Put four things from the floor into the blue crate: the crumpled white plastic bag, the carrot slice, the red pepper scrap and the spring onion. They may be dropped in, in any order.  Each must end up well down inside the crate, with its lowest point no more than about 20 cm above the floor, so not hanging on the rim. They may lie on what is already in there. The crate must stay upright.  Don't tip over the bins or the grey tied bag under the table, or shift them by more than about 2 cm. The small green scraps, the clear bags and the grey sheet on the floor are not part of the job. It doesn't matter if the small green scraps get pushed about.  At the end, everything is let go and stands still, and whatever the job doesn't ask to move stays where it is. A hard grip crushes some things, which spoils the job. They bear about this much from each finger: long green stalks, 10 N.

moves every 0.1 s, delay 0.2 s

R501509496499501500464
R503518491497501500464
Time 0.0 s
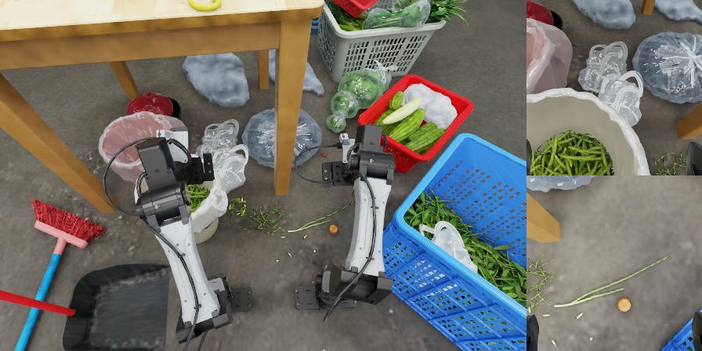C556 R556671363499588547600500503098 L452642361500555583600497502098

R504528486496502500483
R506532484497502500500
R506524487
R506524488499501499500
R505528488499501499500
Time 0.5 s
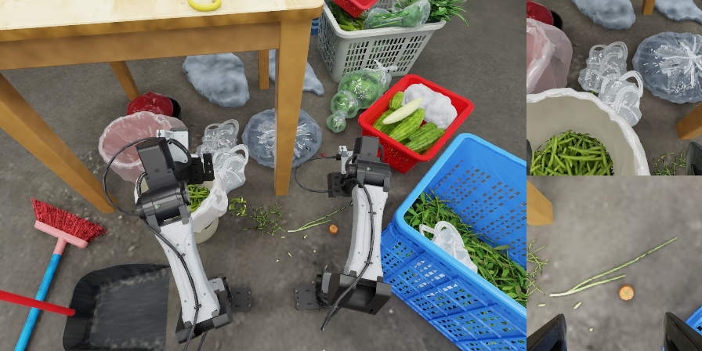C556 R557682357499591540600501501063 L452642361500555583600497502098

R505533484498501499500
R505535485498501499500
R506536486498501499500
R506537486497501499500
R506538487
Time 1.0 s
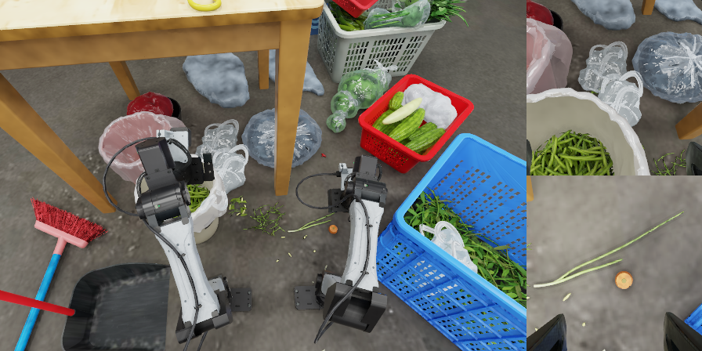C556 R559695352500593538600501498063 L452642361500555583600497502098

R505538488498501499500
R505538489
R505538492499501499500
R505535495
R504531496499501499500
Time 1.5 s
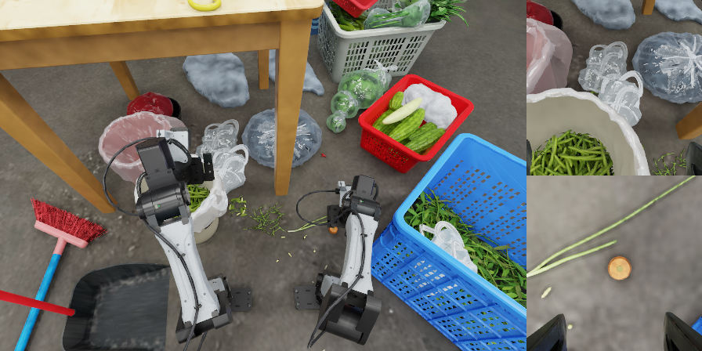C556 R561714347501594534600501495063 L452642361500555583600497502098

R503525497
R503520499
R503516501
R503514501
R502512501
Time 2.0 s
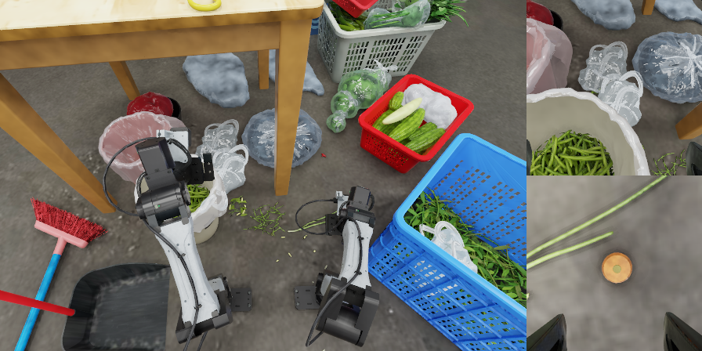C556 R562724346501594533600501494063 L452642361500555583600497502098

R502512500
R502511501
R502511501
R502511501
R501508501
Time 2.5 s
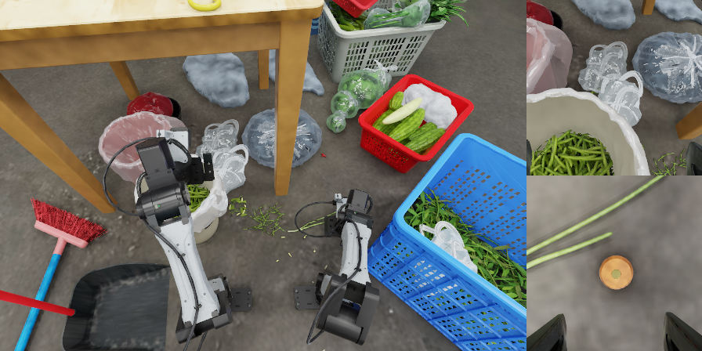C556 R562728346501594533600501494063 L452642361500555583600497502098

R501505500
R502502501
R502502501
R502502501
R502502501
R501502500
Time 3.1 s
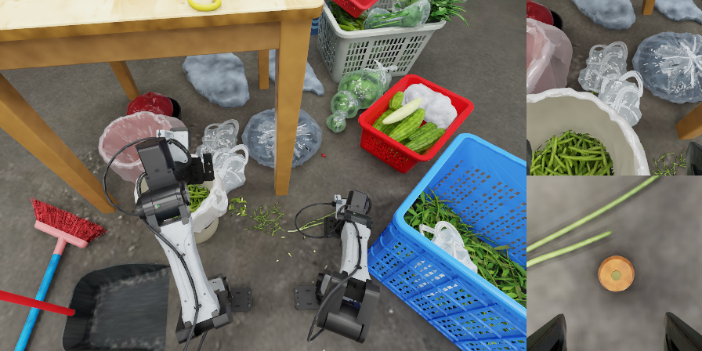C556 R562730346501594533600501494063 L452642361500555583600497502098

hold
hold
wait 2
R501508506
R501516511
R500522510
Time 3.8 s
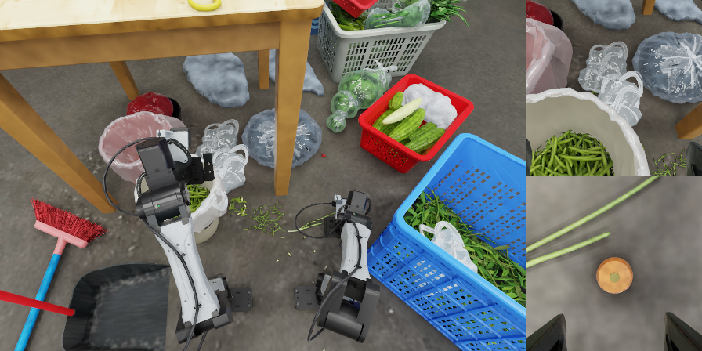C556 R562731347502594534600500494063 L452642361500555583600497502098

R498522505
R498517505
R497510503
R497509502
R497508502
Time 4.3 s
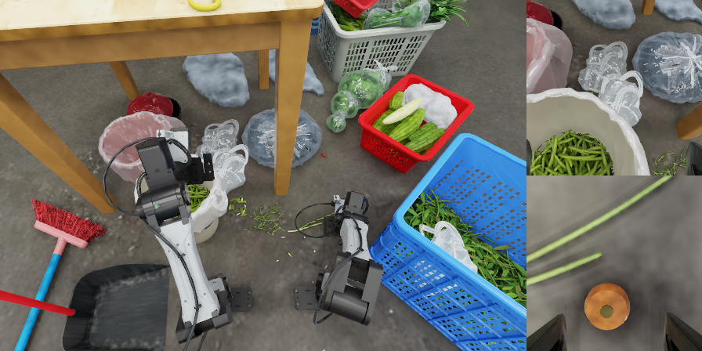C556 R564739351502594533600500494063 L452642361500555583600497502098

R497509501
R496509501
R496506501
R496506501
R497507502
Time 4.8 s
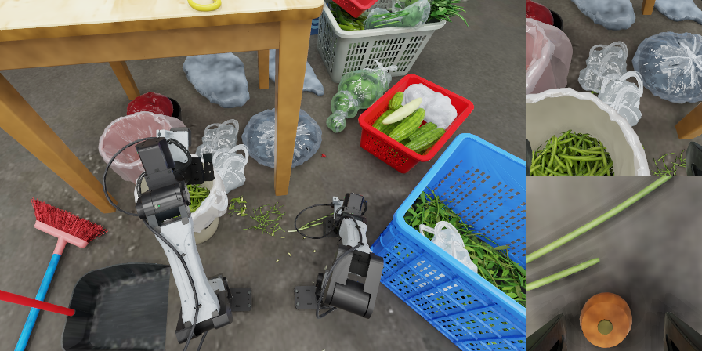C556 R563742351502594533600500494063 L452642361500555583600497502098

R497507501
R497505500499500501460
R496505497498500502460
R497505496497500501460
R497505496497500501470
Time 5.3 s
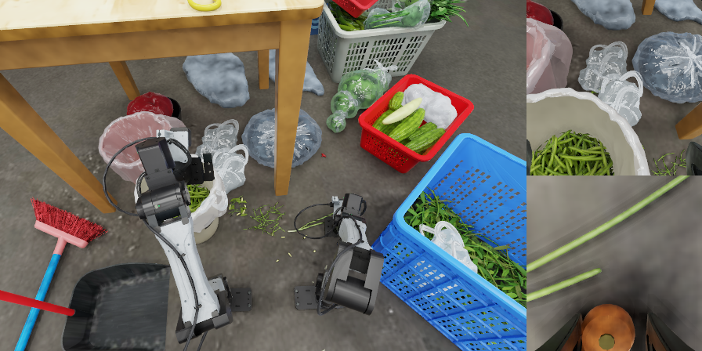C556 R563743353502593535600500494032 L452642361500555583600497502098

R497505496497500501470
R497505496497500501470
R497505496497500501490
R497505496497500501490
R497505496497500501490
R497505496497500501490
R497505496497500501490
R497505496497500501490
R497505496497500501490
R497505496497500501490
R498496498498500501490
R500487500500500500490
R500472502
R502458506
R506440518507501496490
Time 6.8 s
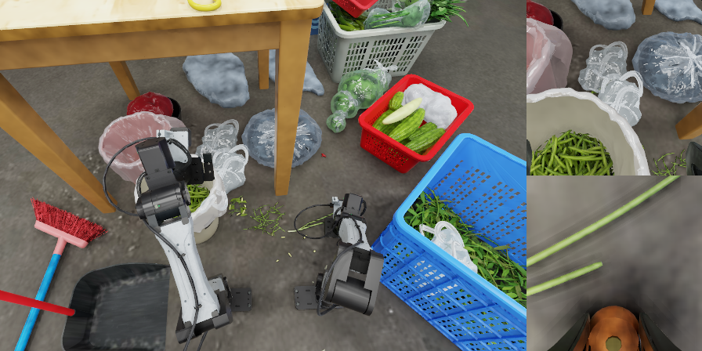C556 R562743349500595530600501494032 L452642361500555583600497502098

R508429524510502495490
R510422525512504494490
R512420525512505494490
R514419523513507494490
R515419522514508493490
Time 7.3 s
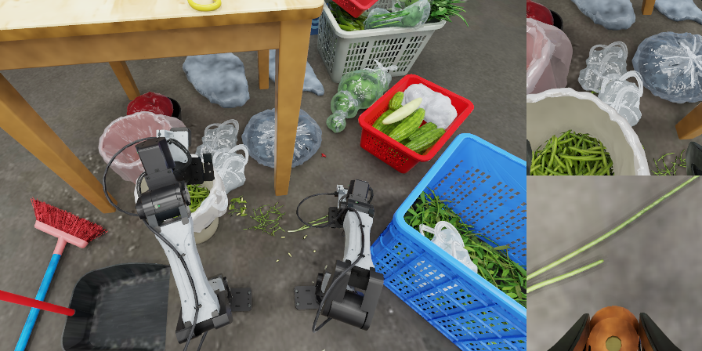C556 R565722353504594535600498492032 L452642361500555583600497502098

R517420519514510494490
R519421516514511494490
R522422514514512494490
R524424511514513495490
R529425506515515495490
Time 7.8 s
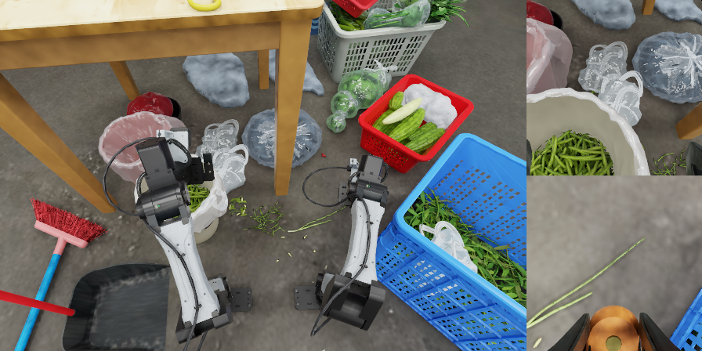C556 R570692361515586548598493483032 L452642361500555583600497502098

R531426503515516495490
R535429497514518495490
R538432492514519495490
R543437485513520496490
R545440480513521496490
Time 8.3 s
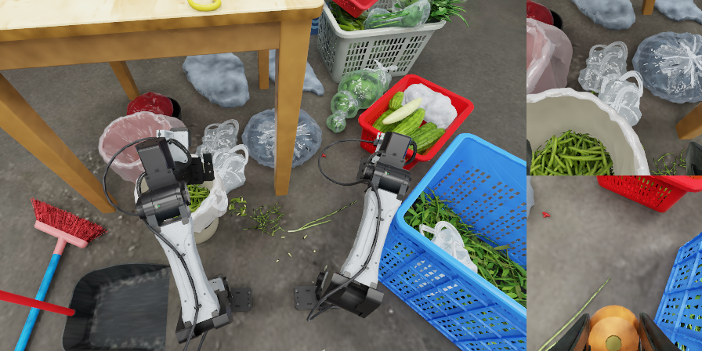C556 R584662364533574559591491460032 L452642361500555583600497502098

R542453479511520497490
R536464479509517498490
R533471478507516499490
R522477484505511499490
R522481484505511500490
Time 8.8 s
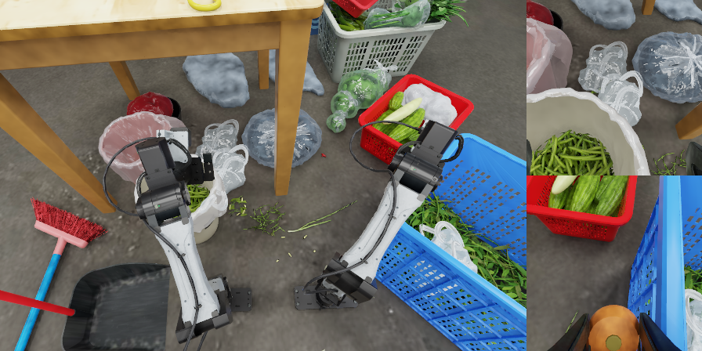C556 R603646357551566555577493437032 L452642361500555583600497502098

R526484480504512500490
R533484476505515500490
R523486482504511500490
R521489482504510501490
R524489479504511501490
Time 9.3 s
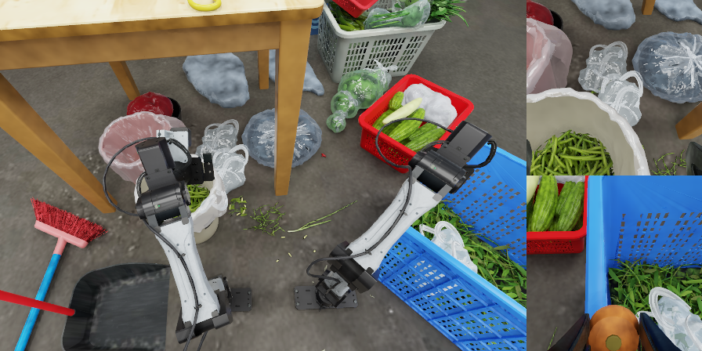C556 R615643351559565548566495425032 L452642361500555583600497502098

R528490476504512501490
R520491483504509501490
R516492486504507501490
R513491487504506500490
R513491487504506500490
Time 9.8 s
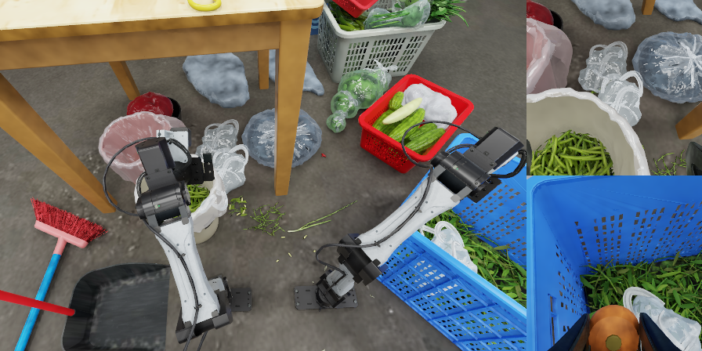C556 R628643342565567538553496415032 L452642361500555583600497502098

R510492489504505500490
R508492491504504500490
R503492495504503499490
R502491496504502499490
R502492496503502499490
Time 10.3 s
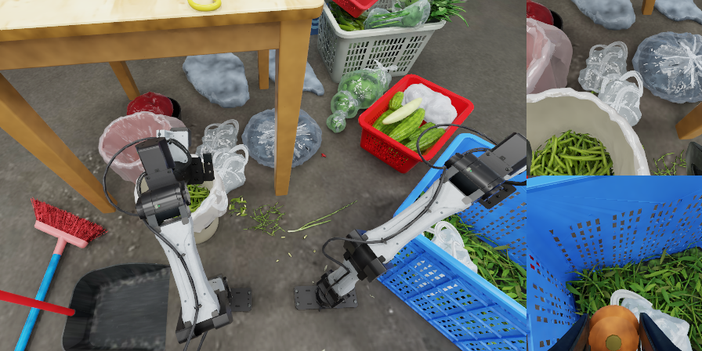C556 R634643338566567533547497412032 L452642361500555583600497502098

R504492494503503499490
R505492495503503499490
R505491494504503499490
R503491496504502499490
R500491498503501499532
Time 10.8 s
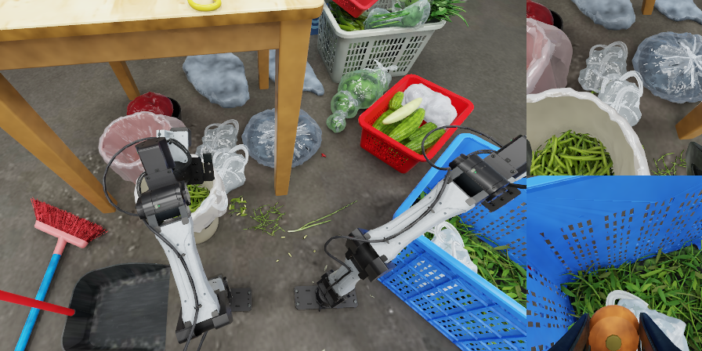C556 R636643336567567531544497410032 L452642361500555583600497502098

R498490500503500499532
R498490500503500499524
R497491500503500499500
R497492500503500499500
R498494500
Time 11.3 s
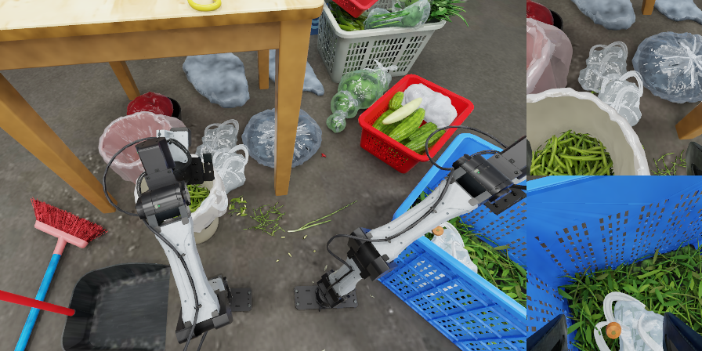C556 R637643335568567531544498410062 L452642361500555583600497502098

R498496500
R498497500
R499498500
R499498499
hold
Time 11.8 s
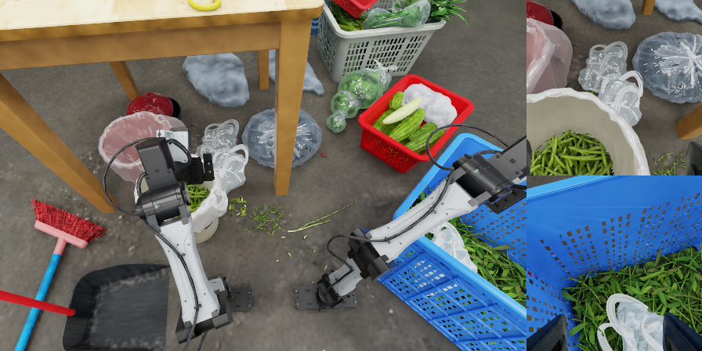C556 R637641336568566533544500410062 L452642361500556583600497502098

hold
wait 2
R490499507501499501477
R481499514503498502477
R471497520505498503489
R461496525506497503500
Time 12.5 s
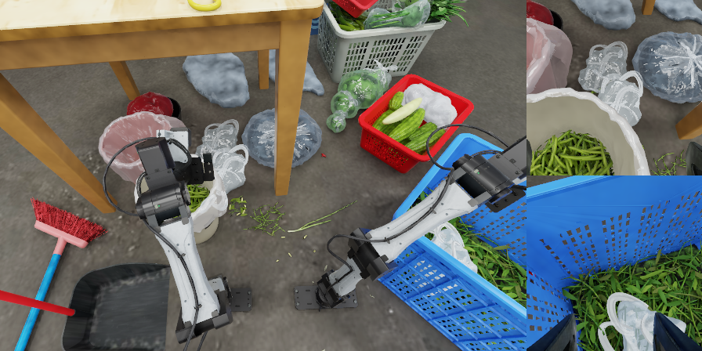C556 R636642336567567533544501410040 L452642361500556583600497502098

R464498522505498503500
R465503520504499505500
R466508520503499506500
R464510522503498507500
R473508515502499505500
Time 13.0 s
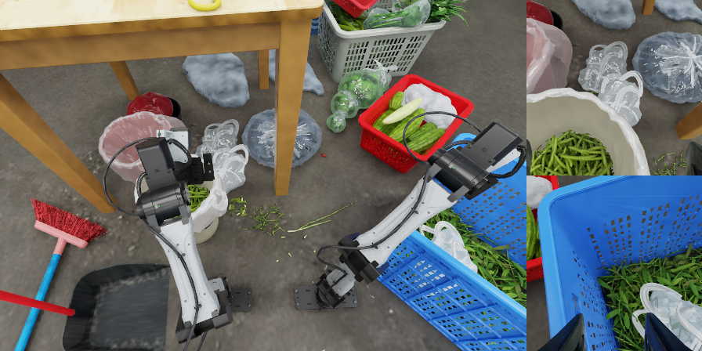C556 R620639346562566543549510414040 L452642361500556583600497502098

R472509513502500506500
R468512515502500507500
R462514519502498508500
R472511513501500506500
R473516510500501507500
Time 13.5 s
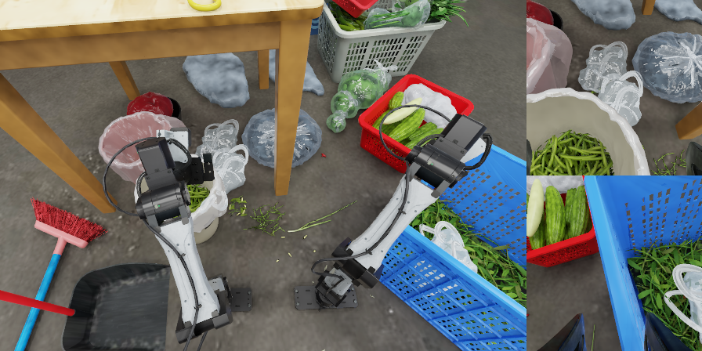C556 R606640353553568550553519417040 L452642361500556583600497502098

R471522511499501509500
R466527513498500510500
R477520508498501507500
R479524506497502508500
R476529505495502509500
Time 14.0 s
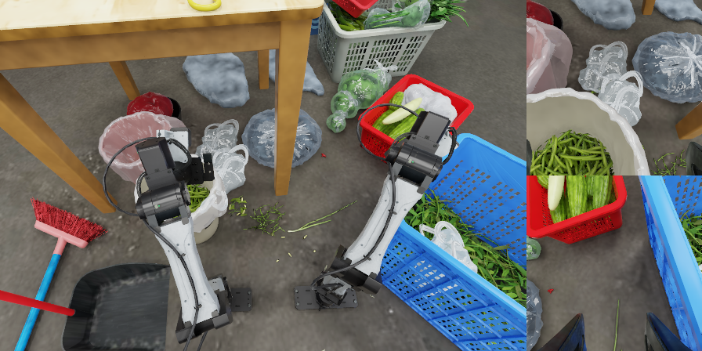C556 R594645358545573552554525419040 L452642361500556583600497502098

R470536507493502511500
R478528505494502508500
R481530503494503507500
R479534502493504508500
R475539503491503509500
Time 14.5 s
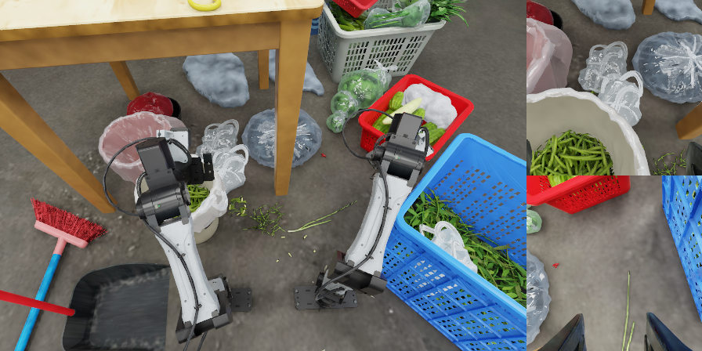C556 R583656361535581548550527418040 L452642361500556583600497502098

R481531502493503507500
R482532500492504506500
R479536499491504507500
R476541500489503508500
R482532499491503505500
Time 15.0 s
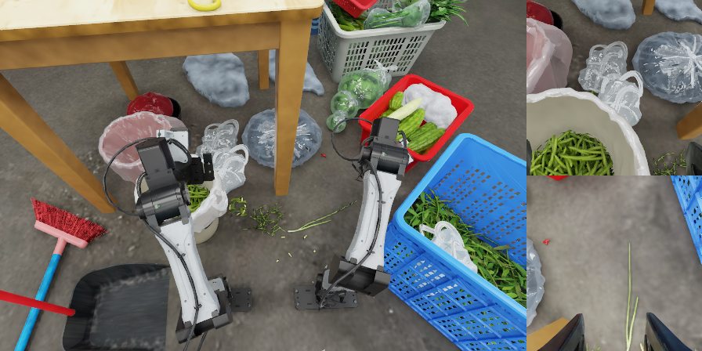C556 R574668362525589538545524414040 L452642361500556583600497502098

R482534498491503505500
R480539498490503506500
R477545498488503506500
R482535500491503505500
R482536501491503505500
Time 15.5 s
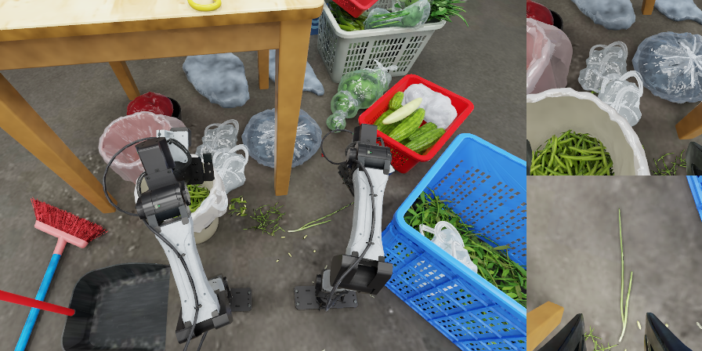C556 R566681360519595526541517410040 L452642361500556583600497502098

R481541501491503505500
R478548499489503505500
R482539498490502504500
R484539497491502504500
R483542497491502503500
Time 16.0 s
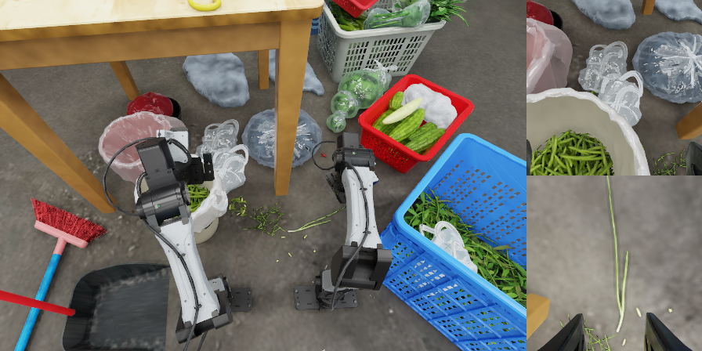C556 R560693360514598517537511408040 L452642361500556583600497502098

R481549495489502504500
R485540495491502503500
R488541494492502502500
R489542495494501501500
R489544493493500501500
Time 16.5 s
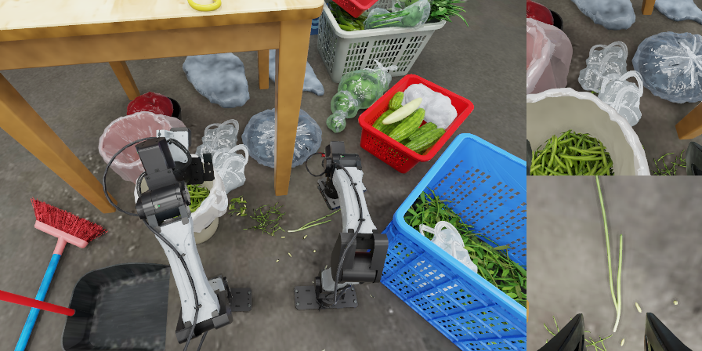C556 R555707360509599508532505405040 L452642361500556583600497502098

R490540492492500501500
R493528493494499501500
R495524494495499500500
R497524494497498499500
R497525493496498499500
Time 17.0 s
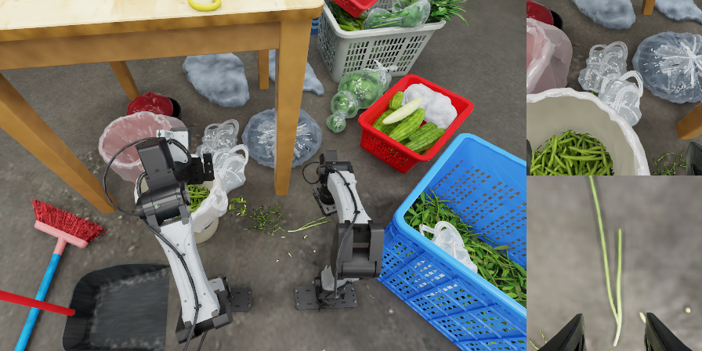C556 R552718360507600504531502405040 L452642361500556583600497502098

R497524492495498499500
R498521493496498499500
R498520493496498499500
R498520493496498499500
R498520493496498499500
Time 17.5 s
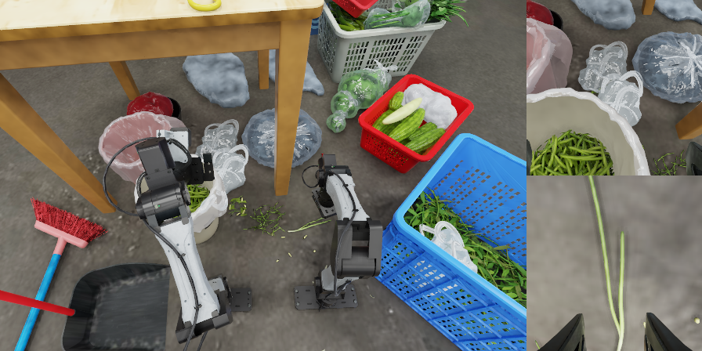C556 R552723360507600504531502405040 L452642361500556583600497502098

R498519492496498499500
R498516492496498499500
R498513492496498499500
R498512493496498499500
R498511493496498499500
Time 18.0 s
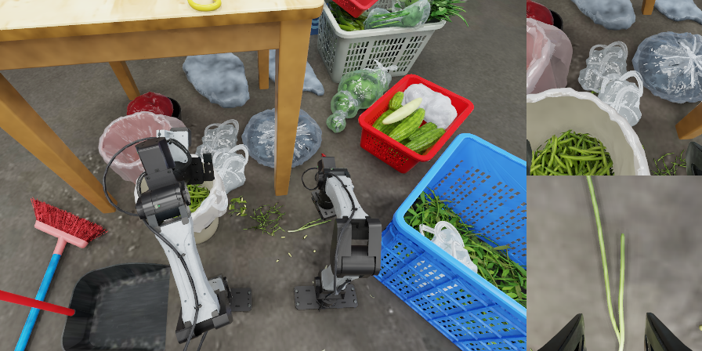C556 R552726360507600504531502405040 L452642361500556583600497502098

R498511493496498499500
R498511493496498499500
R498509494497498499500
R499505496
R500502498
hold
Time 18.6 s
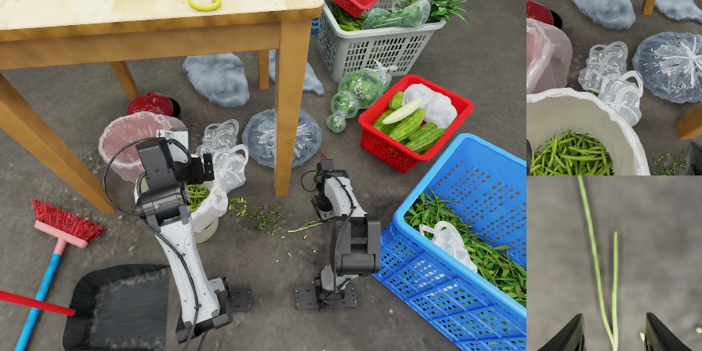C556 R552729358507600501532499405040 L452642361500556583600497502098

hold
hold
hold
hold
hold
hold
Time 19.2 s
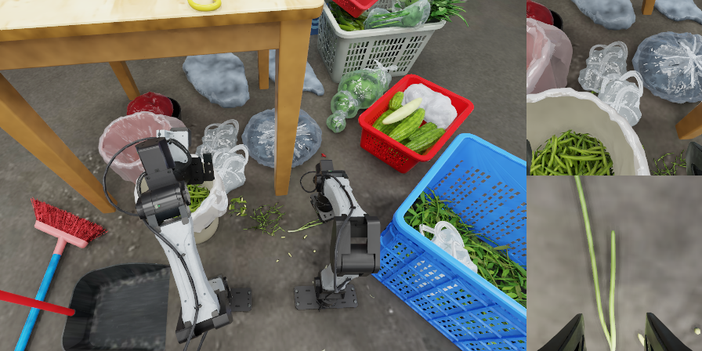C556 R552729358508600501532498405040 L452642361500556583600497502098

R498509503
R496518506
R497525504
R498524500
R499520499
R499512500
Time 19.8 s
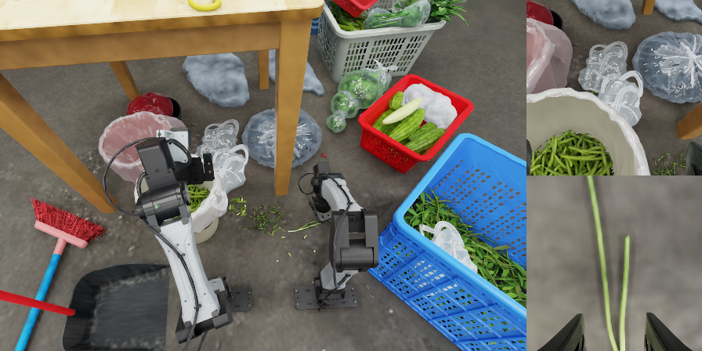C556 R551736360508600502533499406039 L452642361500556583600497502098

R500510499
R500509500
R500510499
R500510499
R500507498
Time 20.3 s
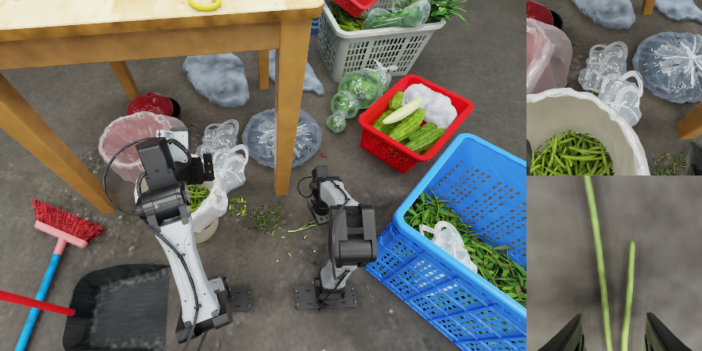C556 R551740360508600502533499406039 L452642361500556583600497502098

R501507499
R501508499
R501508499
R501505498
R501502499
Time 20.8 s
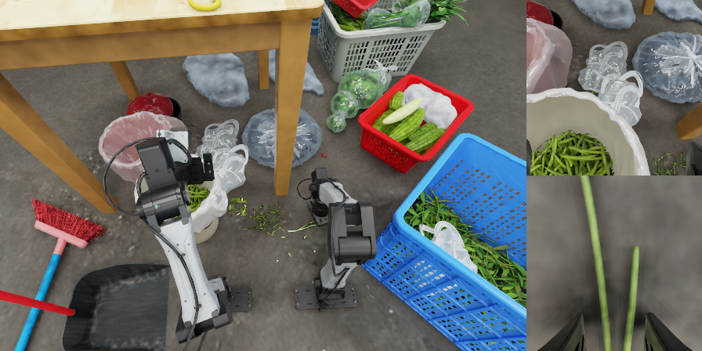C556 R551743360508600502533499406039 L452642361500556583600497502098

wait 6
R501501499
R501500499
R501500499499501500478
R501500500499501500478
R501500500499501500490
hold
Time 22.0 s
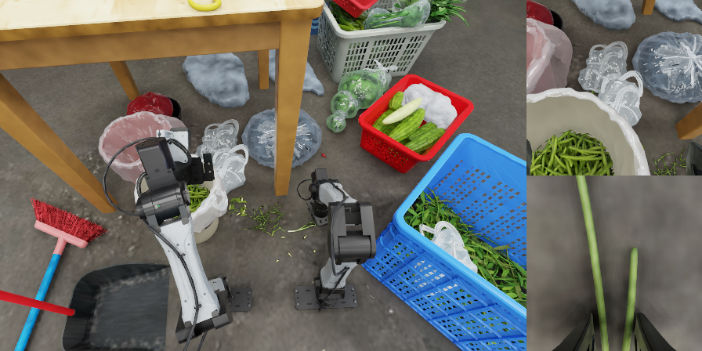C556 R551744360508600502533499406019 L452642361500556583600497502098

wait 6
R500494501
R499488500
R500475501
R501462507504500500500
R505445515509499499500
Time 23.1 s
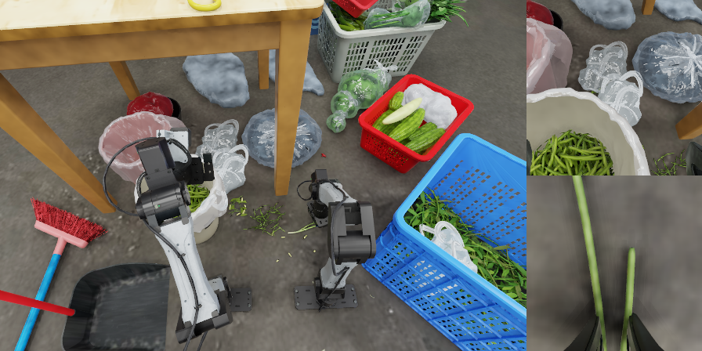C556 R551743357508600495533493406019 L452642361500556583600497502098

R510434518513499498500
R509450517512499498500
R507470513509499499500
R504486507505498500500
R503489505504498500500
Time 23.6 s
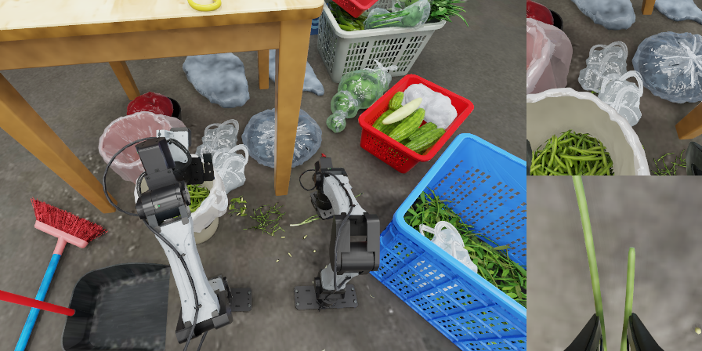C556 R552727360509600502533498406019 L452642361500556583600497502098

R503489506504499500500
R502489506504499500500
R502489505504499500500
R501492504504499500500
R500495502
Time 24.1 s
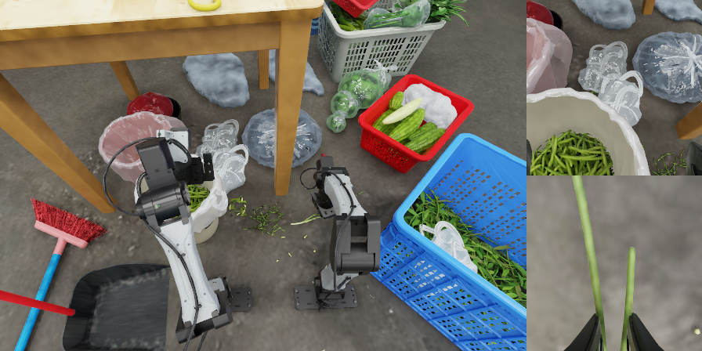C556 R553726360509600502534499406019 L452642361500556583600497502098

R500498501
hold
hold
R504487501502500499500
R508474501504500499500
R515457503508499497500
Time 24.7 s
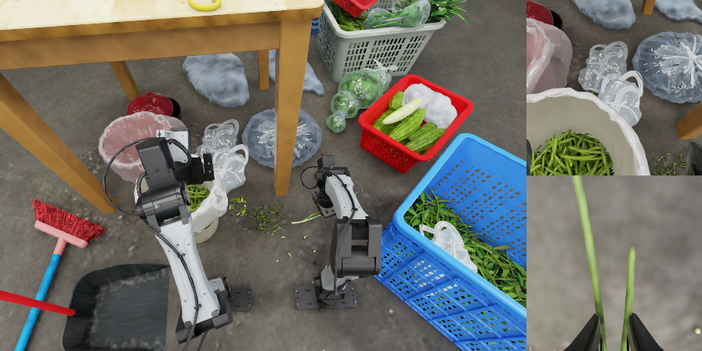C556 R553724360509599505534501406019 L452642361500556583600497502098

R520447504510499495500
R524442502511498494500
R527440501512498492500
R530440499513498491500
R530440497513498490500
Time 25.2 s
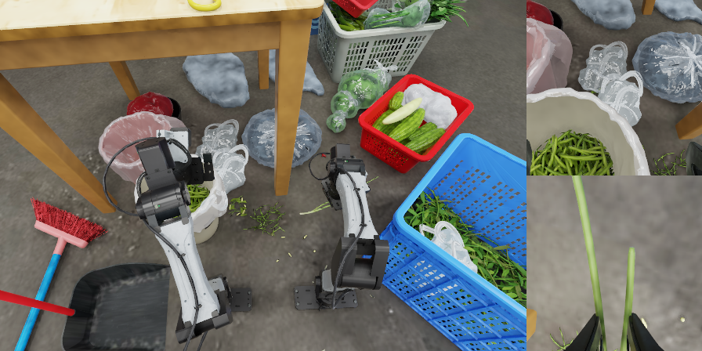C556 R561701361513597518534513407019 L452642361500556583600497502098

R531440494512498489500
R531441492512499488500
R532442490512500488500
R532443487512501487500
R532444484511502486500
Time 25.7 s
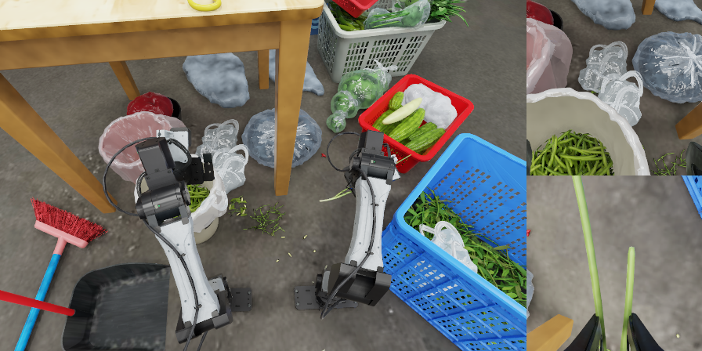C556 R574674359526589538534529411019 L452642361500556583600497502098

R532445482510503486500
R533446480509504486500
R534448479509505485500
R534452478507506485500
R534455479506506486500
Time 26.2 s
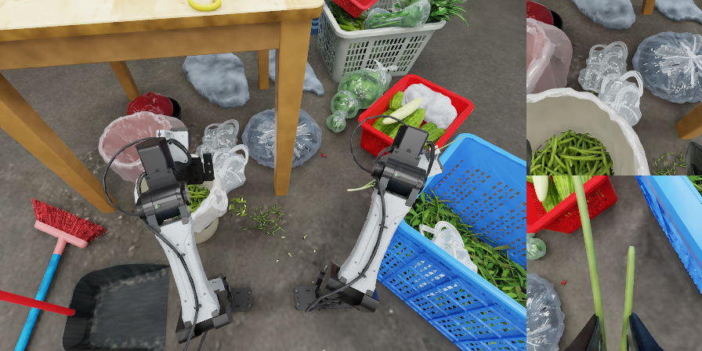C556 R588649351544574551533539414019 L452642361500556583600497502098

R536457478504507486500
R538460477503507486500
R541466474500508486500
R544470472497508486500
R543481476494506490500
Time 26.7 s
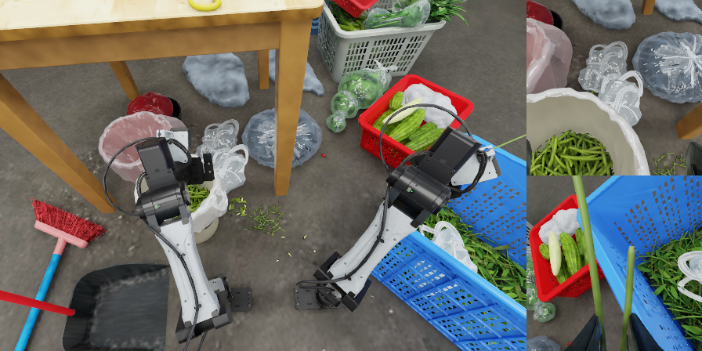C556 R604627338568554549527543414019 L452642361500556583600497502098

R541492481492504493500
R537500485491503496500
R528502492493501498500
R524505494494500499500
R523508495494499501500
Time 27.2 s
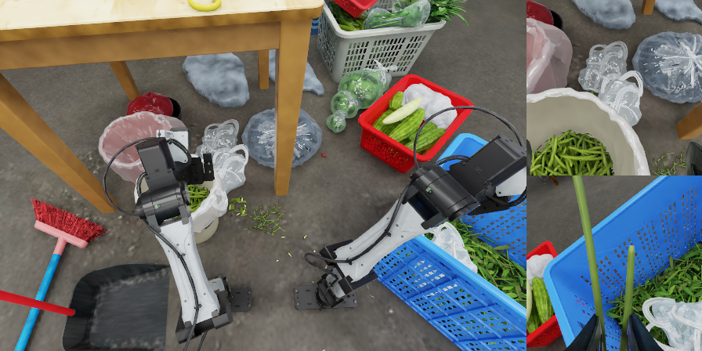C556 R619619325581547535520534408019 L452642361500556583600497502098

R523510495494500502500
R522512498495499502500
R519513499496499503500
R514511501497498503500
R514512503497498503500
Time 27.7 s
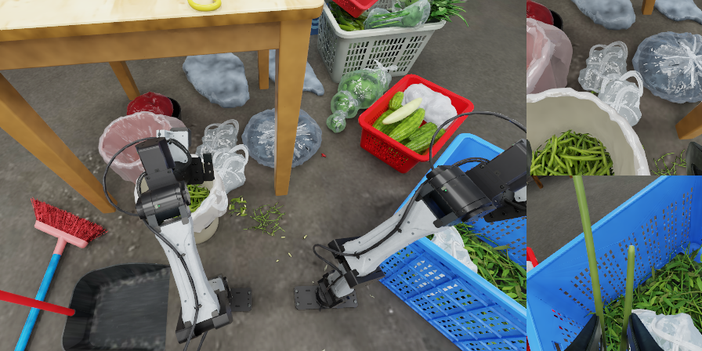C556 R626620320584547528517527405019 L452642361500556583600497502098

R515512503498498504500
R514512502498499504500
R515513502498499504500
R514513501498499504500
R511511502498499503500
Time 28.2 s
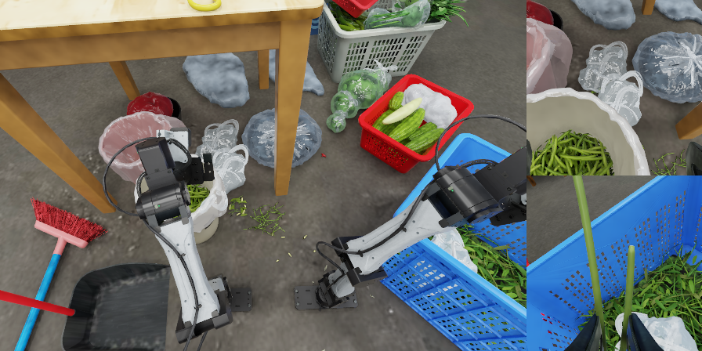C556 R629621319583549526516524404019 L452642361500556583600497502098

R510511504499498503524
R510511506499498504524
R510511506500498504512
R510510506500498503500
R508510506500498503500
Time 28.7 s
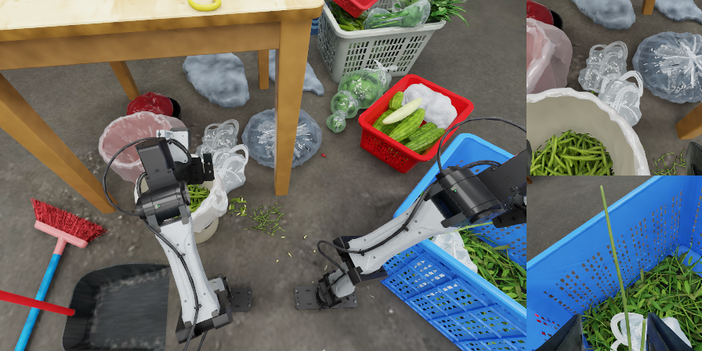C556 R630622318584549525515522404042 L452642361500556583600497502098

R507509505500499503500
R506507503
R504505503
R502503502
hold
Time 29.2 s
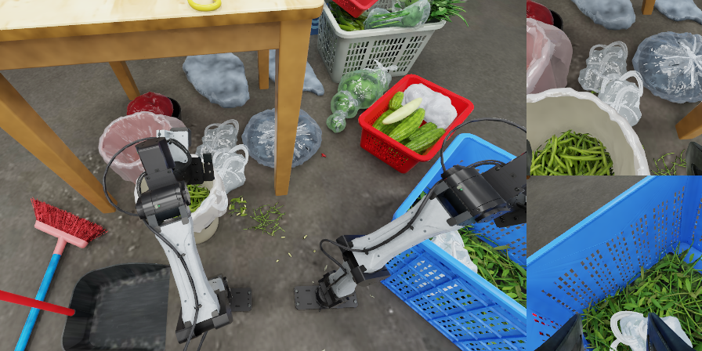C556 R632624319582551525516522404042 L452642361500556583600497502098

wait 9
R499499500
R499499500
R499499499
R498499499
hold
hold
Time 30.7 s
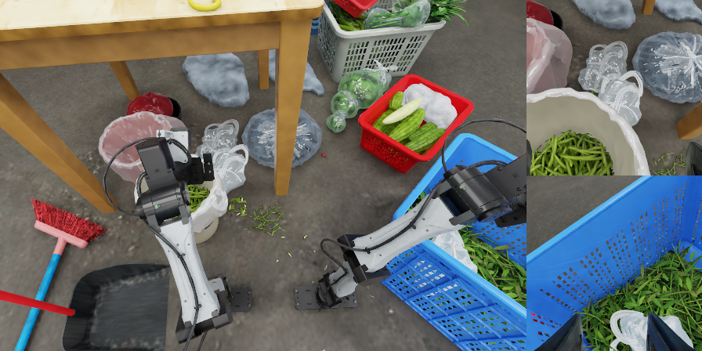C556 R632625319582552525515522404042 L452642361500556583600497502098

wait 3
R498502507498497501500
R494505514497493501500
R489508525494488502500
R485511533492484502500
R482512538490481502500
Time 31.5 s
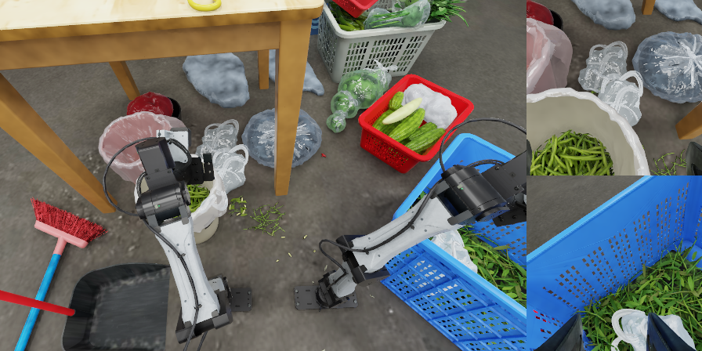C556 R631625322580553528519521404042 L452642361500556583600497502098

R481515538489480502500
R485512528490484502500
R484513528490484502500
R483513533490482501500
R486511529491485501500
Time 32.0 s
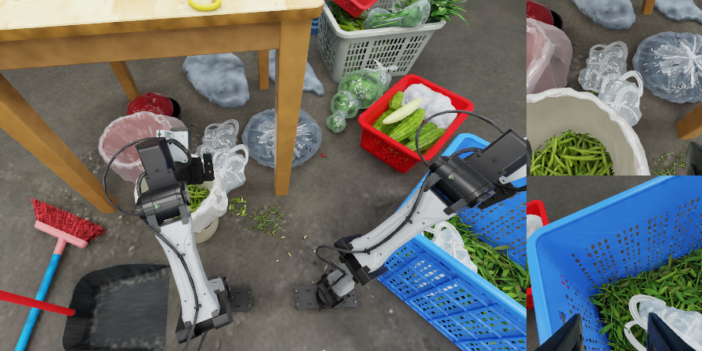C556 R623629335571558540540513409042 L452642361500556583600497502098

R486516529490484501500
R485519533489482501500
R488517529490485501500
R486515529490484500500
R485518533489482501500
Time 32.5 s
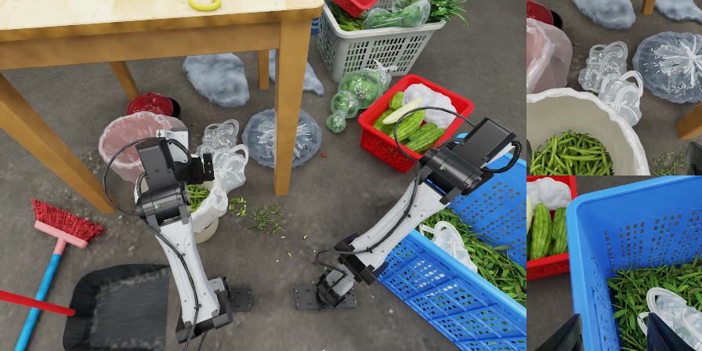C556 R616633347561562549559506419042 L452642361500556583600497502098

R488518529489484501500
R487520530489484501500
R483519532490482500500
R483516528491484500500
R483520529490483500500
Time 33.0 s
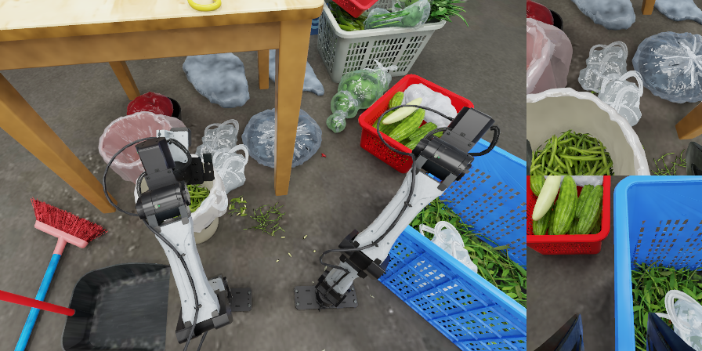C556 R609638359551567555574499433042 L452642361500556583600497502098

R481523533489482500500
R483522529490484500500
R483523530489483500500
R481524532489482500500
R482522529490483500500
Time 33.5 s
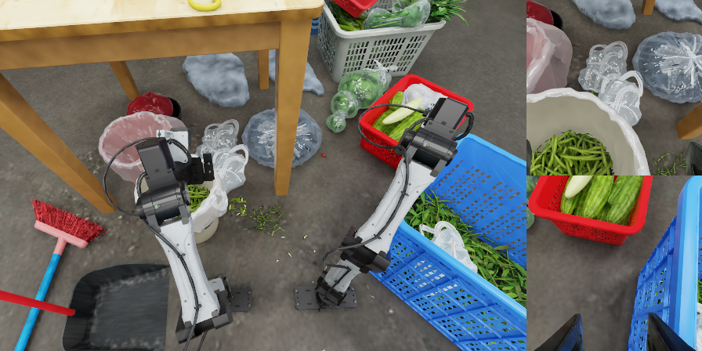C556 R601644369540571557586493449042 L452642361500556583600497502098

R480521529491482499500
R478521529491481499500
R479520527492483499500
R479525530491482499500
R477526531491481499500
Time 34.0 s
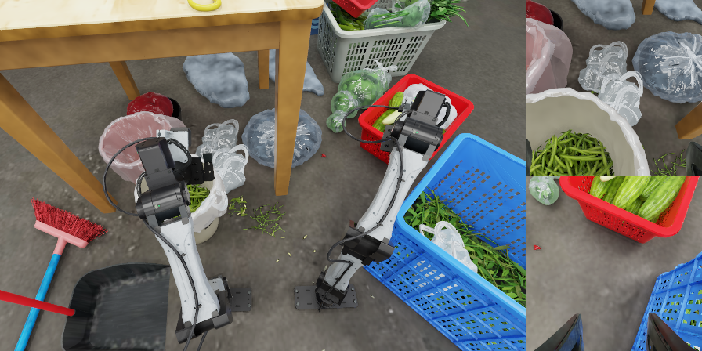C556 R593651380528577557594488469042 L452642361500556583600497502098

R479525529491482499500
R479527530491482499500
R478527531492481499500
R479523528494482499500
R479524529494481499500
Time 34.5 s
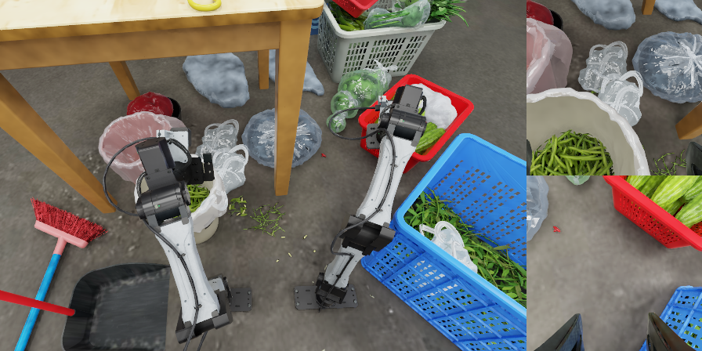C556 R584660389517583554598486490042 L452642361500556583600497502098

R478527530494480500500
R480526529494481500500
R481527530495480500500
R481525531497479500500
R482522529498480500500
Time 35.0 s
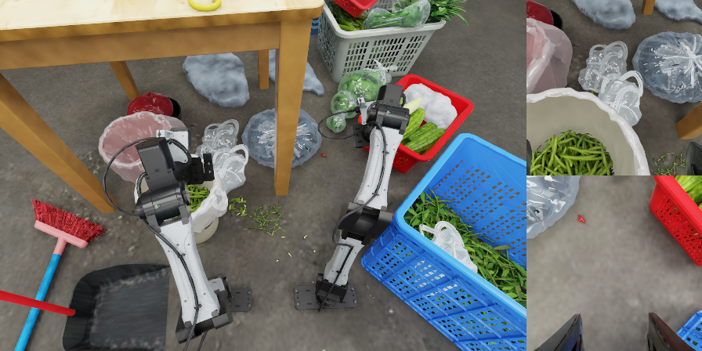C556 R578670398507587549599487510042 L452642361500556583600497502098

R483525530498479501500
R485528531499478502500
R486528529499479503500
R487531528500479504500
R488532528501479505500
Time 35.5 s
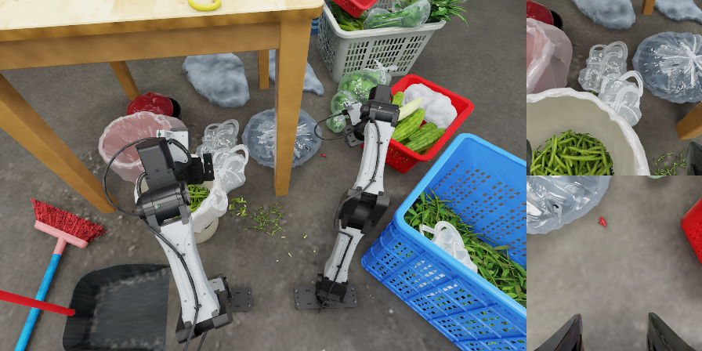C556 R573683408493590544594491533042 L452642361500556583600497502098

R490532527501479505500
R493535526502480505500
R495537525503481506500
R496538524503481506500
R497529516502486505500
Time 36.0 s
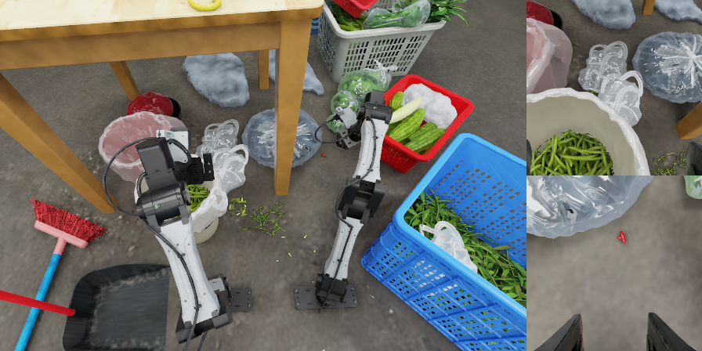C556 R570696418478589541585496553042 L452642361500556583600497502098

R500530517503487505500
R501530518505487505500
R501538521505486506500
R500532515503489505500
R499532515503491504500
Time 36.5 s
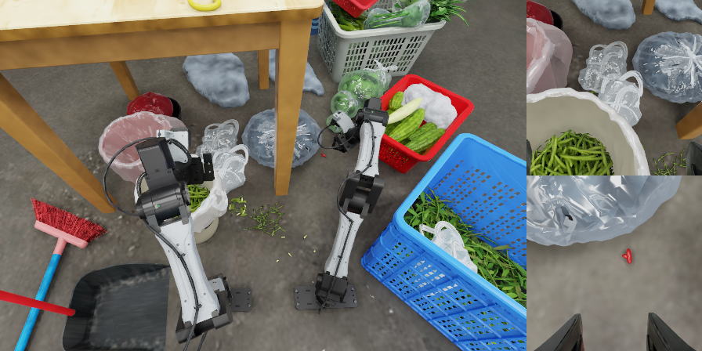C556 R569709424466586538576501565042 L452642361500556583600497502098

R499527516505492503500
R498529515504493503500
R498533510502494504500
R497534505500495504500
R495532500498496504500
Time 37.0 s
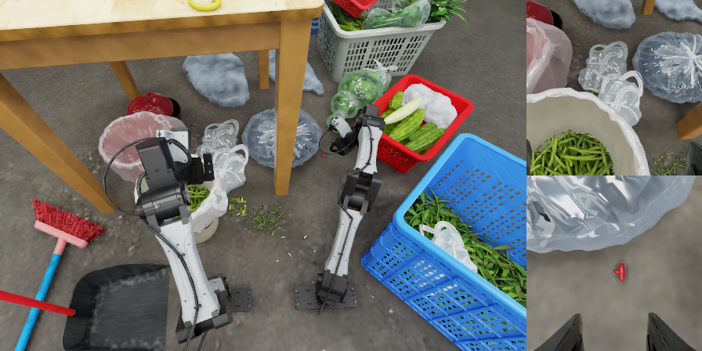C556 R570719431462583541571498571042 L452642361500556583600497502098

R495529499497497503500
R496526499497498503500
R495524499498498502500
R495524498497498502500
R495521497497498502500
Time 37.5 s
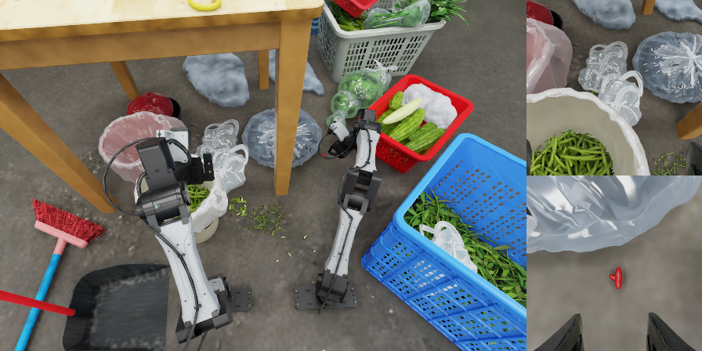C556 R569725432460582541570499571042 L452642361500556583600497502098

R496517499498498502500
R496517498498498502500
R496515498498498502500
R496513498498499502500
R496511499
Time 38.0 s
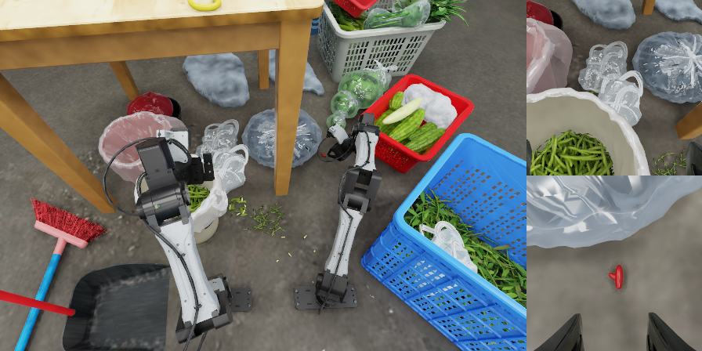C556 R569729431460583540570499571042 L452642361500556583600497502098

R496510498498498502500
R496508498498498502500
R497508499
R497507499
R499504501
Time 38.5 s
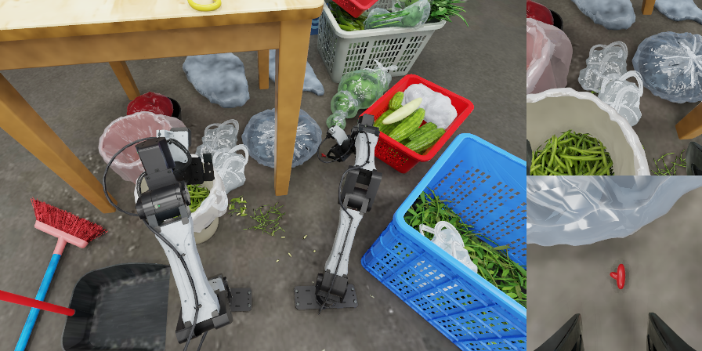C556 R569731431459583539570501572042 L452642361500556583600497502098

R500498502
R500495503
R500495502
R500498501
hold
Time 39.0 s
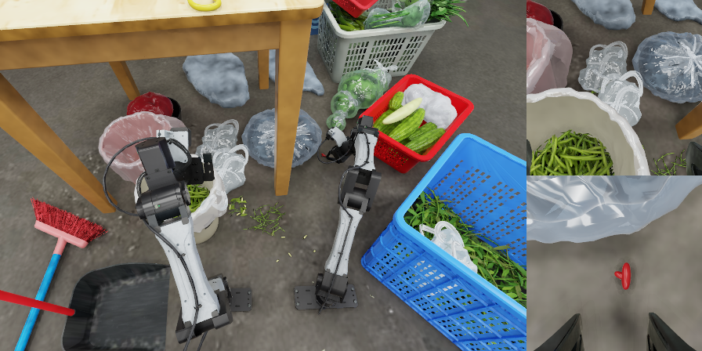C556 R569732431458583538569502572042 L452642361500556583600497502098

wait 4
R497506507502500502500
R494513514504500504500
R491520518505500505500
R489523515503501505500
R487520510501501505500
R488516503499501505500
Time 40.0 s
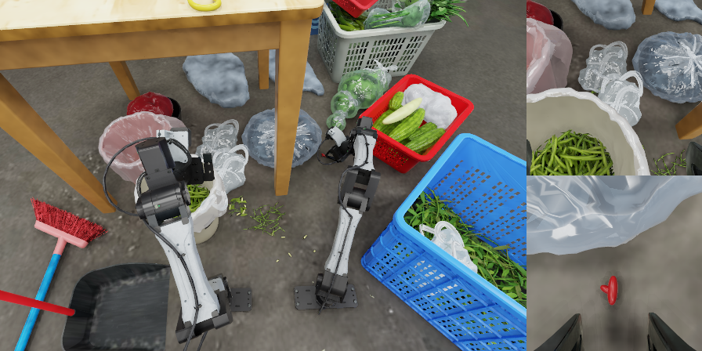C556 R568735436456579542568499573042 L452642361500556583600497502098

R489519499497501504500
R491522498496501504500
R491523498495501503500
R491524498496501503500
R492519499497501502500
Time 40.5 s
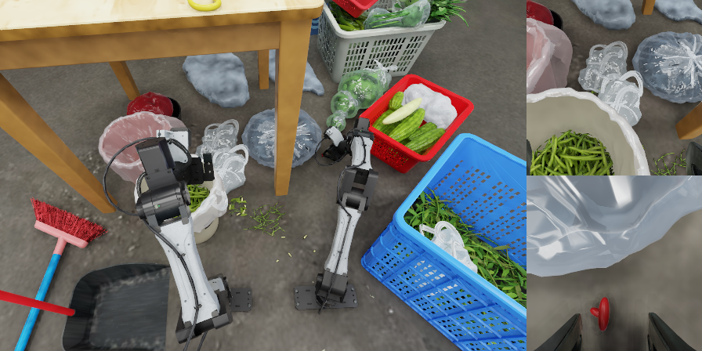C556 R566738439454577545568498573042 L452642361500556583600497502098

R492516498497501502500
R492518497496501502500
R492520497496502502500
R493519496495502503495
R493517494495501503495
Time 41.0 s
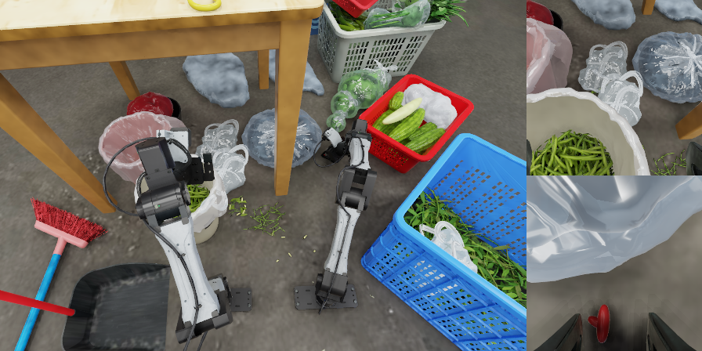C556 R565740440454576545568497573042 L452642361500556583600497502098

R495514495496501502495
R495512495496501502495
R495512495496501502495
R495510496497501502495
R496508497497501501495
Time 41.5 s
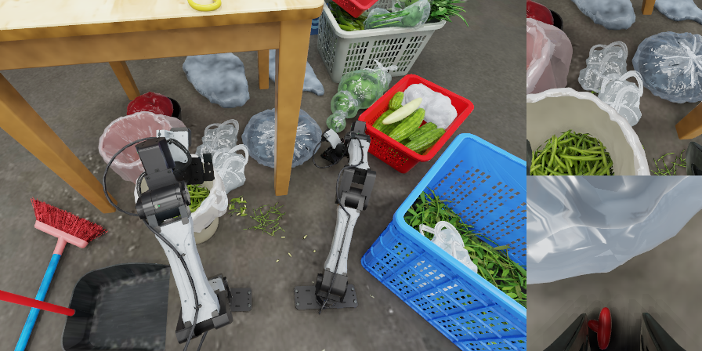C556 R565743439454577544569499573033 L452642361500556583600497502098

R497507497498501500495
R499507497498500499495
R499507496497500499495
R500507496497500498495
R500506497498500498495
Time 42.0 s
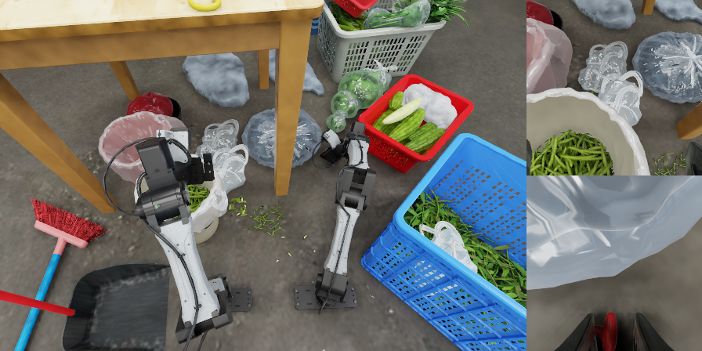C556 R564743440452575545569501573025 L452642361500556583600497502098

R500506498498500498495
R500506497498500499495
R501506497498500499495
R501506497498501499495
R501506497498501498495
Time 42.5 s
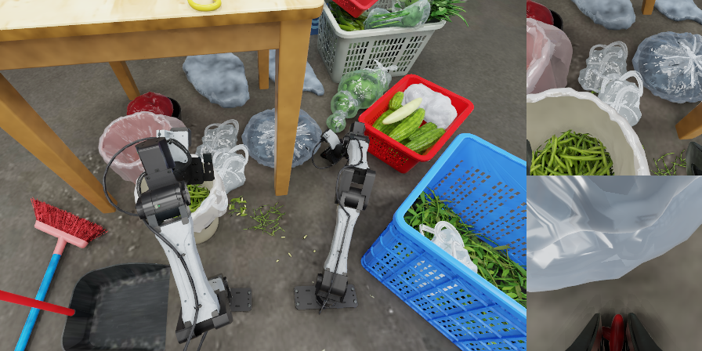C556 R563743440452575545569501573017 L452642361500556583600497502098

R501506497497501499495
R502506497497501499495
R502506498498500498508
R502505498
R502505498
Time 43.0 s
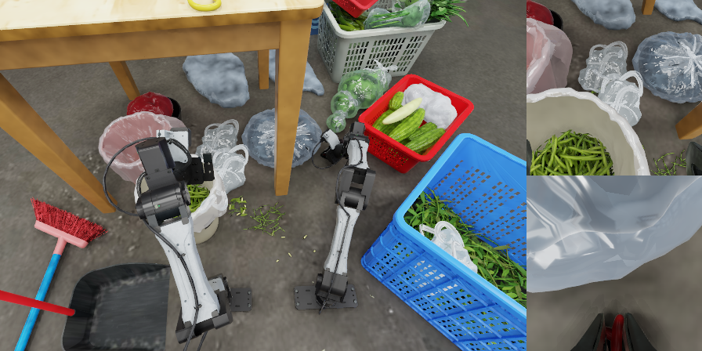C556 R563743439451575545569501573014 L452642361500556583600497502098

R502505498
R502505498
R502505498
R502505498
R502506498
R502505498
R503497498499500499500
R503489497500500500500
R506476494
R510464491
R514446490501504496500
R519428492504506493500
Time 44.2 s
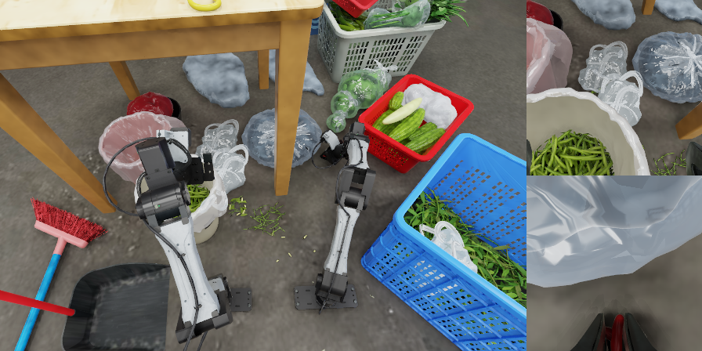C556 R562743436450577539568507573014 L452642361500556583600497502098

R519429500508506493500
R519415499510509492500
R516430501510507494500
R516423493507510493500
R516419484505514492500
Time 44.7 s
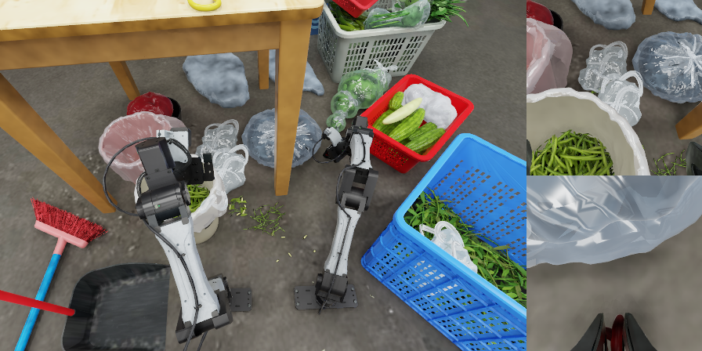C556 R564729431457582539573506568014 L452642361500556583600497502098

R515431488506512493500
R515422486507514491500
R514421479506517491500
R515416473505520490500
R511429481507515493500
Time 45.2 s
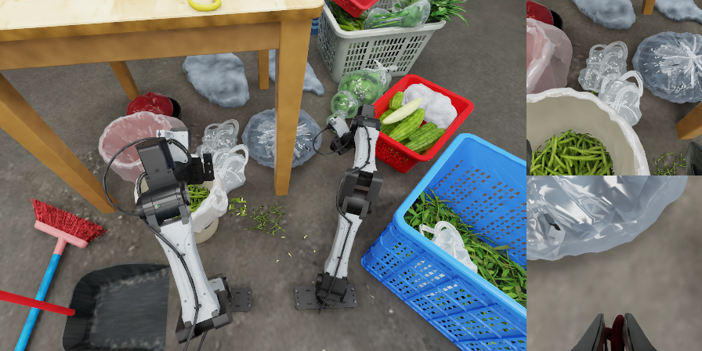C556 R568711425471586542582500557014 L452642361500556583600497502098

R513428479509517493500
R516428473509519493500
R521423463509523493500
R518434473510517494500
R522435470511519494500
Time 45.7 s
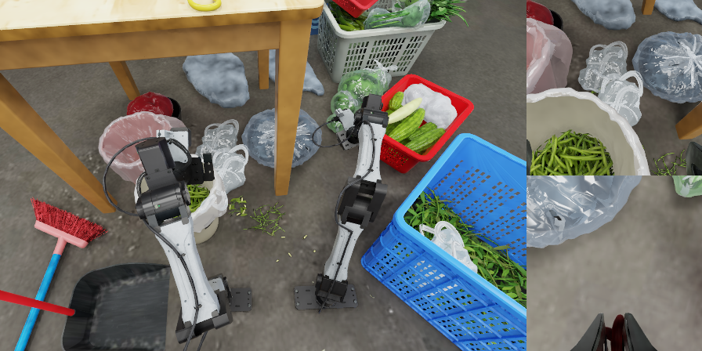C556 R572692415489588547592492538014 L452642361500556583600497502098

R529440464510521496500
R537437456511525496500
R532444465511520497500
R531444463512520497500
R533446460512521497500
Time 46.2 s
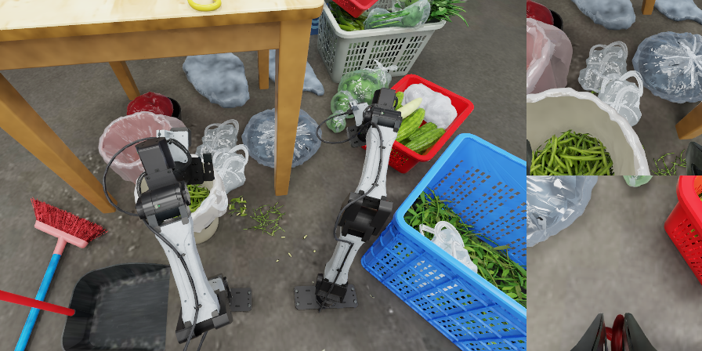C556 R579677405503585553597486517014 L452642361500556583600497502098

R539441453513524497500
R541437447515526496500
R528446462514518496500
R523449466514516496500
R522453466513516496500
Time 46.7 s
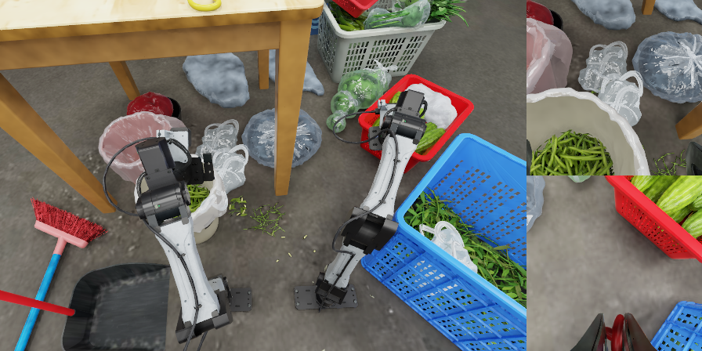C556 R594664391520580556598485487014 L452642361500556583600497502098

R525452463513517496500
R526449458514518495500
R525446457514518494500
R522448458514517494500
R522450458514518493500
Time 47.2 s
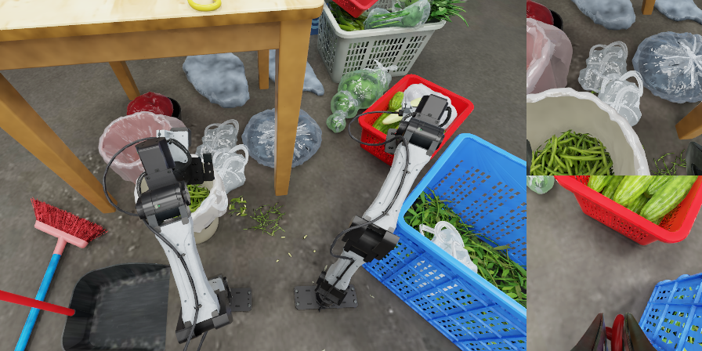C556 R603658381530578555594487468014 L452642361500556583600497502098

R523452456514519494500
R521454458513518493500
R521457457512518494500
R521459455512519494500
R519460457512517493500
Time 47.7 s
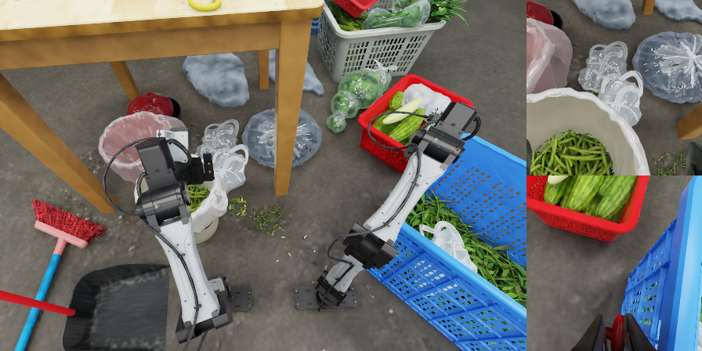C556 R614651369543574552584489447014 L452642361500556583600497502098

R518461456511518493500
R518463454511519494500
R517466458510517494500
R516467457510518494500
R514468458509517494500
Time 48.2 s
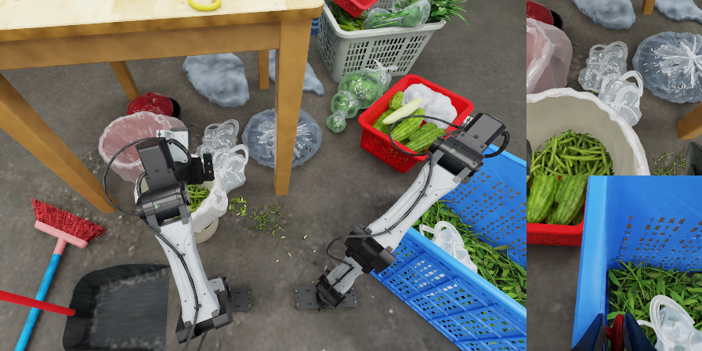C556 R625649356553572545569493428014 L452642361500556583600497502098

R513468459509517493500
R507469469508512492500
R505470473507510492500
R504471474507509492500
R504472474506509492500
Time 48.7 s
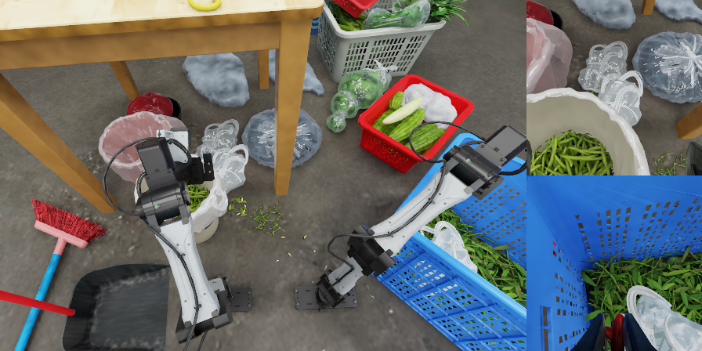C556 R632648346559572538557497418014 L452642361500556583600497502098

R503472476506508492500
R502472479506508492500
R500472482505506492500
R500472483505506492500
R501472482505506492500
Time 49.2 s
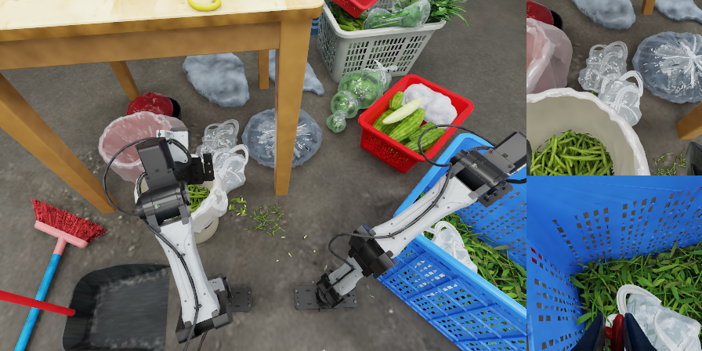C556 R635648341561572534550499413014 L452642361500556583600497502098

R502473481505506492500
R502473481505506492500
R500473484505505492500
R499473487505504492532
R498473489504503492532
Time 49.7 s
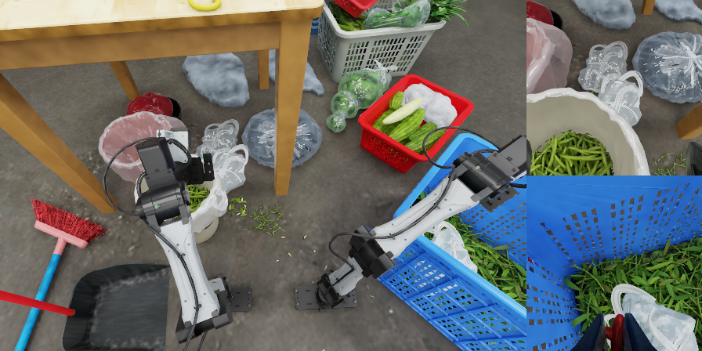C556 R637648338562572532546500411014 L452642361500556583600497502098

R498473489504503492515
R498473489504503491500
R498473489504503492500
R497476491503502493500
R496481493503501494500
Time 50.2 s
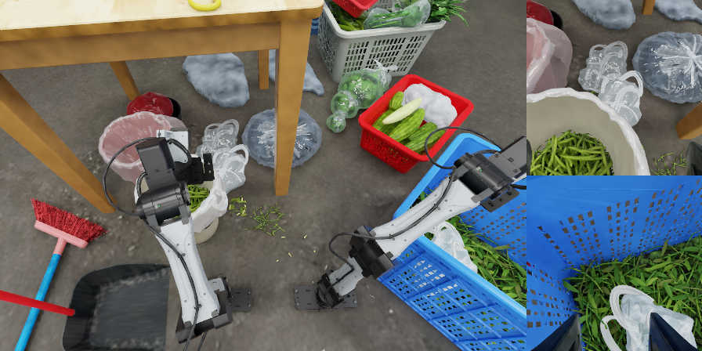C556 R637646337564570532544500410045 L452642361500556583600497502098

R496491496501500497500
R498497499
R501502501
R502503502
R502503501
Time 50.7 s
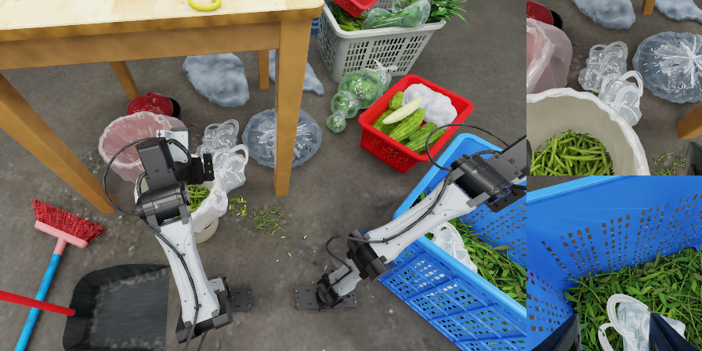C556 R636640335568565533543500410045 L452642361500556583600497502098

R502503501
R502503501
R502503501
R501503502
R501503502
R501503501
R501503501
R501502501
R501502501
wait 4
R490500506499497500540
R480501512498495501540
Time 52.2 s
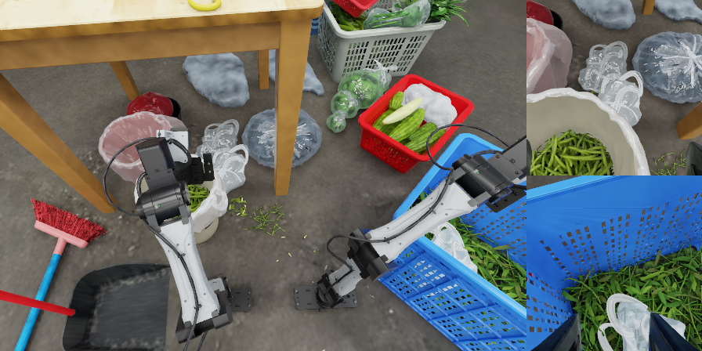C556 R637641335568566532543500410045 L452642361500556583600497502098

R468501517497492501519
R458499520497490500500
R459496515497491499500
R459497512497491499500
R459501513496490500500
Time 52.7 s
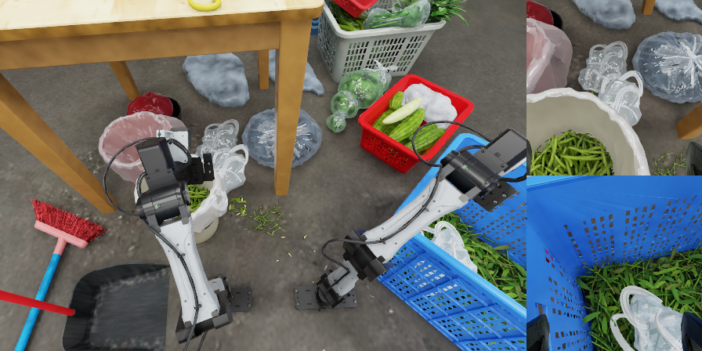C556 R627642342563567538553499415085 L452642361500556583600497502098

R456504515495489500500
R467502510496492500500
R466502508496492500500
R463503509496491500500
R457505512496488500500
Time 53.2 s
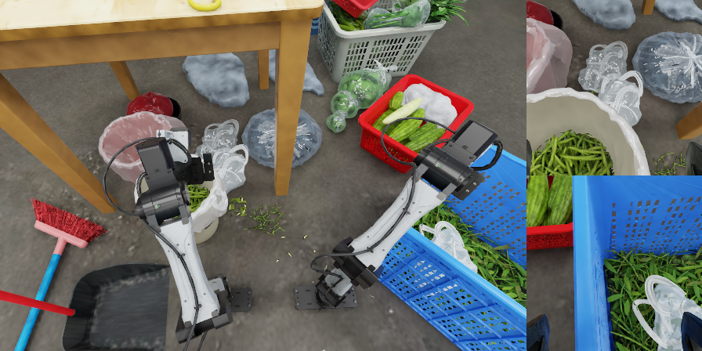C556 R612643349557569545565496424085 L452642361500556583600497502098

R467502506497492499500
R467504505497492499500
R464507506496490500500
R458509508496488501500
R468506504497492500500
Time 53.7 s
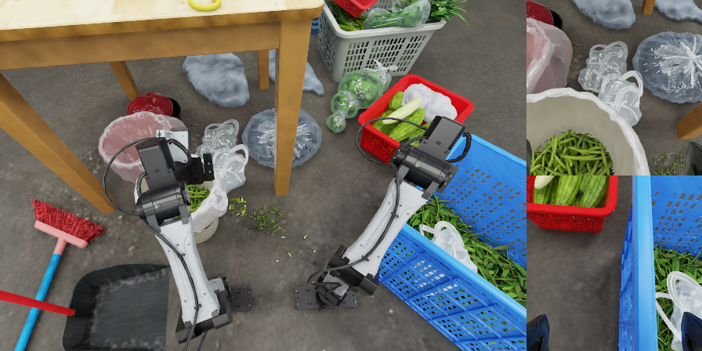C556 R597645354548571551577493437085 L452642361500556583600497502098

R468507503497492500500
R465510503496490501500
R459512505496488501500
R471508501498493501500
R471509500497493501500
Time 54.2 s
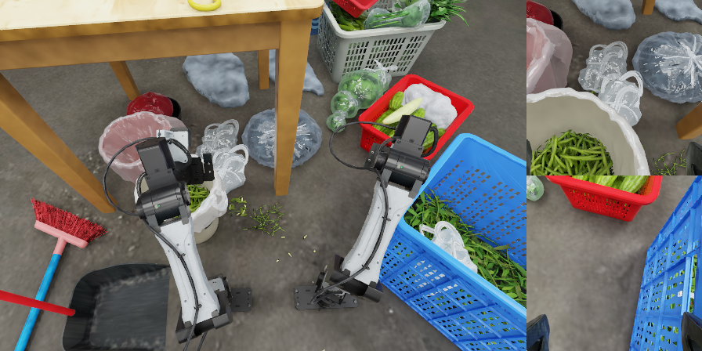C556 R582648359537574556588491453085 L452642361500556583600497502098

R467511501497492501500
R460514503496488502500
R460515502495488502500
R460516501495488501500
R460517500495488501500
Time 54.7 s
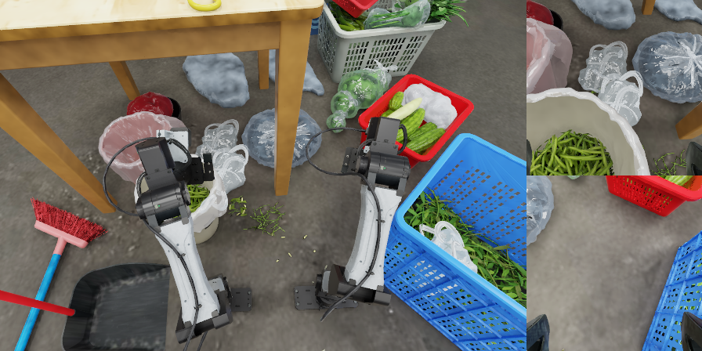C556 R567653361526577558595490471085 L452642361500556583600497502098

R461517499495489501500
R461516499496489501500
R461516500496489501500
R475510499497494501500
R476510499498494500500
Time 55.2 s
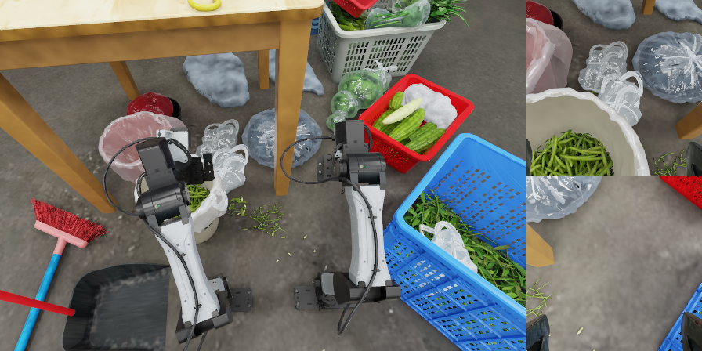C556 R549661362512582555599490494085 L452642361500556583600497502098

R470514501497492500500
R463519502495490500500
R473514501496494500500
R473516502496494500500
R470517503496493500500
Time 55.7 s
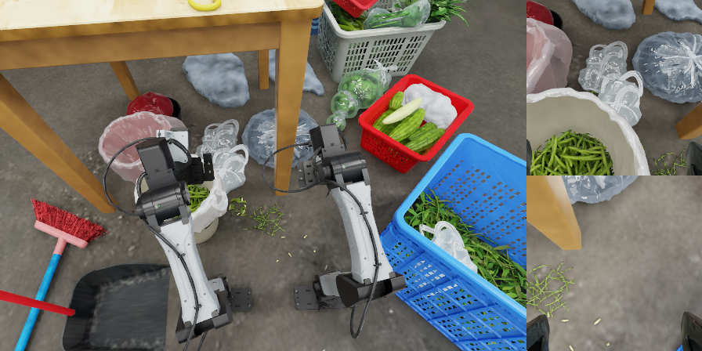C556 R537665362504585553599491508085 L452642361500556583600497502098

R463521503495490500500
R473517502496493500500
R472518501496494500500
R468519501496493500500
R461523502494491500500
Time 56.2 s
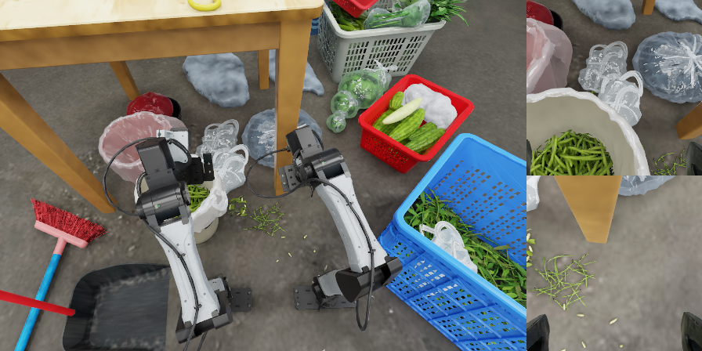C556 R524671364497587549597491522085 L452642361500556583600497502098

R472519501495494500500
R472520503495495500500
R469520504496494501500
R462525505495492500500
R472522502495494500500
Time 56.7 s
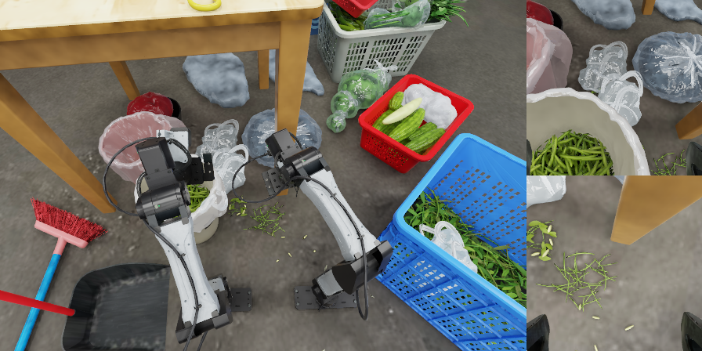C556 R511678366492589544594492534085 L452642361500556583600497502098

R473522504495495500500
R471522507495495501500
R465526510495494501500
R472520506496495501500
R474517509497495502500
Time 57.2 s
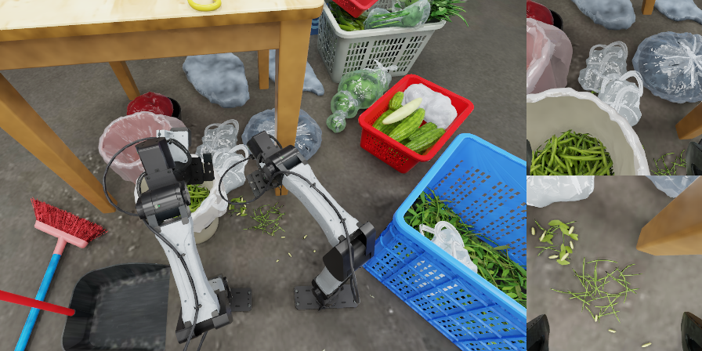C556 R500687369489592538590493542085 L452642361500556583600497502098

R473517514498495502500
R469522519498494502500
R474515514499495502500
R476510517500494503500
R476508523501494504500
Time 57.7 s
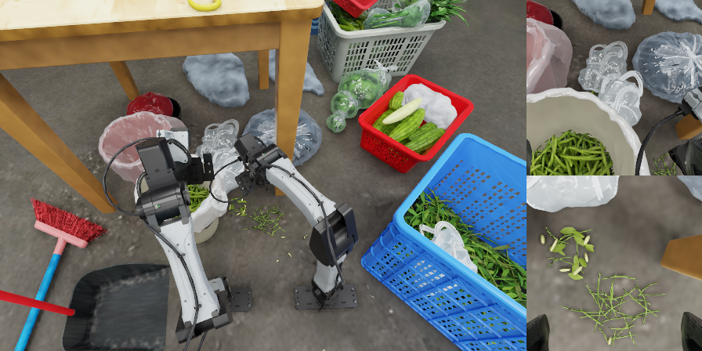C556 R491698375488594532588496547085 L452642361500556583600497502098

R474513529501494505500
R482512521500495503500
R483511523501495503500
R483507531503495504500
R481510537504495505500
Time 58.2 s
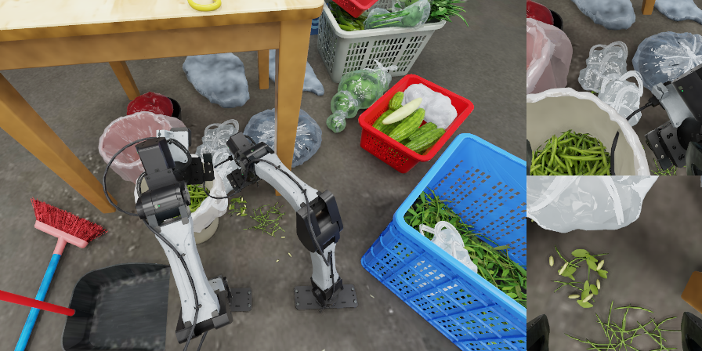C556 R482706383483594529585499553085 L452642361500556583600497502098

R486509527502496504500
R482509525503494504500
R477505526505493504500
R476505527506493504500
R480507522504494503500
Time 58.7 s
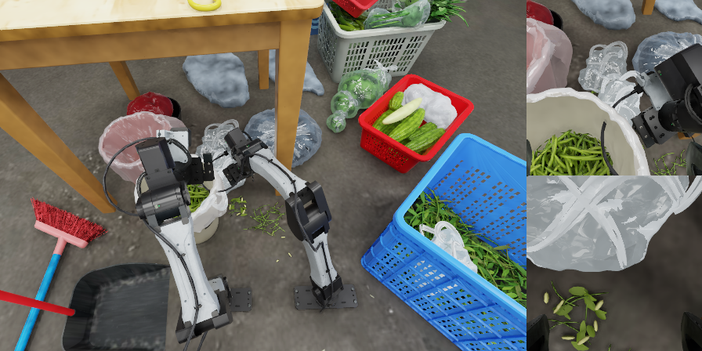C556 R474712395476591532581501558085 L452642361500556583600497502098

R481504516504495503500
R481500513504495503500
R482498510503496502500
R484498509503496502500
R485499507503496502500
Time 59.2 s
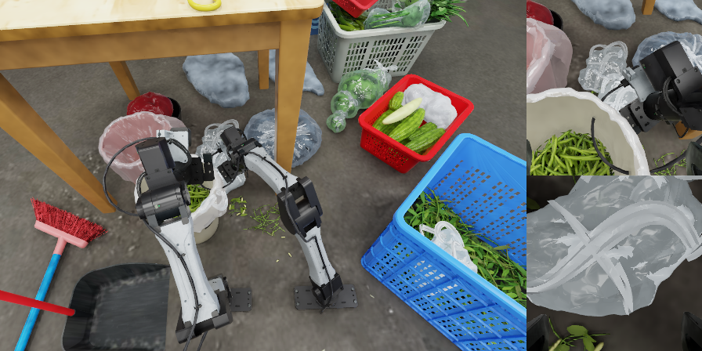C556 R469716401472590534578501562085 L452642361500556583600497502098

R485499505503496502500
R484498505503497502500
R483498504503497502500
R484497503502497502500
R486497501502497501500
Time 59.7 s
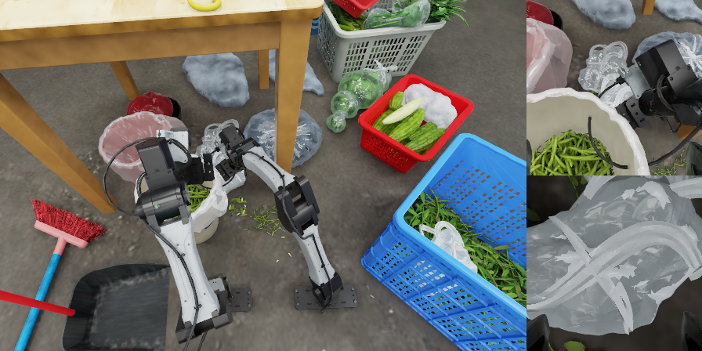C556 R467717404470589536577500564085 L452642361500556583600497502098

R488496500501497501500
R489496499
R489496498
R490497497
R492498497
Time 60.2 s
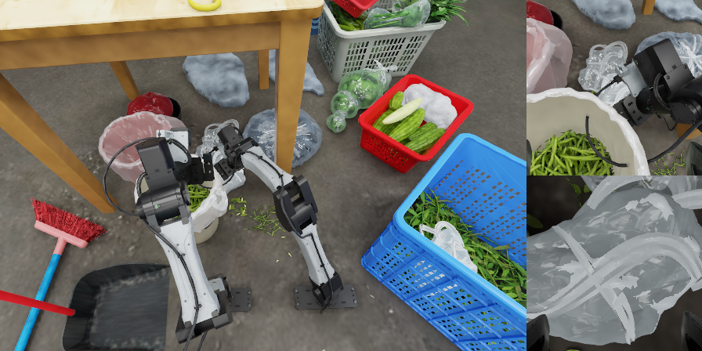C556 R465717405469588537576500565085 L452642361500556583600497502098

R496499498
hold
hold
hold
R494505507
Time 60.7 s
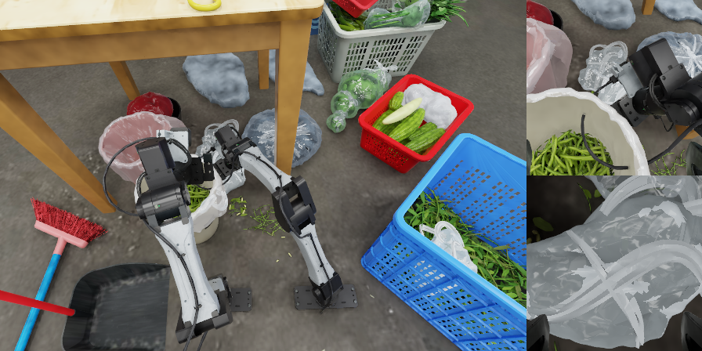C556 R463717404468588536575500566085 L452642361500556583600497502098

R488509514
R484520518
R484527517
R489521511
R493519507
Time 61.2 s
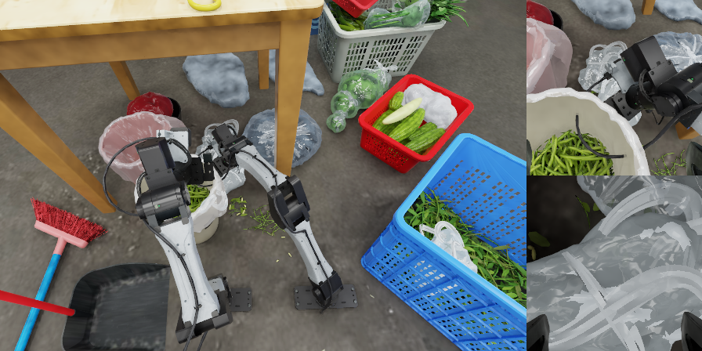C556 R458722410468588536575500567085 L452642361500556583600497502098

R495515505
R495514506
R497512504
R498514502
R499514502
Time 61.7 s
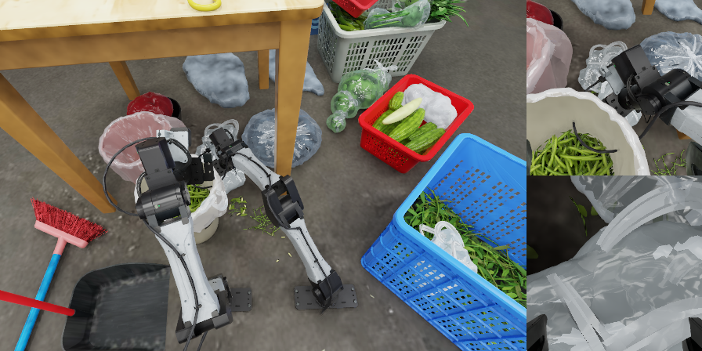C556 R455728412468588536574500567085 L452642361500556583600497502098

R499514501
R499515500
R500515499
R501519498
R501520498
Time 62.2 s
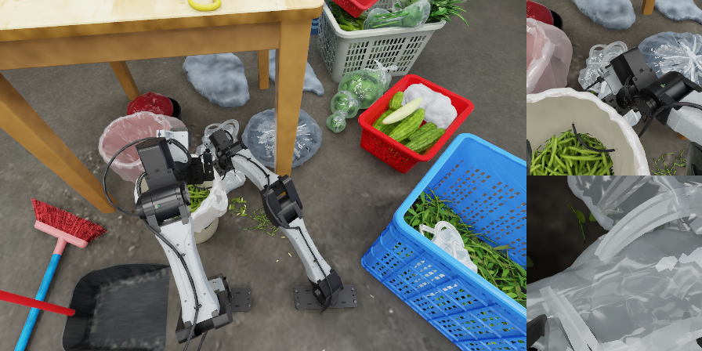C556 R454730414467587537574500567085 L452642361500556583600497502098

R501518499
R502516497498501499495
R503515496498501499495
R503513496498501498492
R503512495498501498492
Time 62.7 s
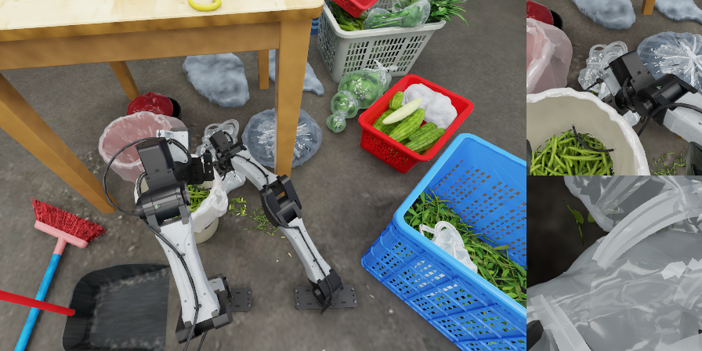C556 R454732414467587537574500567082 L452642361500556583600497502098

R503510496498501499492
R502510496498501499492
R501504498499501499492
R501501500500501500492
R500500500500501500492
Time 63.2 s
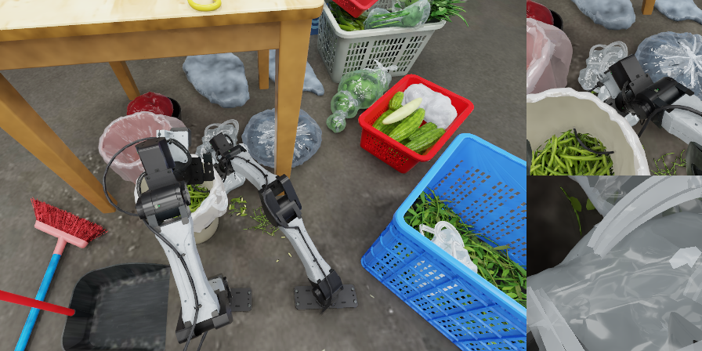C556 R454735413468588536574500567066 L452642361500556583600497502098

R501500500500501500492
R501499501500501500492
R501499500500501500492
R500499501500501500492
R500499500500500500492
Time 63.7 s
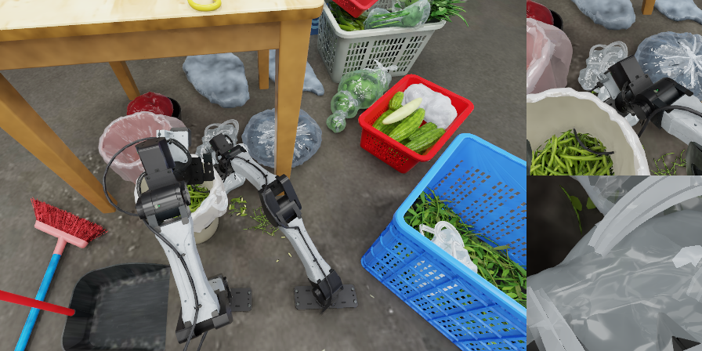C556 R454736413468588536575501567051 L452642361500556583600497502098

R500499501500500500492
R500499500500500500492
R500499501500500500492
R500499501500500500492
R500499501500500500492
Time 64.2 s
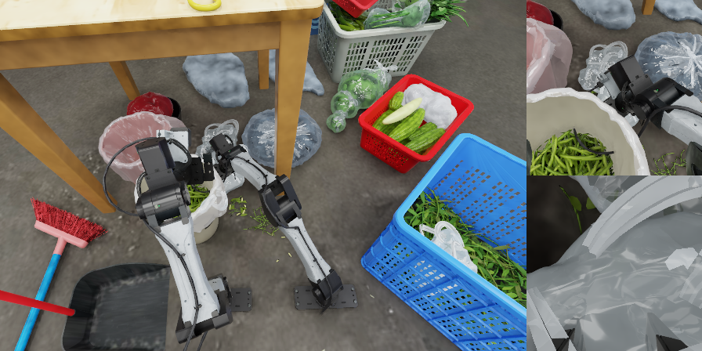C556 R454736413468588536575501566040 L452642361500556583600497502098

R500499501500500500492
R500499501501500500492
R500499501501500500495
R500499501501500500506
hold
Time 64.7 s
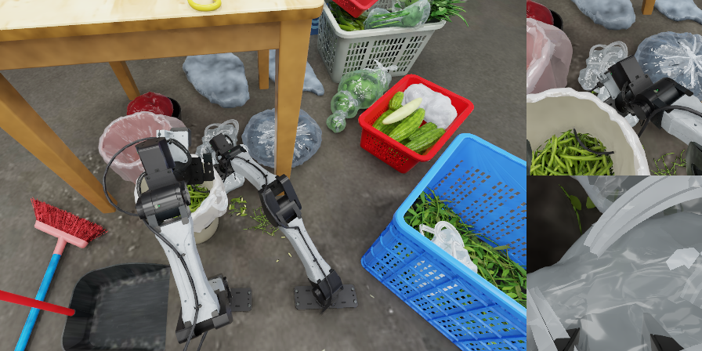C556 R454736413468588535575501566035 L452642361500556583600497502098

hold
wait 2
R499493501500500500500
R499487500499501501500
R499473501500500500500
R499462502502499501500
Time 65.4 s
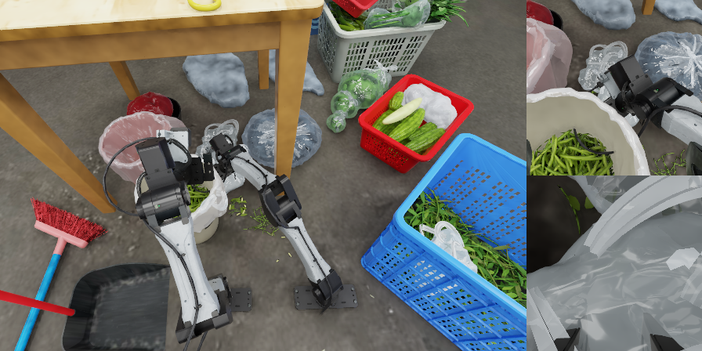C556 R455735413469588535575500566035 L452642361500556583600497502098

R507451500506494498500
R516445496509489495500
R530438487510484492500
R540424482512482493500
R533437485510486495500
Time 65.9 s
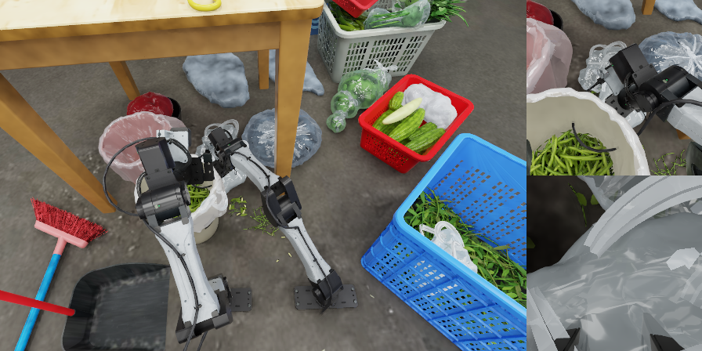C556 R457726410471590533571497570035 L452642361500556583600497502098

R531453485508488495500
R530473478504489494500
R532479471502488493500
R525476480503491496500
R522468478505491498500
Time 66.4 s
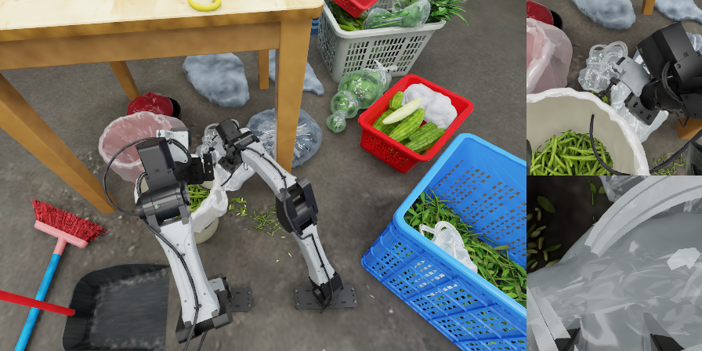C556 R468709401472589535556485582035 L452642361500556583600497502098

R522470470504491499500
R523471463503490498500
R517473473503492500500
R513474472503493501500
R512479465502492501500
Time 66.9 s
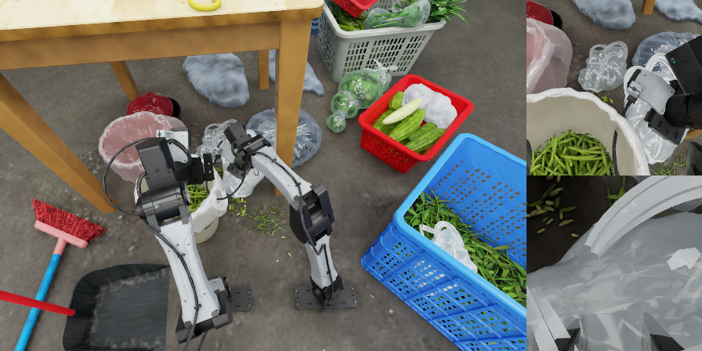C556 R475701392472589536548480585035 L452642361500556583600497502098

R513479458501491501500
R507479466502492502500
R505478464502492503500
R506481459501492503500
R507480454501492504500
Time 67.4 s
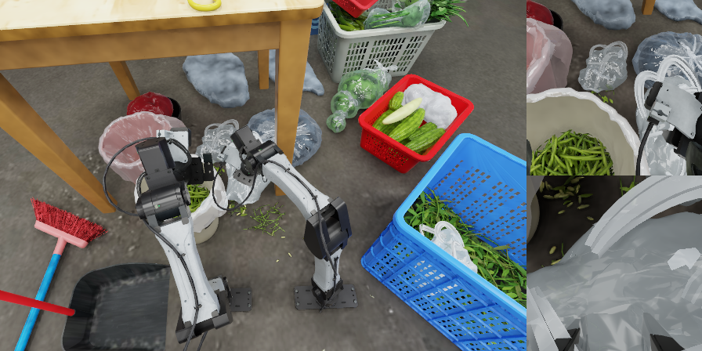C556 R481694381469587538542477588035 L452642361500556583600497502098

R505481464501493504500
R507480464502494505500
R509482461502494505500
R510481455502494505500
R507482465501495505500
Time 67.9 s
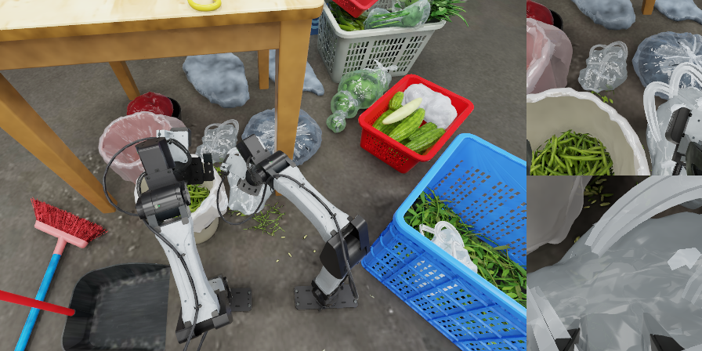C556 R484688367464585538538476589035 L452642361500556583600497502098

R512477460502495506500
R517474452503496508500
R527465448506498511500
R533455452509502514500
R542457465509508513500
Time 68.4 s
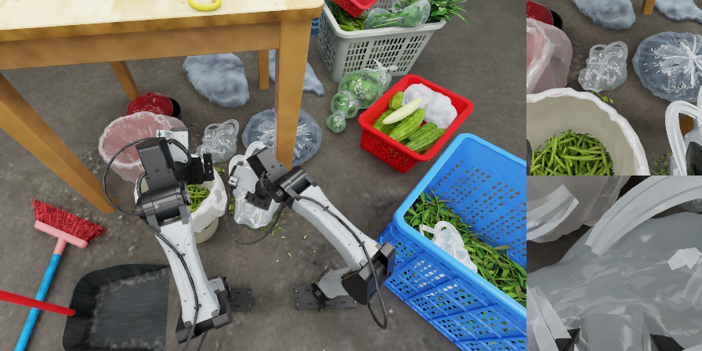C556 R491676352455579543535472589035 L452642361500556583600497502098

R547463477508513511500
R550469490507518509500
R551469497507521507500
R551467500508522506500
R551463502510523505500
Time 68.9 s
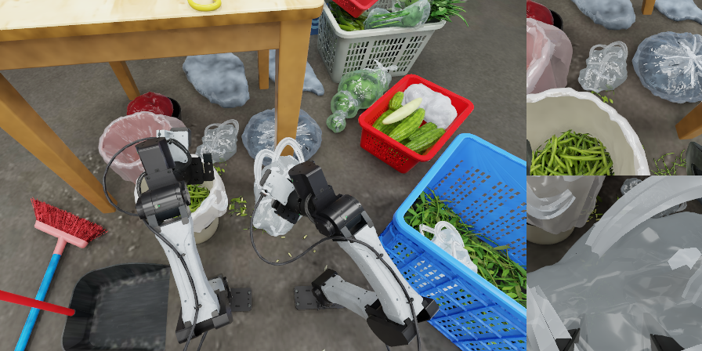C556 R508661343452565558551467579035 L452642361500556583600497502098

R548466501509522503500
R545469499508521502500
R535475498507516502500
R535476497507516501500
R537475496507517499500
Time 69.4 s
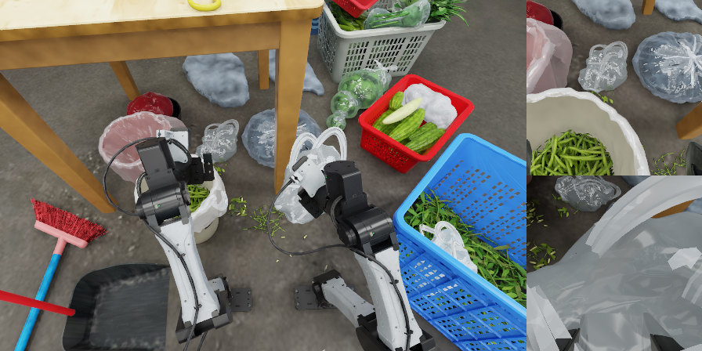C556 R528649347472556578575462554035 L452642361500556583600497502098

R532477495506514499500
R533477495506515497500
R536479496505516496500
R531482497504514496500
R533482497503514496500
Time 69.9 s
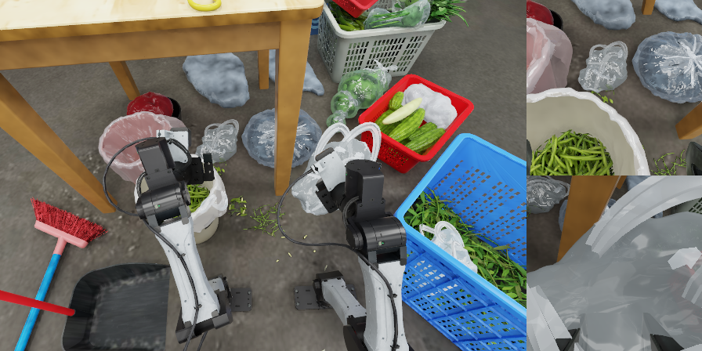C556 R542641347491550586585458533035 L452642361500556583600497502098

R536481496502516495500
R531483496502513495500
R531483495502513495500
R535483492502515494500
R530484493501513494500
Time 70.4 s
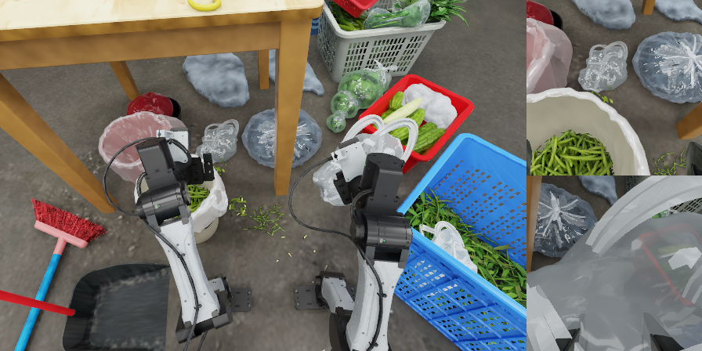C556 R556634348513547587588454512035 L452642361500556583600497502098

R531484492500513494500
R536483490500515493500
R535485490500514494500
R535486489499513494500
R536486487498513493500
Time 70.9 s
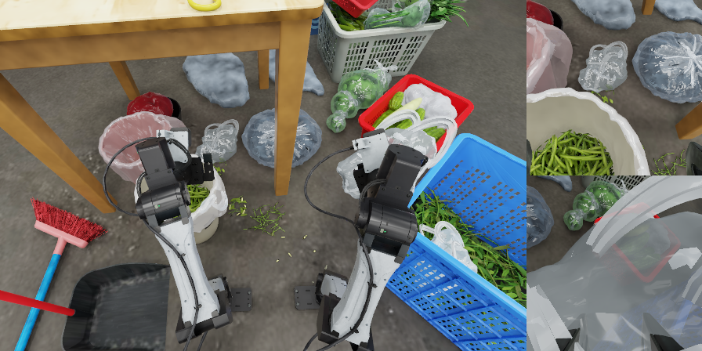C556 R571628347536544582585448491035 L452642361500556583600497502098

R533487488498512493500
R532489487497511494500
R534488485497512494500
R536488484496512494500
R536491483495512495500
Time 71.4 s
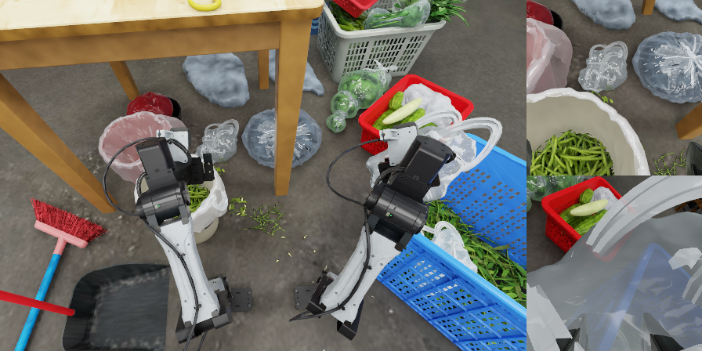C556 R586625345554544572578442477035 L452642361500556583600497502098

R536492481495511495500
R537492480495511495500
R523493485496507495500
R523495485496506496500
R527494481495507496500
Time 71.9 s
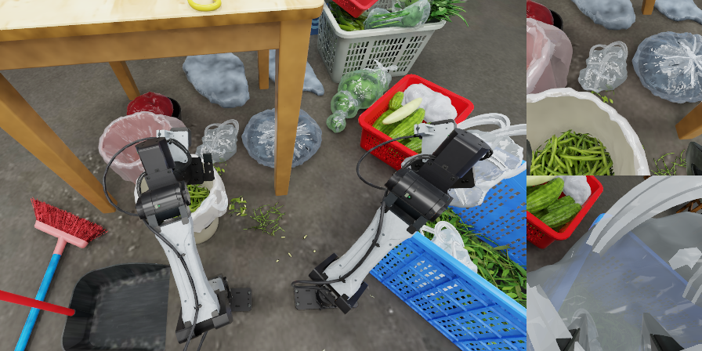C556 R605623340569546556570437466035 L452642361500556583600497502098

R533492478495509495500
R523495485496506496500
R523498484495505497500
R527495480495506496500
R534495477495508496500
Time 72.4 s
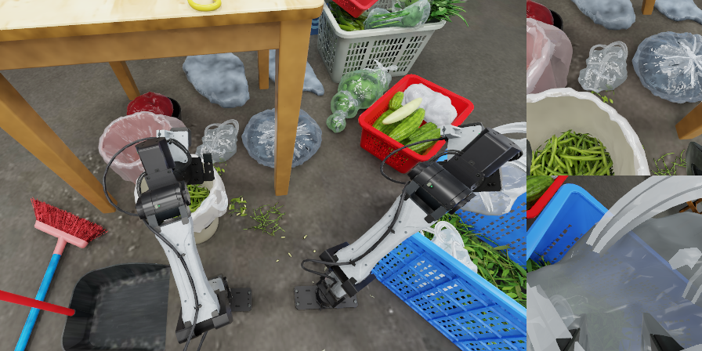C556 R618624335575548545564433463035 L452642361500556583600497502098

R524497484496505497500
R524499483496504497500
R526498479495505497500
R530499477495505497500
R523500484495503498500
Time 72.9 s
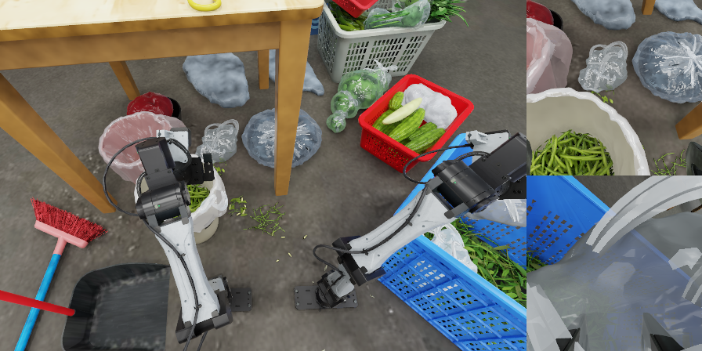C556 R632626328580549534559430461035 L452642361500556583600497502098

R519500486496502498500
R514497487497502498500
R513496486497502497500
R512497488497502498500
R510498489498501498500
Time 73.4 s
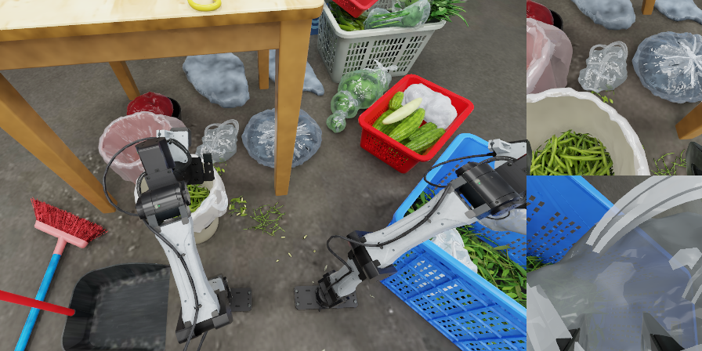C556 R642629324581552527558428462035 L452642361500556583600497502098

R506496491
R504496491499501498500
R505497492
R506498491499501499500
R507499491
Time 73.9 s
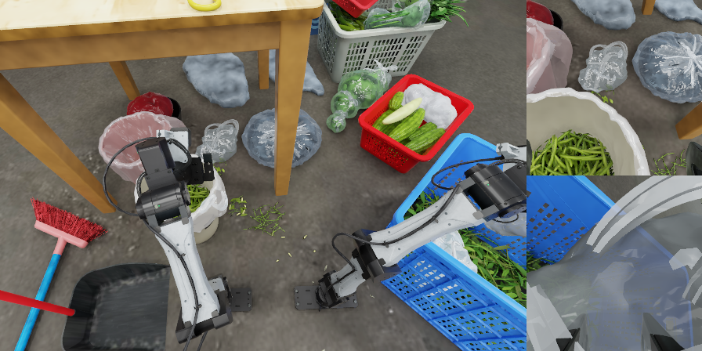C556 R645630322582552524557427462035 L452642361500556583600497502098

R506498492498501499500
R503496493
R501494494499500498540
R498494494500500498540
R498494494500500498535
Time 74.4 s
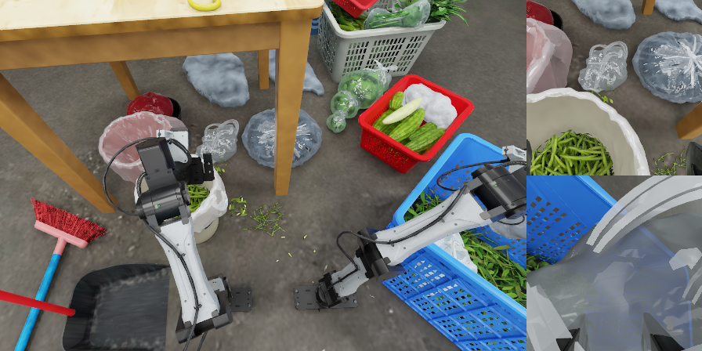C556 R648631321582553523557427463045 L452642361500556583600497502098

R498495494500500499516
R498495495500500499508
R497495497
R498499499
hold
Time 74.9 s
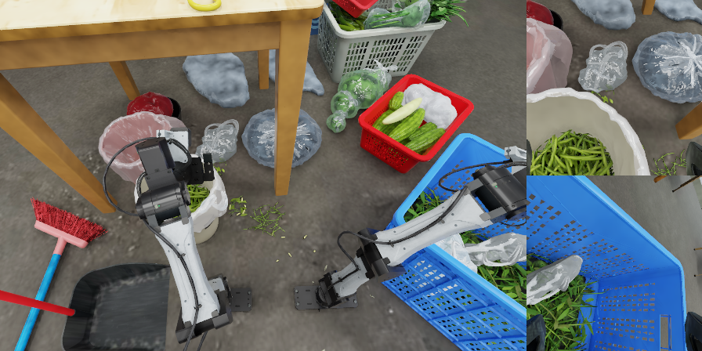C556 R648629319583551522556426462090 L452642361500556583600497502098

hold
hold
hold
hold
hold
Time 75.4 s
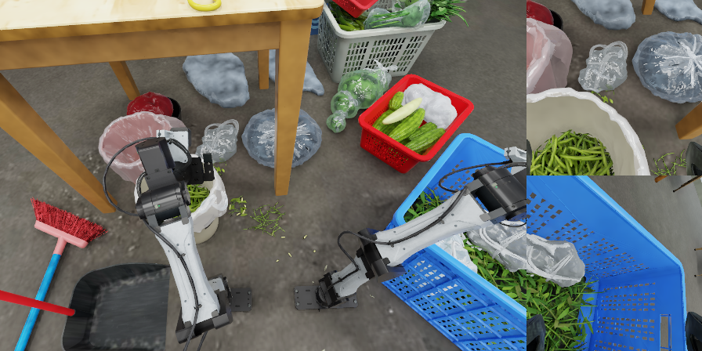C556 R648630319583552522556426463090 L452642361500556583600497502098

R494496498500500499509
R488493497500500499509
R480489495500500498500
R475483494501500496500
R474480494501500495500
R481486496501500497500
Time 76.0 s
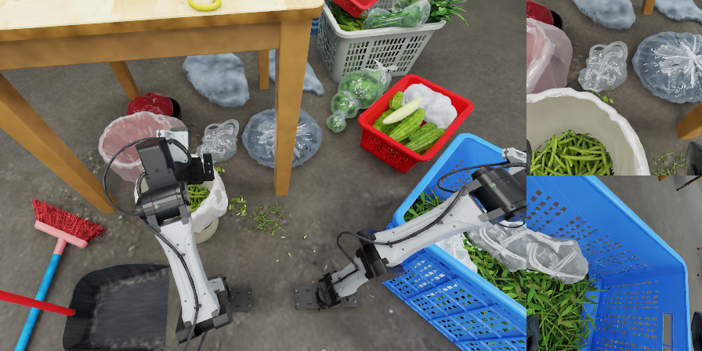C556 R645628318583552522556426463098 L452642361500556583600497502098

R487492497
R490495498500500498500
R490494498
R488494498
R490495498
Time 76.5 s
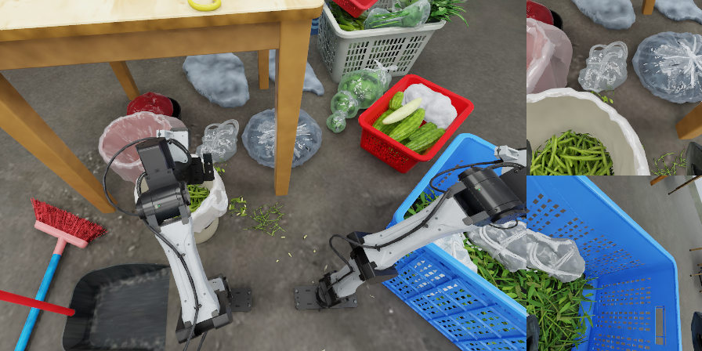C556 R639625317584549522554425462098 L452642361500556583600497502098

R491497498
R490495498500500499500
R492493498
R493494499
R495495499
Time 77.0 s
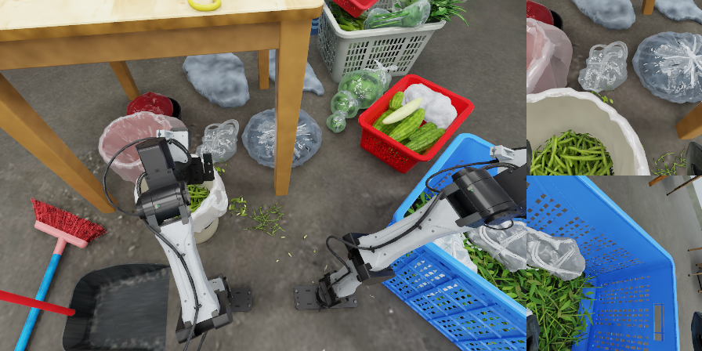C556 R636623316584549523554425462098 L452642361500556583600497502098

R496497499
R497498499
R497498499
R497498500
hold
hold
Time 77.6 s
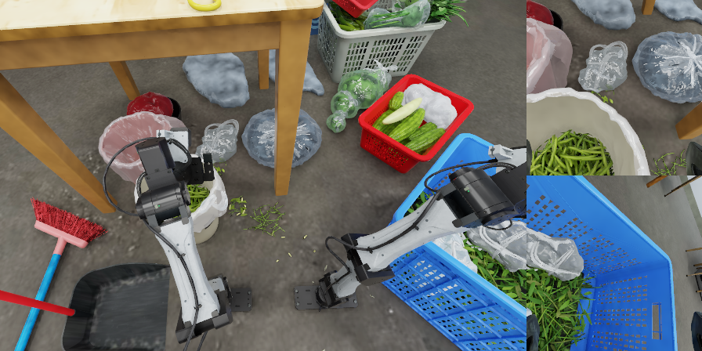C556 R635622315585548523553424462098 L452642361500556583600497502098

R501502500
R501502500
R501502500
R501502500
R501502500
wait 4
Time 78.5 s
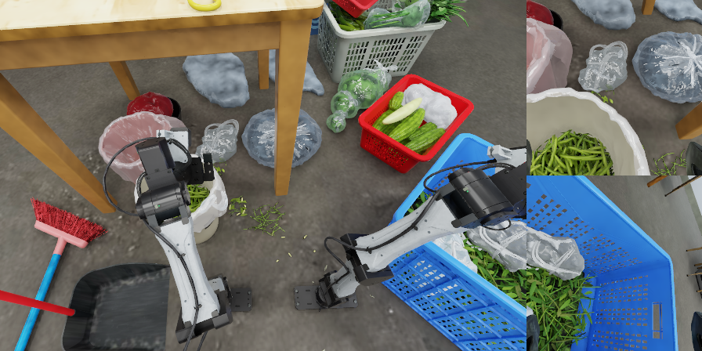C556 R635622315585548523553424462098 L452642361500556583600497502098

hold
hold
hold
hold
hold
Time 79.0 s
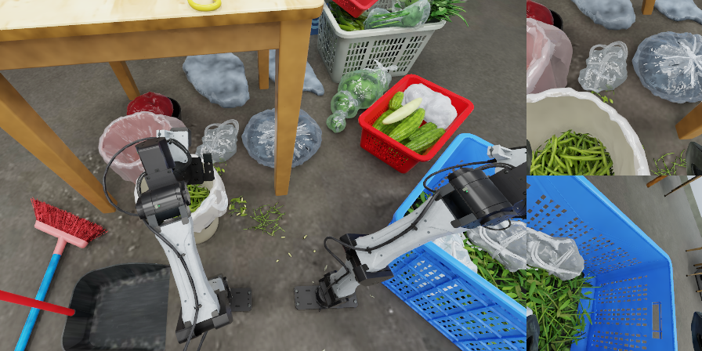C556 R635622315585548523553424462098 L452642361500556583600497502098

hold
hold
hold
hold
hold
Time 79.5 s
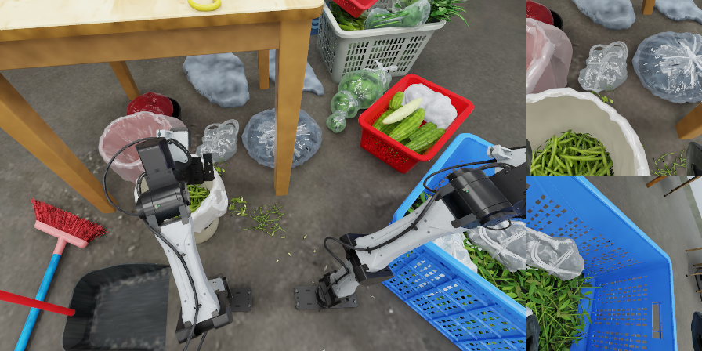C556 R635622315585548523553424462098 L452642361500556583600497502098

done
